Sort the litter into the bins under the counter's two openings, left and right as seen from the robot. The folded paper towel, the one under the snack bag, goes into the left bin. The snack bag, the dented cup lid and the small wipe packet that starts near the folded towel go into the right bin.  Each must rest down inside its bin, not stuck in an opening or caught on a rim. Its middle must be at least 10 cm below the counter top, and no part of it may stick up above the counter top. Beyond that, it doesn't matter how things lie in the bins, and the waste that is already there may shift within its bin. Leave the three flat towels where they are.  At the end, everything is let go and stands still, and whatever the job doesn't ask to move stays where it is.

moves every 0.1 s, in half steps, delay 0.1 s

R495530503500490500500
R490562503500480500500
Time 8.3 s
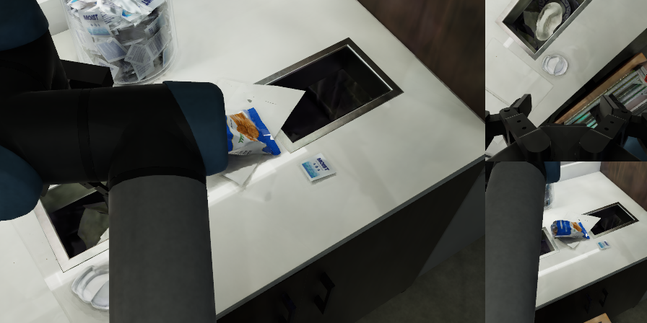C556 R454658344501600499598498479085

R482614504500454500500
R476656505500432500500
R471684505499408503500
R470700506499392503500
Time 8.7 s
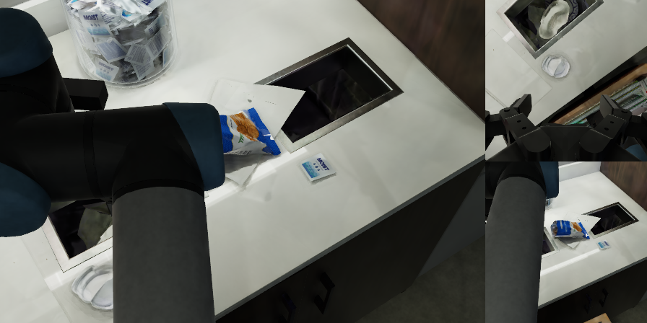C556 R452668345501600500600499494085

R469708504499384503500
R469712504499380503500
R470710503499386503500
R471708501498394501500
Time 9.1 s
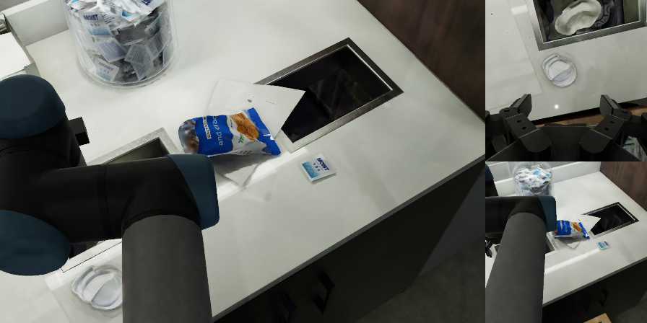C556 R448692346500600500592499539085

R477678498498416501500
R482650495498436501500
R488602495498460501500
R495566494498476501500
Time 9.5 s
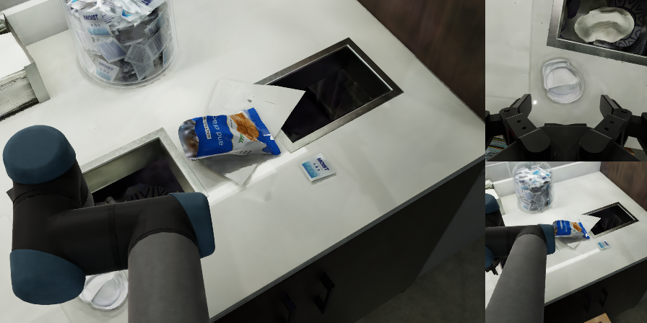C556 R445714347500600500571500570085

R496538493500488500500
R499520494500494500500
R499512494
R499508494
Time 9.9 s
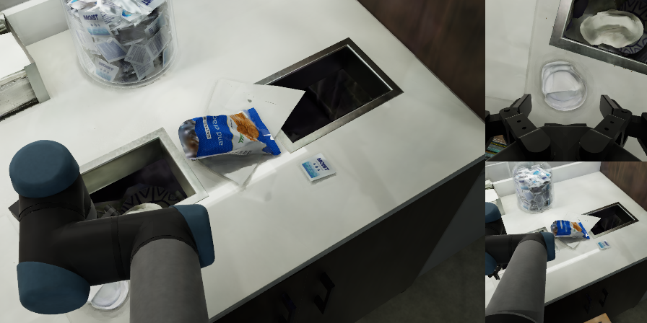C556 R445719347500600501566500575085

R500506496
R500504496
hold
hold
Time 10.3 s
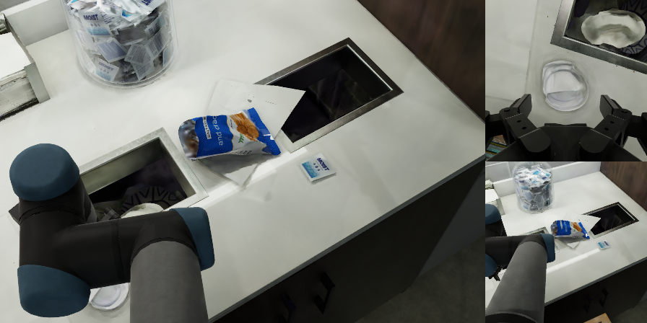C556 R445720346500600500565500576085

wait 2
R500524500500498500500
R500550500
R500568500500496500500
R500580500
R500570500
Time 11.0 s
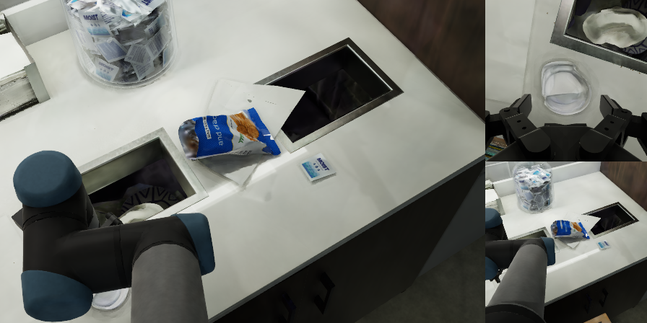C556 R445725346500600500565500576085

R500558500
R500540500
R500528500
R500516500
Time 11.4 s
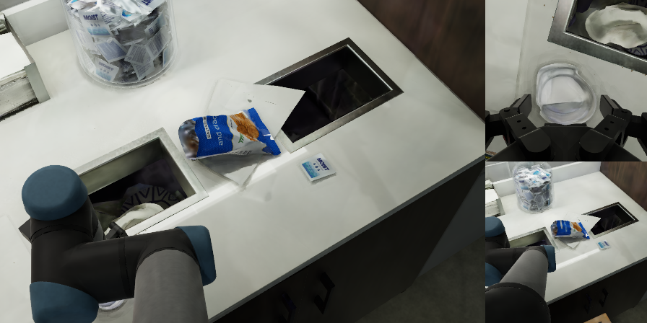C556 R445732346500600500564500577085

R500510500
R501506502500498500483
R501502502500500500483
R501502502500500500483
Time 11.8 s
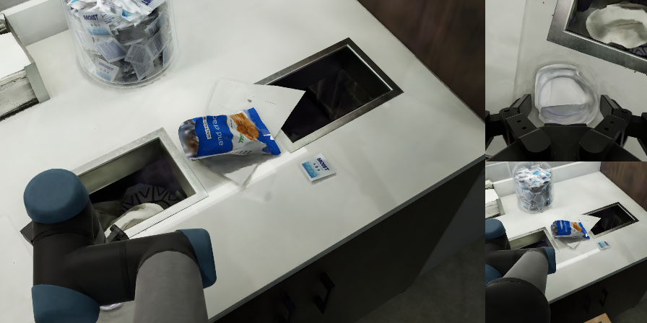C556 R445734346500600500564500577085

hold
R501472502500500500495
R501444502
R501422502
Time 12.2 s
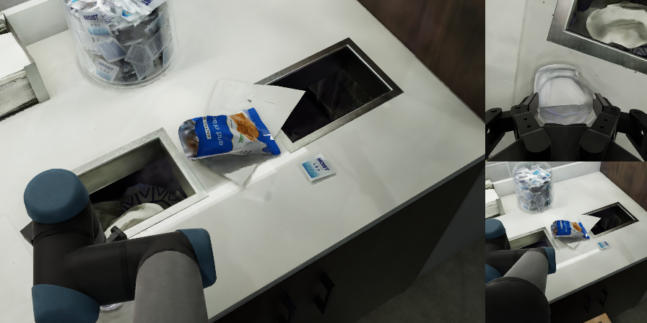C556 R445733346500600500564500577068

R499408503
R499426503
R499446503
R501466502
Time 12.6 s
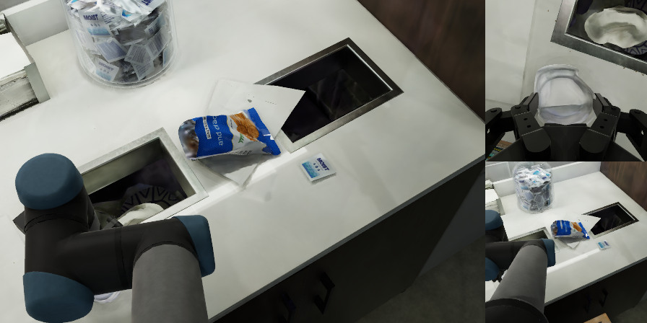C556 R445725346500600499564500577068

R501480502
R499488503
R499492503
R499496503
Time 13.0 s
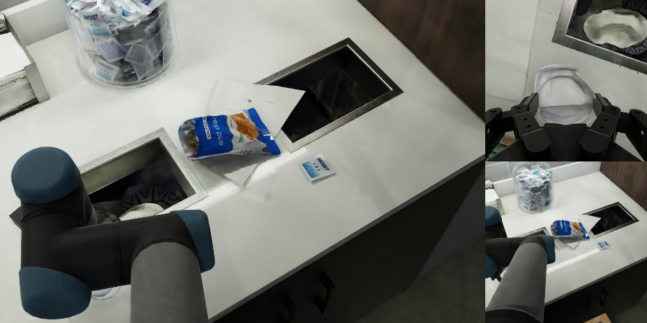C556 R445722346500600500564500577068

hold
hold
hold
hold
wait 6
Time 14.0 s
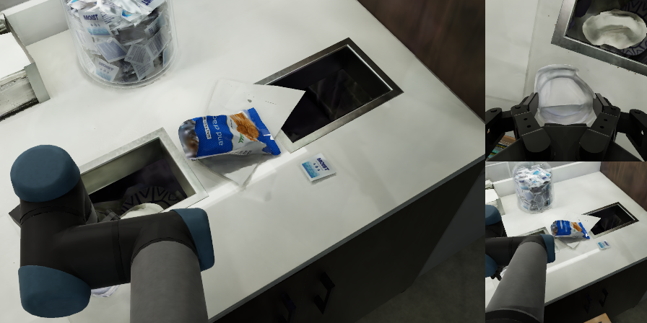C556 R445721346500600500564500577068

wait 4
R504468503
R505436506
R522386523
R537346540
R563330569
R585328592500502500500
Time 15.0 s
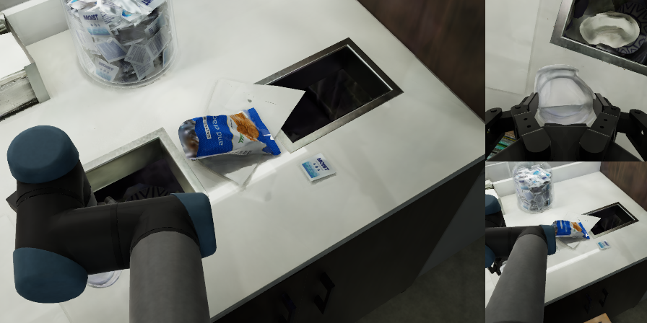C556 R447711348500600499564501577068

R610344616
R628364634500504500500
R641390647
R650412656
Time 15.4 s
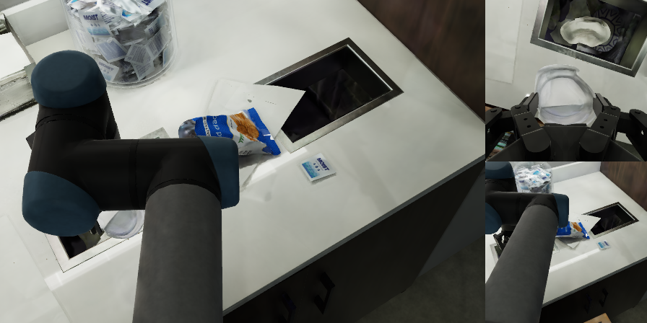C556 R458692361500600499564501577068

R658436663502504499500
R661454666
R665472669
R666486671500504500500
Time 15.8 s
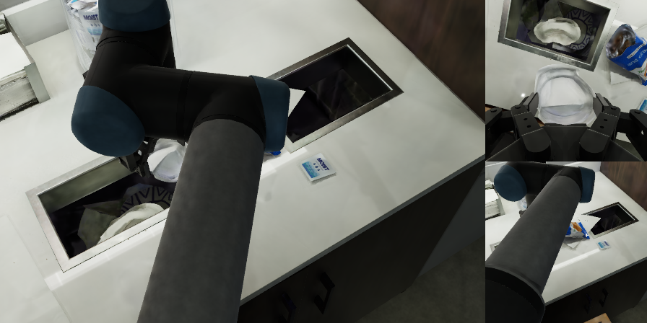C556 R476684380500600499565501576068

R666502671
R666514671500504500500
R666528671502504499500
R665538669502504499500
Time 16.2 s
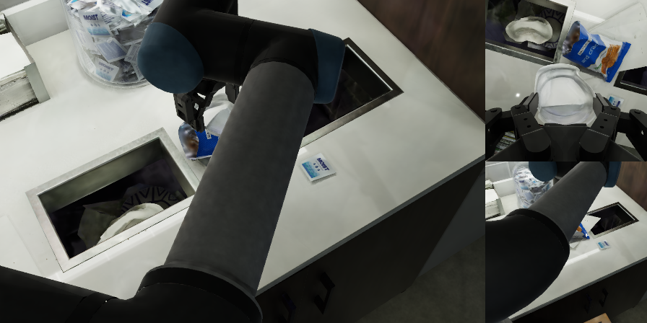C556 R495684400500600499566501575068

R662552668
R661562666502504499500
R658576663
R656586660502504499500
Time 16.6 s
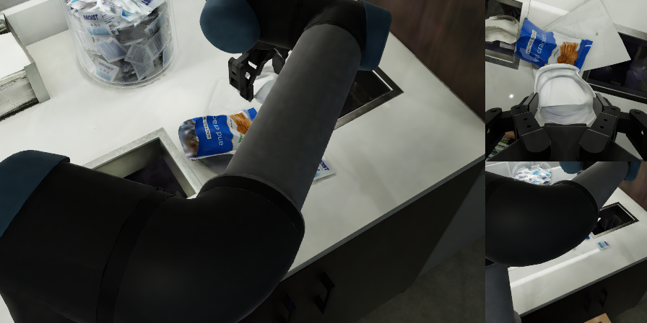C556 R514690420500600499568501574068

R651602653500504500500
R646614649
R637632640500504500500
R629644633
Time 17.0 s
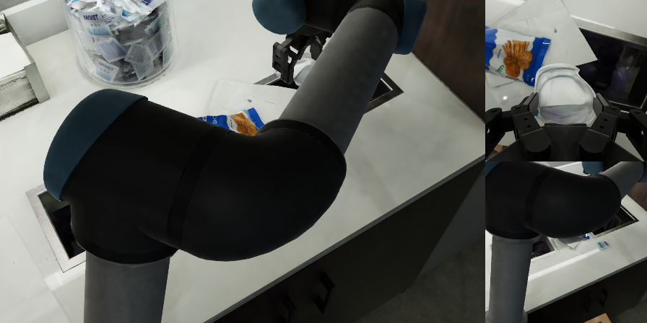C556 R531702438500600499569501573068

R618664618502504499500
R606678608
R587694587
R572706570
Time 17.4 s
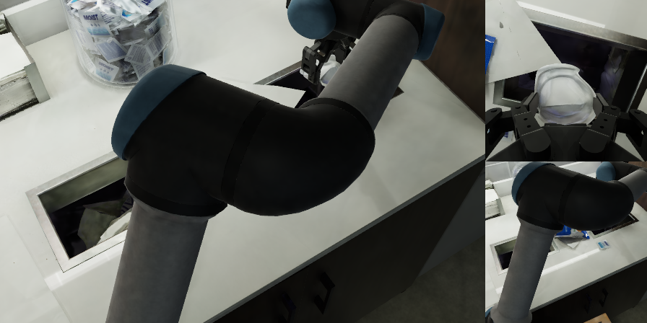C556 R545721453500600499570501572068

R550704547
R535698530500502500500
R521668516
R513640509
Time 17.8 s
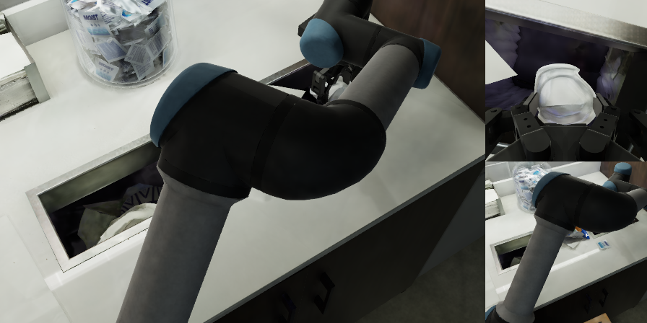C556 R551745460500600499570501571068

R508598503500502500517
R507562501500502500517
R504536500500502500517
R504518500500500500517
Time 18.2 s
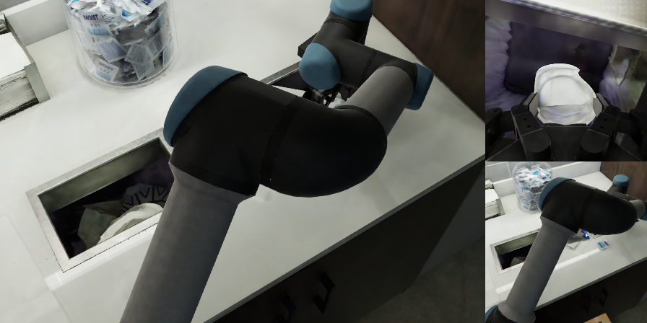C556 R552758461500600499570501571074

R504510498500500500505
R504506498
R504504498
R504502498
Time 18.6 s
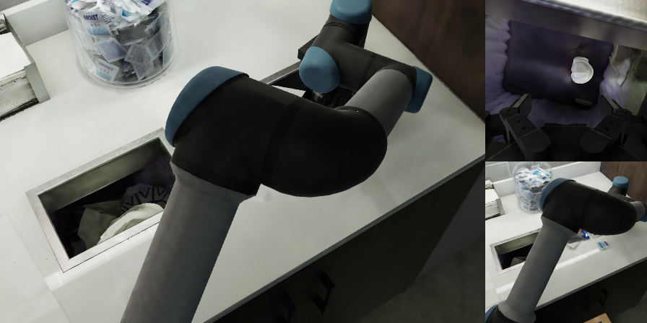C556 R552760461500600499570500571085

hold
hold
hold
hold
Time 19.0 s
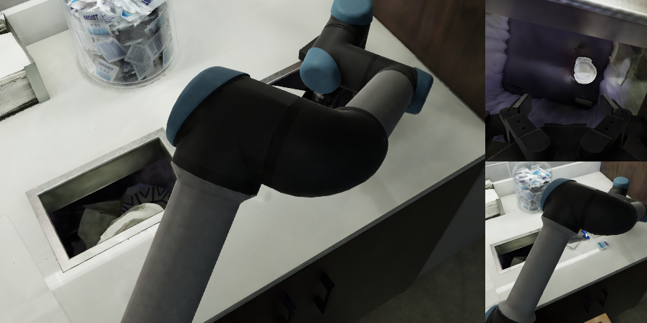C556 R553760460500600499570501571085

hold
R498468501
R498438501
R496388491500504500500
R494342483502508499500
R486322449502514499495
R477316416502520499495
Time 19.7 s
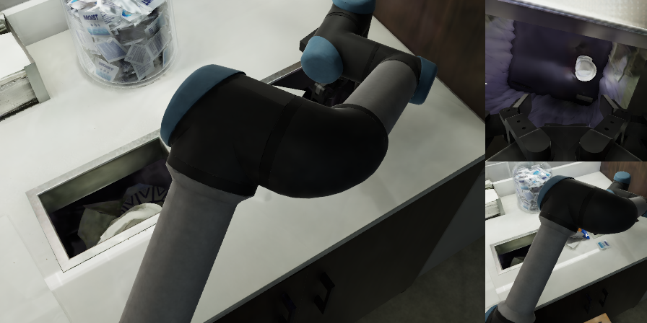C556 R552750459500600499571501570085

R465334377502526499495
R457354348502530499490
R448384325502534499500
R445408309502536499500
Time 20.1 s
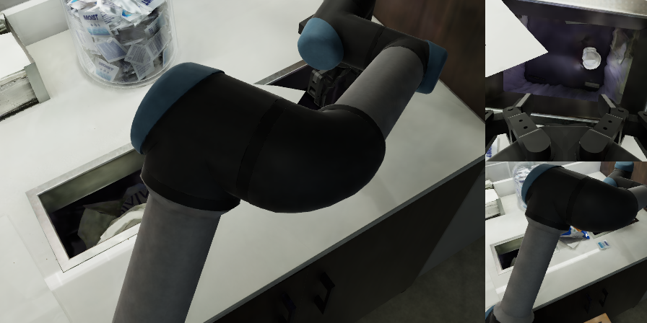C556 R549731446500600499578501563080

R441448302502534499500
R441482297502534499504
R450532329502528499505
R459570362502524499505
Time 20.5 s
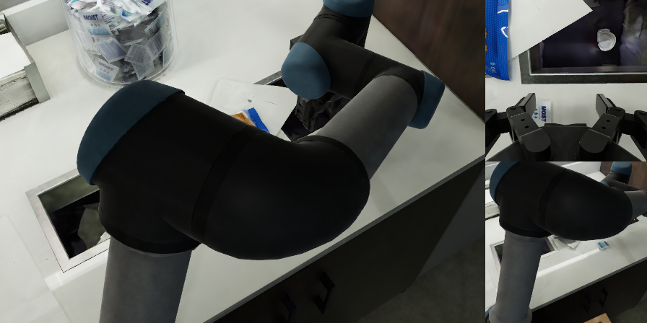C556 R542724423500600499586501551075

R471582409502518499505
R483582446502512499500
R490558471502506499500
R496536487
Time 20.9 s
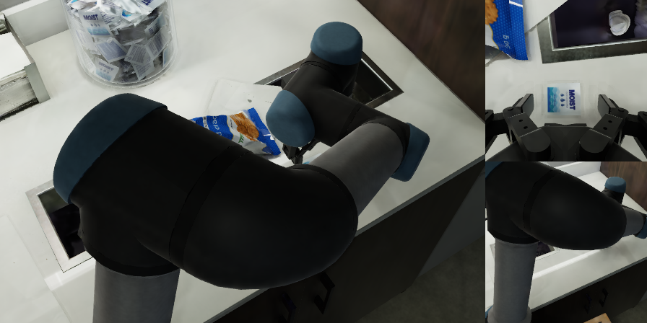C556 R538733410500600499590500544080

R497518495
R499508498
hold
hold
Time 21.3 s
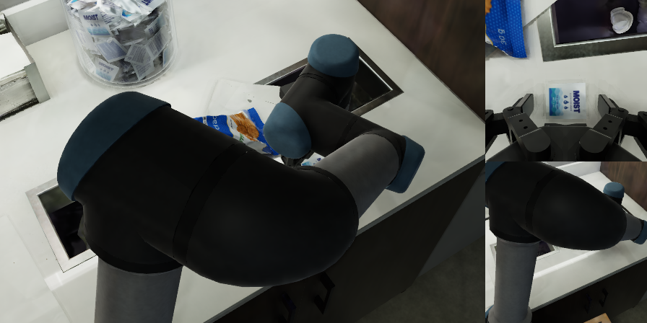C556 R538736409500600500590500544080

hold
hold
hold
R502498499499500503469
R503498496499498503469
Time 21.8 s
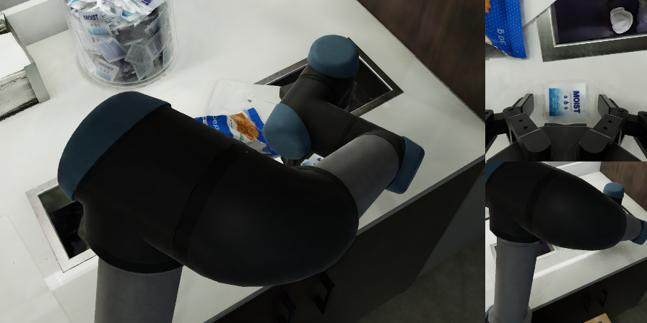C556 R538736409500600500590500544080

R503498496501498502469
R503498496
R502498499500500500481
hold
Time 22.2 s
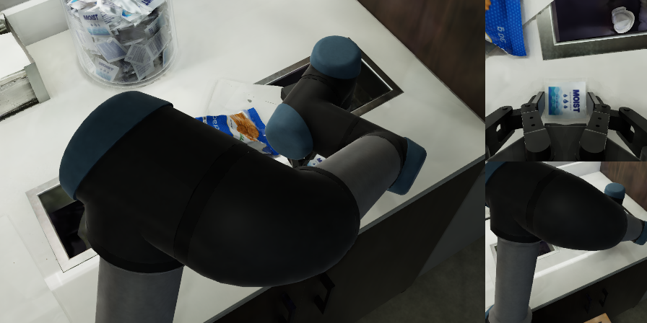C556 R538736408499600500590501544051

R500470500
R500442500
R501420502
R501406502
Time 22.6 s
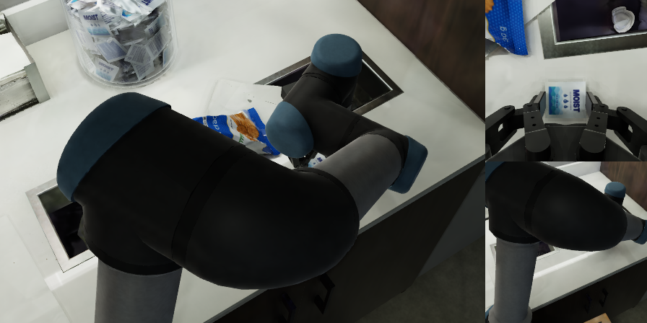C556 R538734408499600499590501544049

R501424502
R501444502
R501466502
R501480502
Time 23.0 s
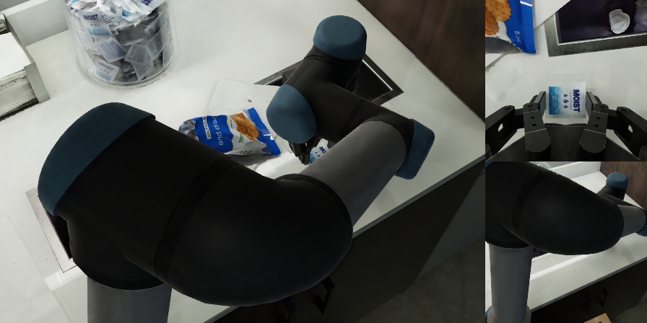C556 R538726408499600499590501544049

R502486504
R502490504
R502492504
R501494502
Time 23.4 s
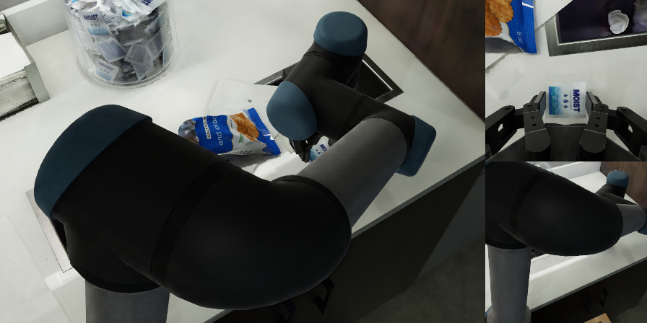C556 R538724408499600499590501544049

hold
hold
hold
hold
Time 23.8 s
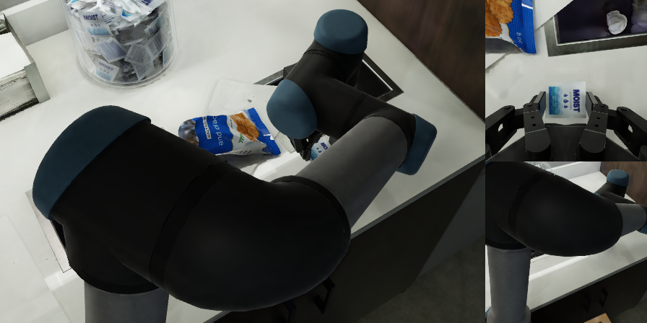C556 R538723408500600500590500544049

hold
R508502530
R516504559
R530508608
R542514649
R549526678
R554538696
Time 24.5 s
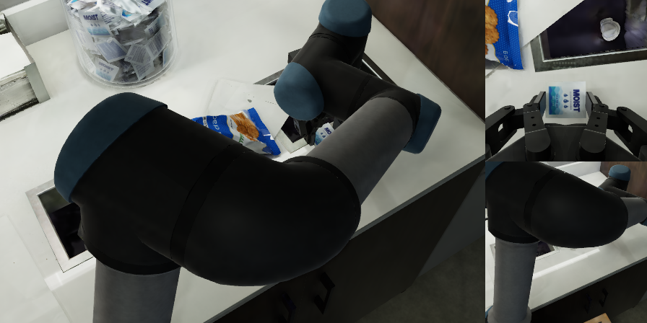C556 R541723419500600500590500544049

R556558702
R554574703
R548608681
R542638660
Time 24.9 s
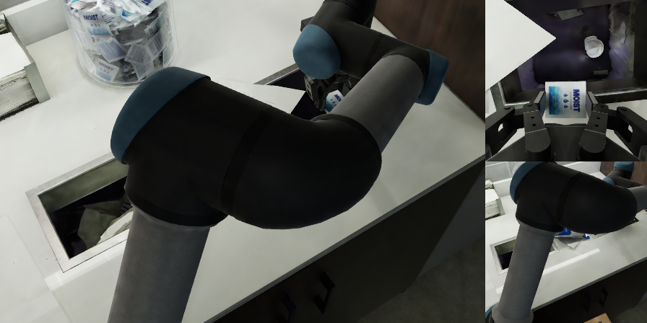C556 R548728443500600500590500544049

R530660612
R519674571
R510658539
R504638518
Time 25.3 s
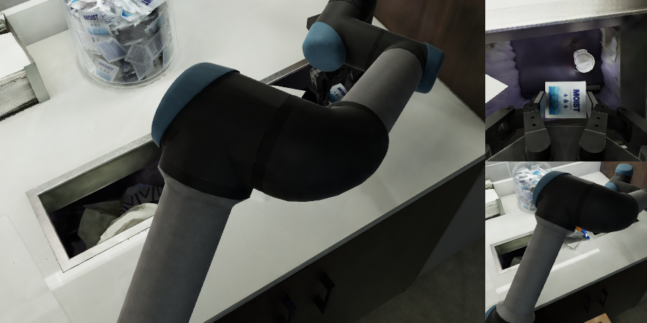C556 R552745459500600500590500544049

R502598508500500500523
R500566504500500500523
R498540501500500500523
R497526499498500501523
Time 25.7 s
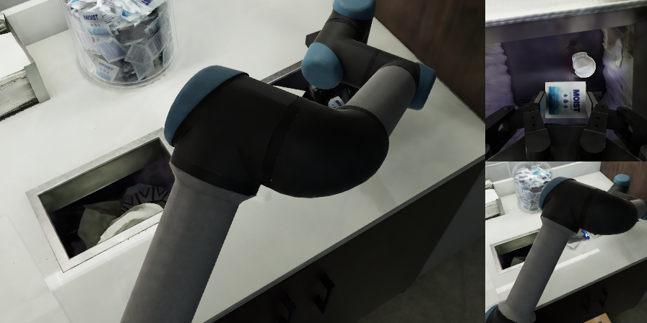C556 R553757461500600500590500544055

R498520496498500501512
R498516496
R498512496
R499508498
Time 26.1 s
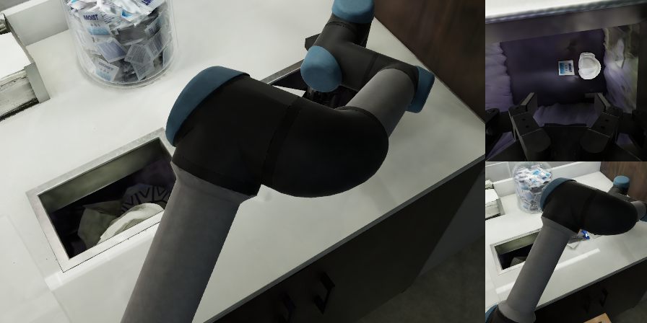C556 R553759461500600500590500544072

R499504498
hold
hold
hold
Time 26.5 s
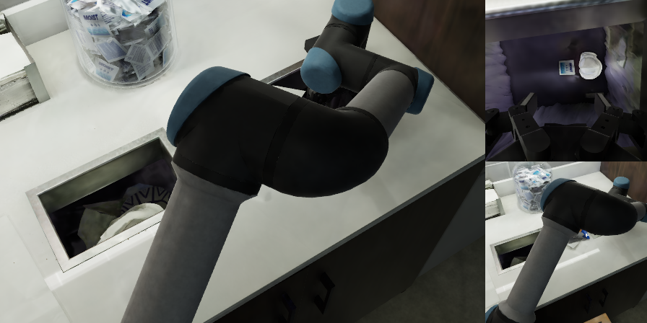C556 R552760461500600500590501544072

hold
R500466500
R500436500
R492402493503506501500
R485374487505512502500
R455360462512534505513
R425358437516556510513
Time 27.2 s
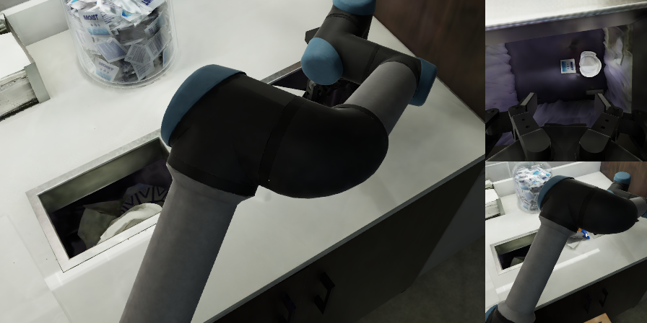C556 R552751460499600500591501542072

R398364414523578515513
R380372400527594518513
R371384391531606523500
R366392390534614524500
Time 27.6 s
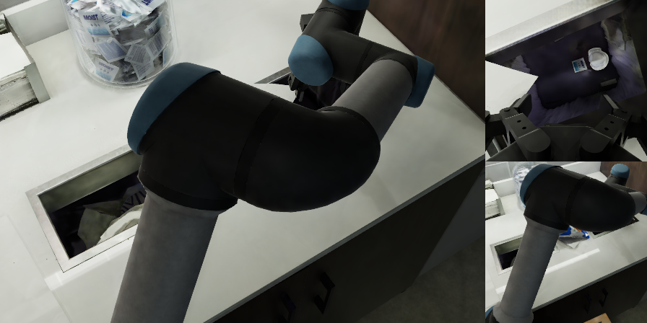C556 R541736451495600509599503515085

R364400386535620525500
R364404386536624524500
R363408384536624524500
R362410382537624526500
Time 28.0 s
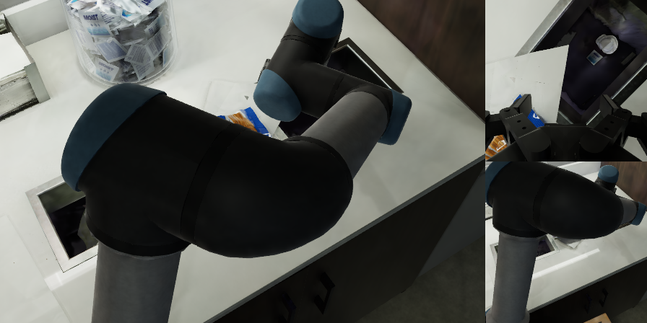C556 R525724437494597525593514467085

R360414381536622524500
R356416379535618525500
R357422381533608522500
R358428382530598521500
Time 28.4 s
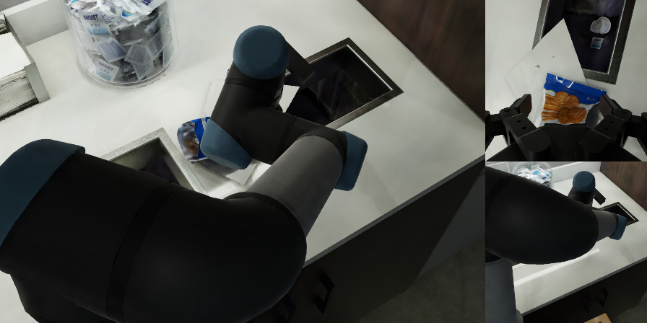C556 R508714423502592540564529429085

R378446401523576515500
R400464422520558513500
R433478448512536507500
R458488469509522505500
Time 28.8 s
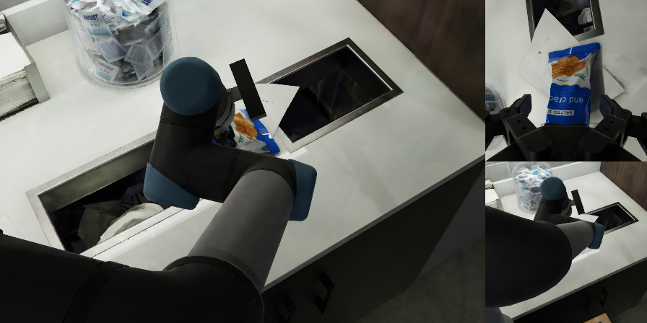C556 R493708411511588547534541415085

R479492484505512502500
R489494492503506501500
R496494495
R497494499
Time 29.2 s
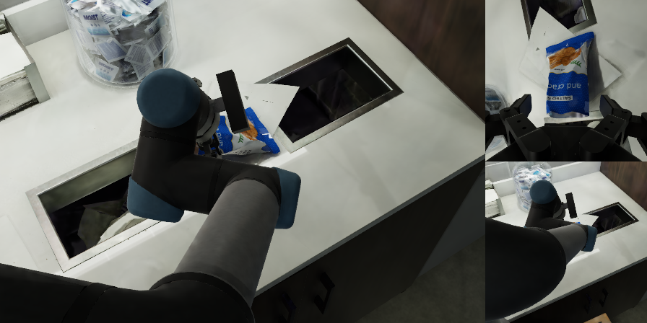C556 R489707408513587548528543414085

R500494500
R500496500
hold
hold
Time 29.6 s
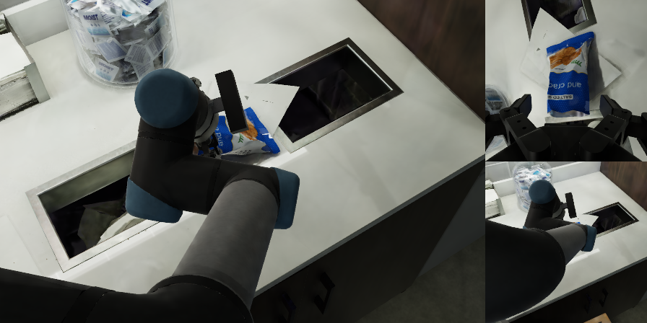C556 R489707408513587548527544414085

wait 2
R505526511500494500500
R511552522501490497500
R515576535501490497500
R517594545501490497500
R517598548502494499500
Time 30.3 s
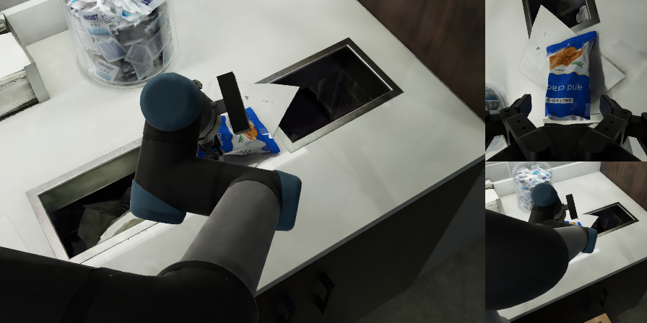C556 R490711410512586549530544415085

R515598548
R512584543
R510568535
R509548527
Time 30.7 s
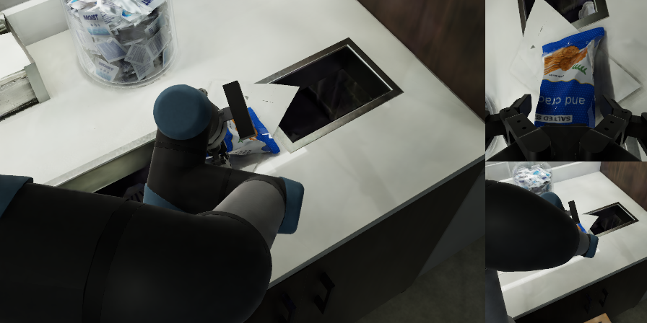C556 R491722416512586549532544416085

R507534519
R504520513500500500460
R504512509500500500460
R504508507500500500460
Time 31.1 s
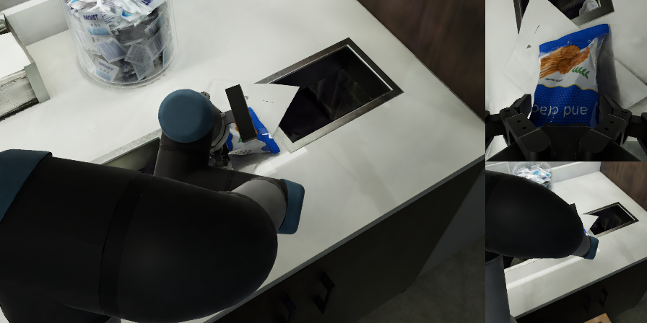C556 R492726418511586549532544416085

R503504505
R502504504500500500460
R504502503500500500460
R503480501500500500460
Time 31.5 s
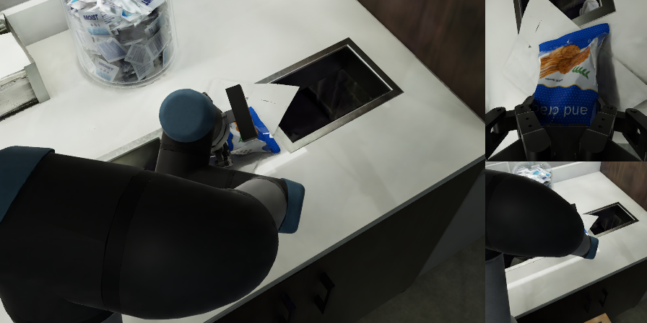C556 R492727419511586549532544416062

R503460501500500500460
R502422499
R500392500
R500388500
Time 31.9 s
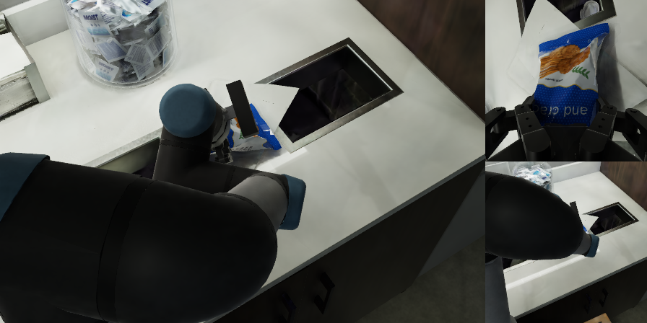C556 R492723419511586549532544416062

R500394500
R500422500
R500448500
R500470500
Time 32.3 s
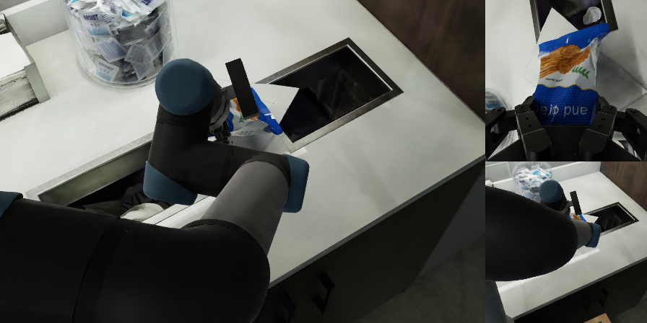C556 R492711419511586549532544416062

R500484500
R500492500
hold
hold
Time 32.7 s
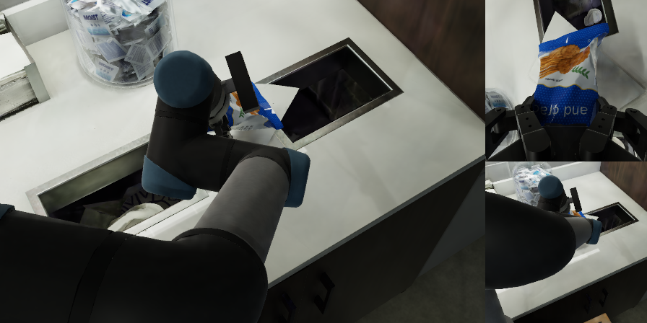C556 R492708419511586549532544416062

hold
R500504500
R500504500
R500504500
R499506498
R499506498
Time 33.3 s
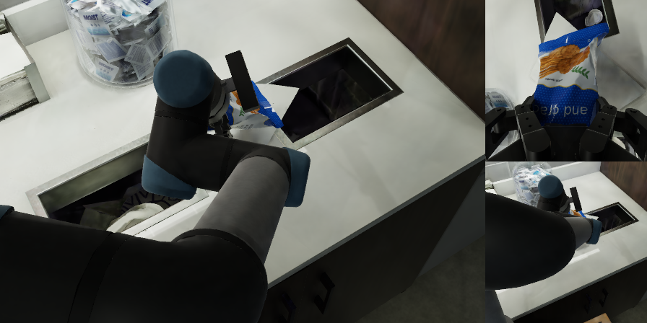C556 R492708419512586550532544416062

R499504498
R499504498
hold
hold
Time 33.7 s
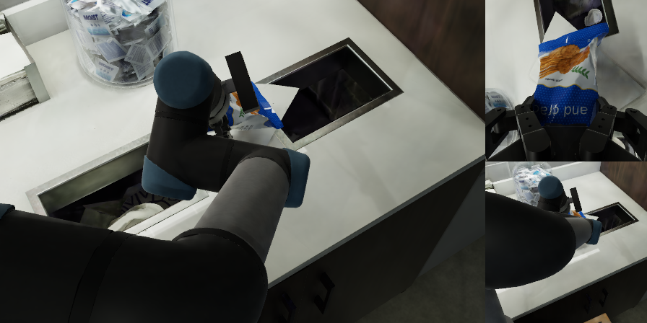C556 R492708419511586549532544416062

hold
R528500520495498503490
R555502540489494505490
R600504573474488510490
R636504601463482516490
R663506619451474522490
R679506629442470526490
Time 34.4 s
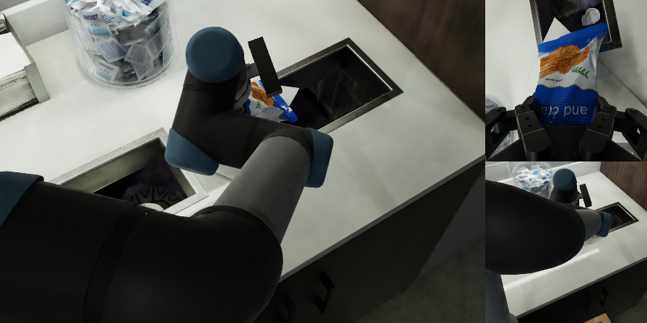C556 R502710426506591541534537414062

R686510634434466530490
R690512634431464532490
R689516632433466532490
R688522631437468531490
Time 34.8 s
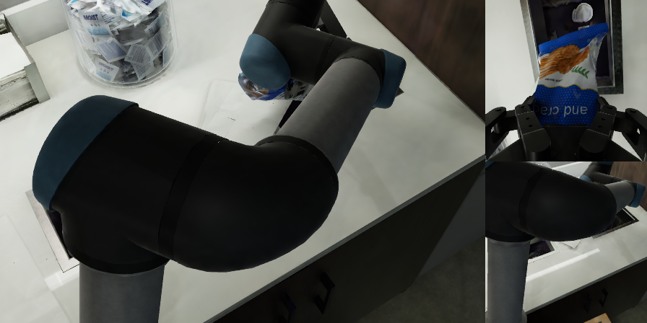C556 R524711442492598516543518411062

R664534613448474525490
R640546596459478520490
R598582564473486513490
R563614538484490508490
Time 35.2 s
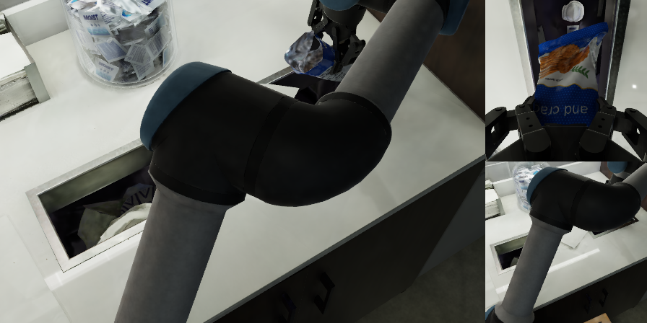C556 R544715457481598491552503415061

R534642519491496504490
R518660509
R511650504
R505634502
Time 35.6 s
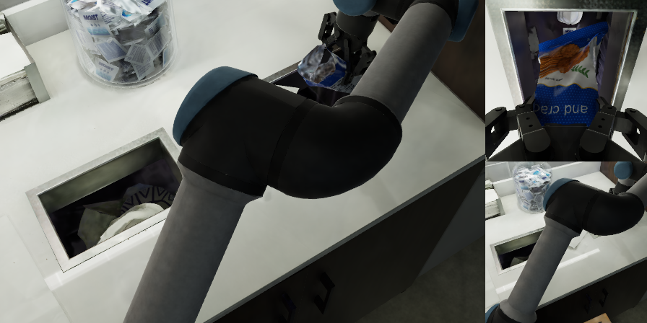C556 R549731461478597486554500416061

R504596500500500500524
R504562498500500500524
R504534498500500500524
R504518498500500500524
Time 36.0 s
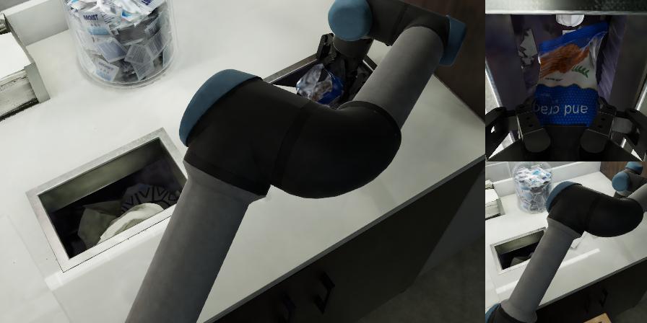C556 R549743461478596485554500416063

R504508498500498500521
R504504500500498500506
hold
hold
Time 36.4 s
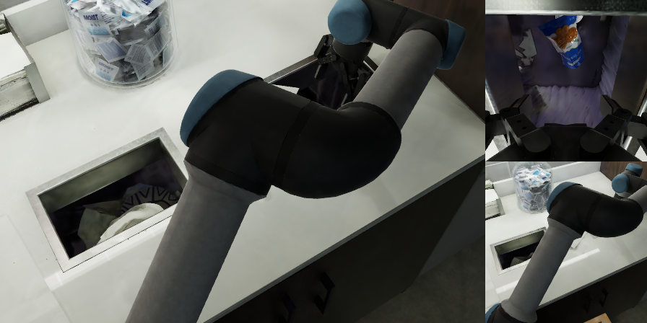C556 R549745461478596485555500416085

hold
hold
hold
hold
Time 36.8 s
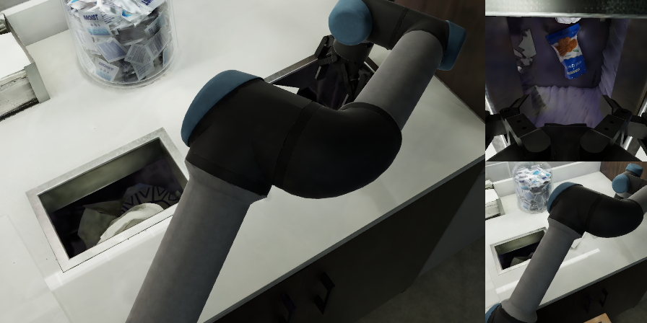C556 R550745461478596485555500416085

hold
R496464497504496498460
R494430496505490497460
R480378483510476493460
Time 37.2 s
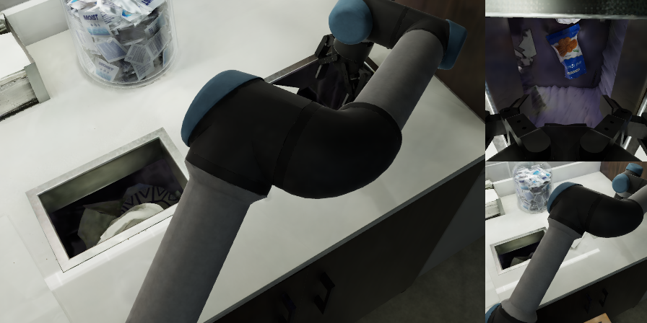C556 R550744461478597485555500417085

R465334468513464489490
R435322440517452485471
R408320416521442483486
R379354388522436481500
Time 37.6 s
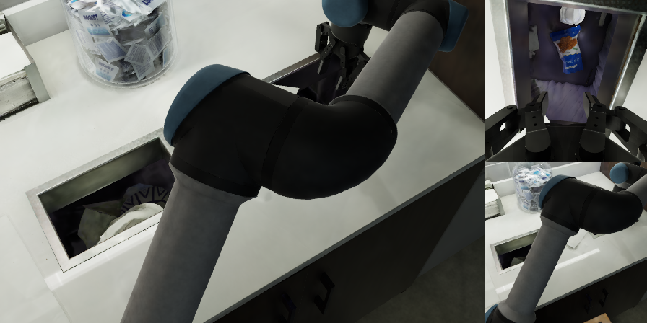C556 R547728457484598488565501424045

R355388366523434480500
R345438355522438481500
R340480351521442483500
R365514374518454487500
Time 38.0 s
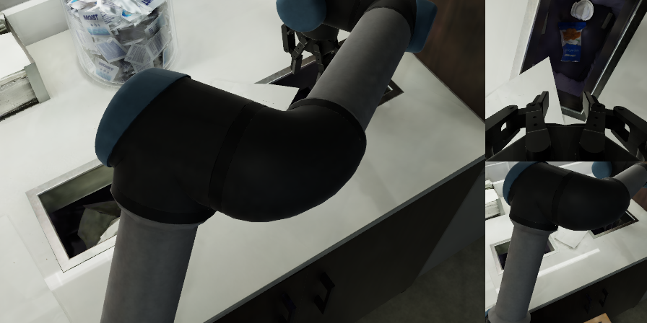C556 R531714443494600494583501444044

R393536399513464489500
R428534430508478494500
R455524458505486496500
R475514477504492498500
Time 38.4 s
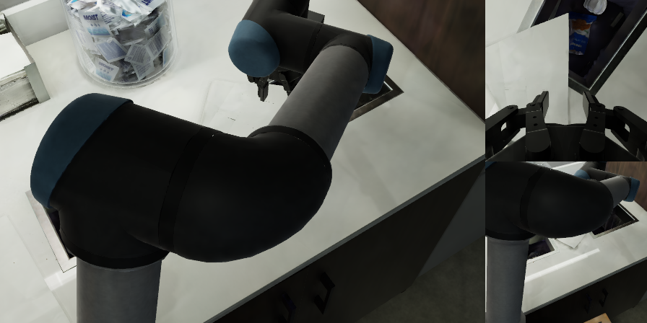C556 R518717431499600499591500458044

R485504487
R490500494
R494498496
R495498498
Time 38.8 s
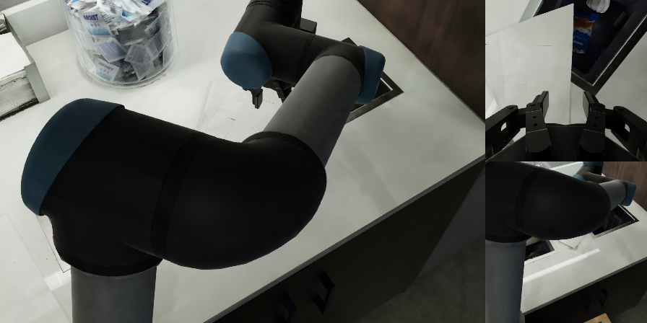C556 R516718429500600499592500460044

R497498499
hold
hold
hold
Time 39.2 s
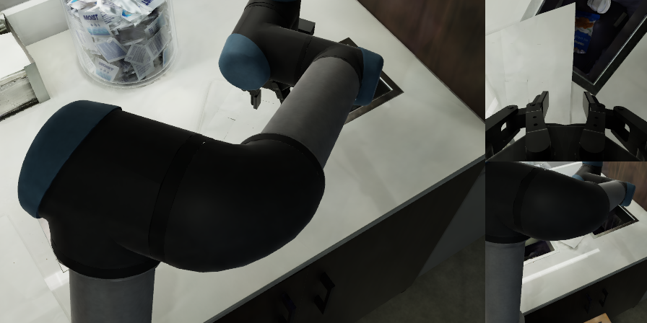C556 R516718428500600500592500461044

hold
R501528502500504500500
R503558501
R503580501500508500500
R503596501498508501500
R503590501498506501500
R502578499
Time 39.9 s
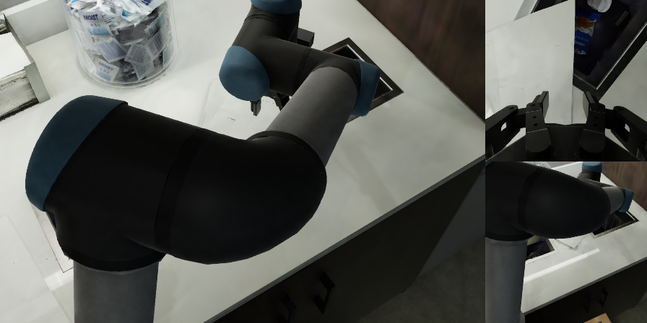C556 R516725429500600501591500459044

R502562499
R502548499
R502536499
R502528499
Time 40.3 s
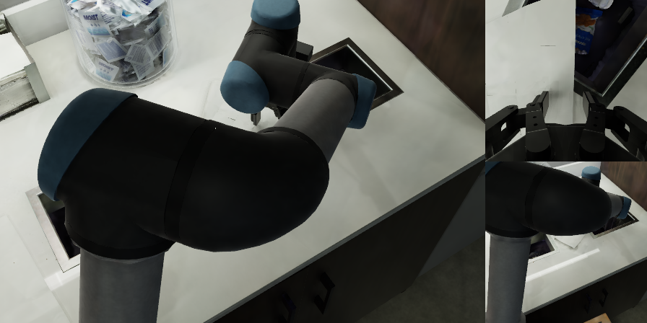C556 R516732429500600500591500458044

R501520497
R501514497
R501510497499502498484
R501508497499502498484
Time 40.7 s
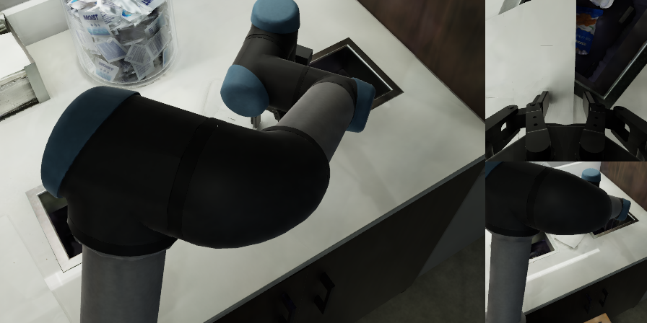C556 R516734429500600500591500458044

R501506497499502498468
R501504497498502501468
R502504499498500501468
R500504500498500501472
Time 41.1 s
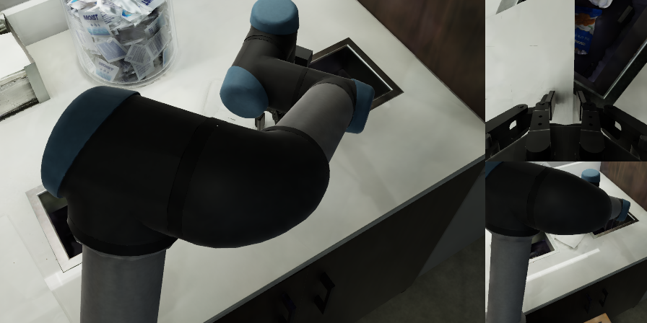C556 R516734429500600500590500457022

R500502500500500500484
R501498502500500500488
R501472502500500500491
R501448502500500500491
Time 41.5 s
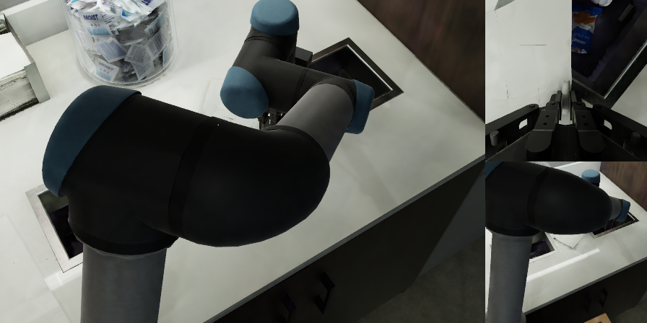C556 R516735428500600500590500457009

R501398502500500500491
R501354502
R501324502
R501308502
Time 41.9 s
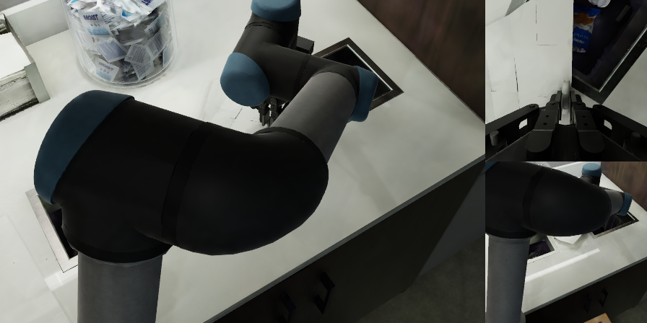C556 R516726429500600499590500457009

R500328500
R500352500
R500396500
R500432500
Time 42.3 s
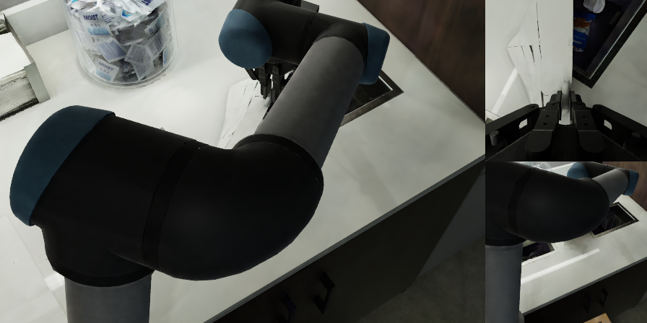C556 R516707429500600499590500457009

R500458500
R500474500
R500484500
R500492500
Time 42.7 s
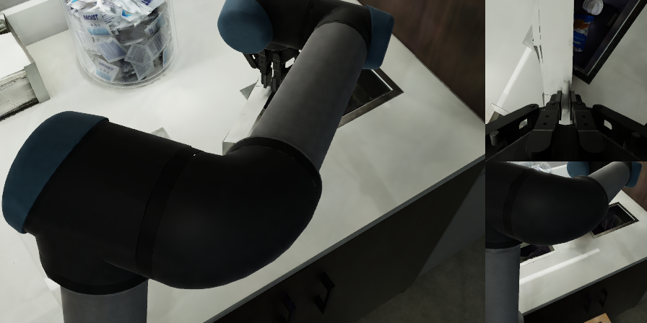C556 R516700429500600499590500457009

hold
R500504500
R500506500
R500508500
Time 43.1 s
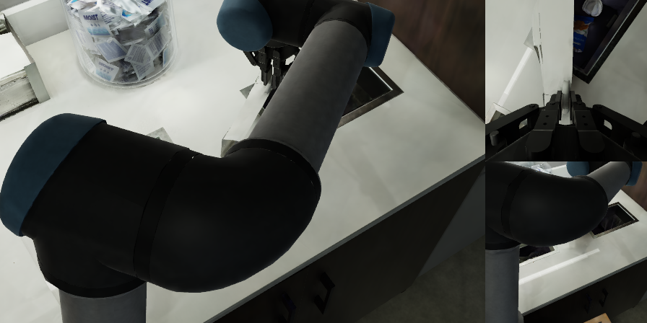C556 R516699429500600500590500457009

R500508500
R500508500
R500506500
R500506500
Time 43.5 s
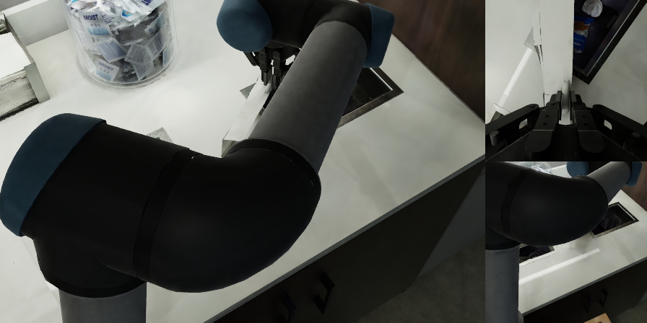C556 R516699429500600500590500457009

R500504500
hold
R480478492502504499491
R463454483505506496491
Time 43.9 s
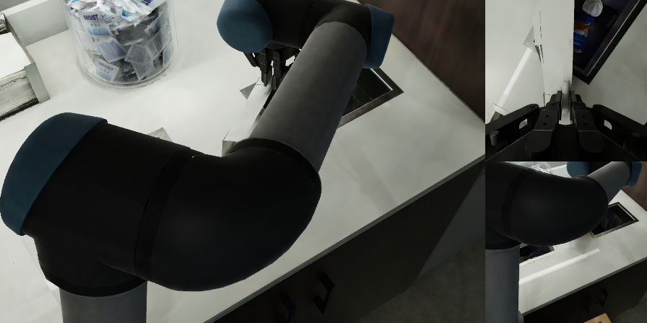C556 R516700429500600500590500457009

R415440463508516494491
R375430445513522489491
R341438431517530485491
R319446421521536483491
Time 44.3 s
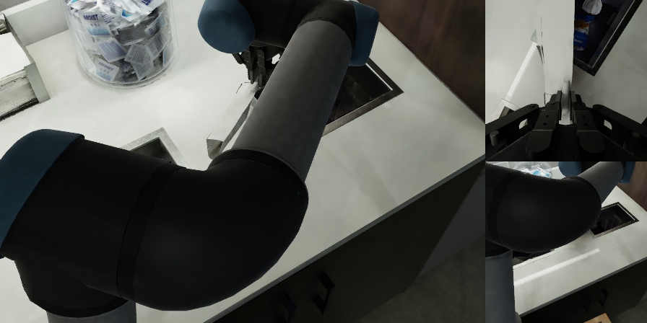C556 R508694425502600502588499452009

R309460415523540480491
R304470413525544479491
R302480410525544479491
R302488410525546479491
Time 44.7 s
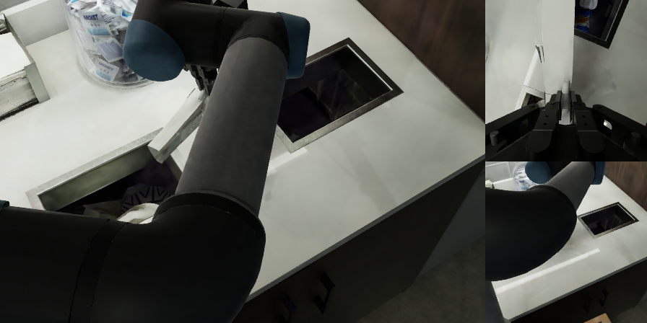C556 R485690416511599509579497438009

R301496408526544481491
R301504408526544481491
R303516407524540481491
R304528404523536482491
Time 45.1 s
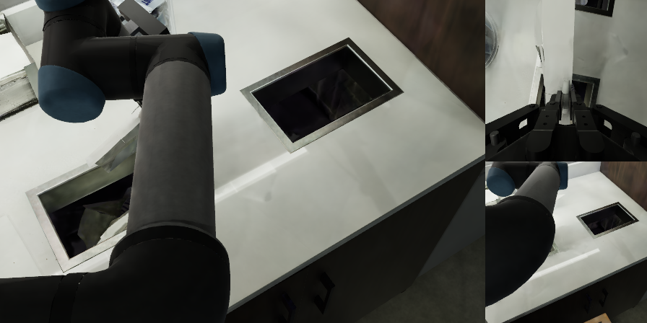C556 R461690405522596515566497425009

R336558415518526487491
R367588429514518491491
R423620457508512494491
R467642483505506497491
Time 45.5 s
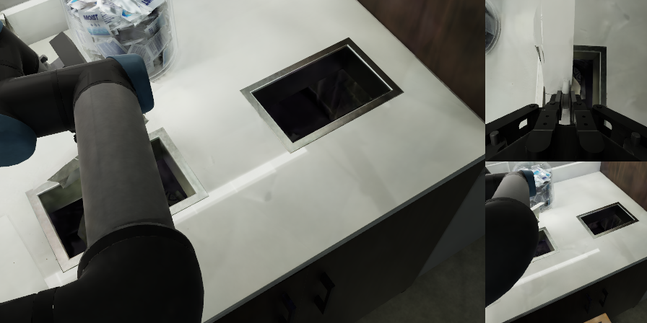C556 R441696395530593519556499417009

R501656502
R521664512
R528664507
R532660498
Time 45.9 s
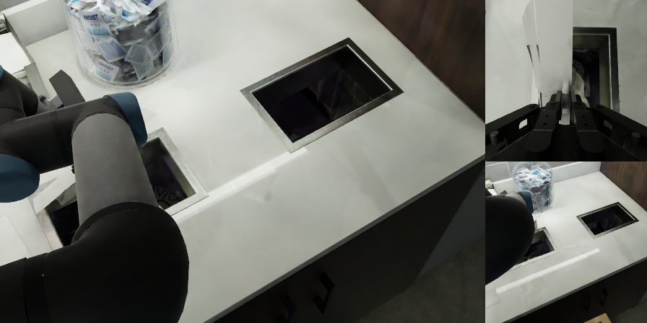C556 R439714395531593520554500416009

R531656485
R527652478
R519648480497500504491
R513644485495500507491
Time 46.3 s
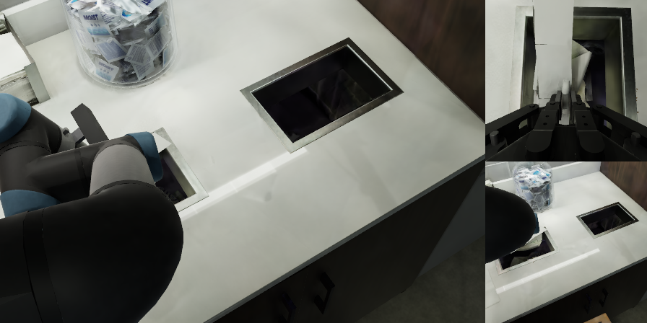C556 R443734394532593520554500416009

R506640490493500512491
R504640494490500516491
R501626497492500515491
R501614497493500512491
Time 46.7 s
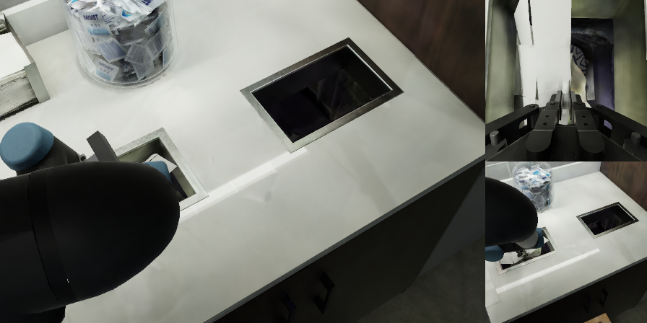C556 R444751392528594517554500416009

R500582500495500509515
R500552500496500506515
R501528502497500504515
R501512502498500501515
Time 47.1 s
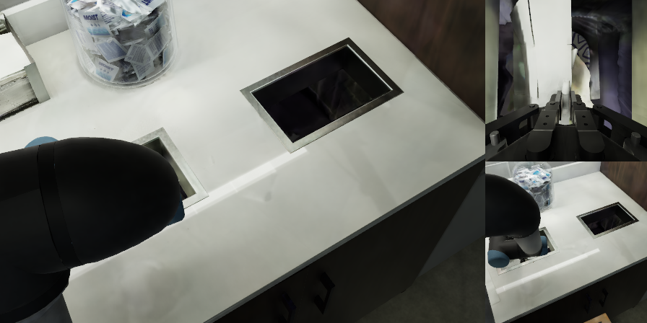C556 R444762392524596515554500416012

R501506502500500500508
hold
hold
R501464502
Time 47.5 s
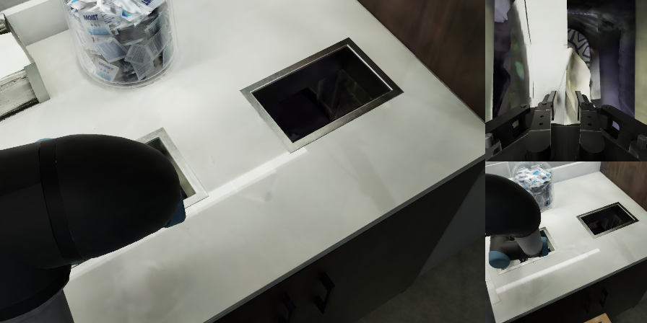C556 R444763392523596515554500416024

R501428502
R501370502
R501320502
R502286499496500506500
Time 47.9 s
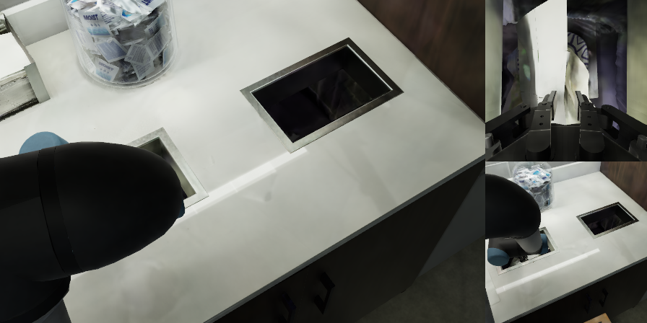C556 R444757392523596514554499416024

R502264495492500515500
R510266475483500528540
R518272455475500544540
R526312443474500542540
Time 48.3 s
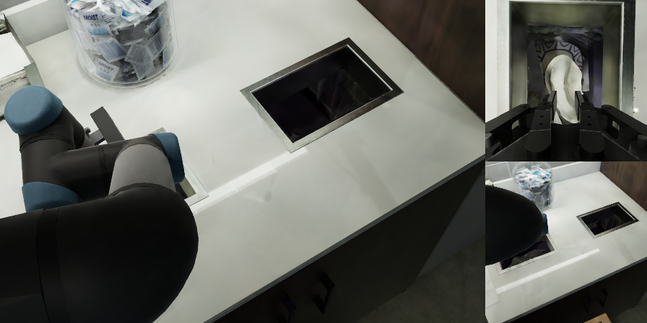C556 R444731391518598511554499416024

R528348435478500537540
R522398449486500527540
R514436464493500517534
R508462480497500508521
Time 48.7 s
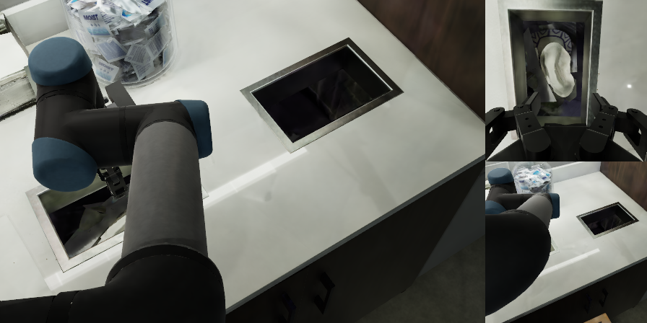C556 R447713385503600501554499416064

R504478489500500504521
R502486495501500502512
R499492498
R500496500
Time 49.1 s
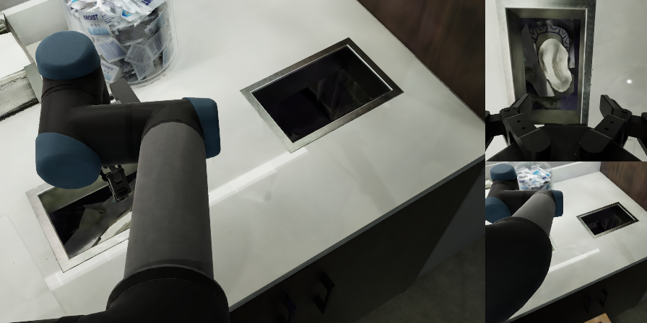C556 R448709383500600500554500416085

hold
hold
hold
hold
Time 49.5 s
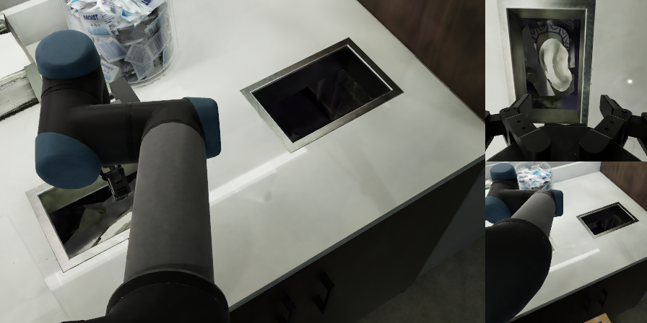C556 R448709383500600500554500416085

hold
hold
hold
hold
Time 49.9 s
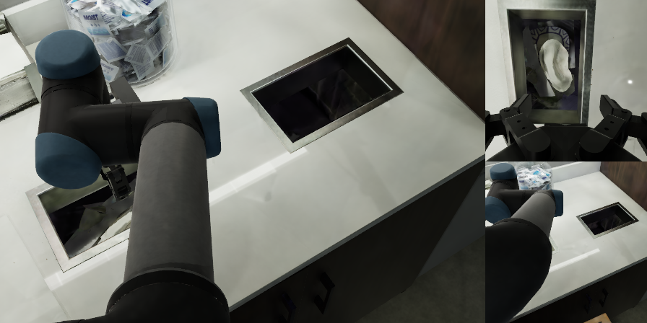C556 R448709383500600501554501416085

hold
hold
hold
hold
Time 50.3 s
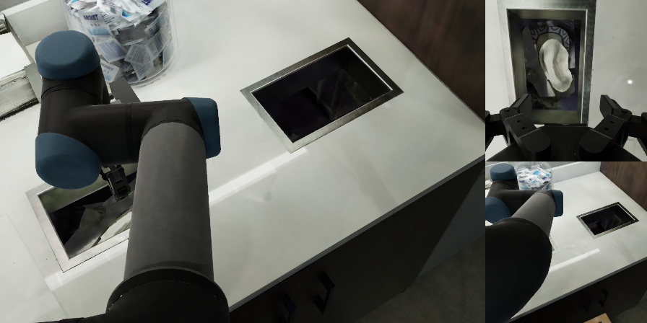C556 R448709383500600500554500416085

hold
hold
hold
hold
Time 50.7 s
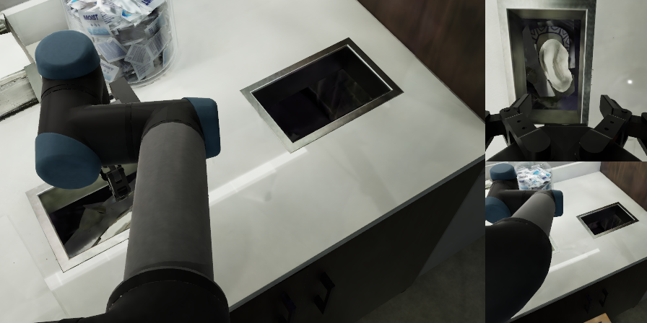C556 R448709383500600500554500416085

done
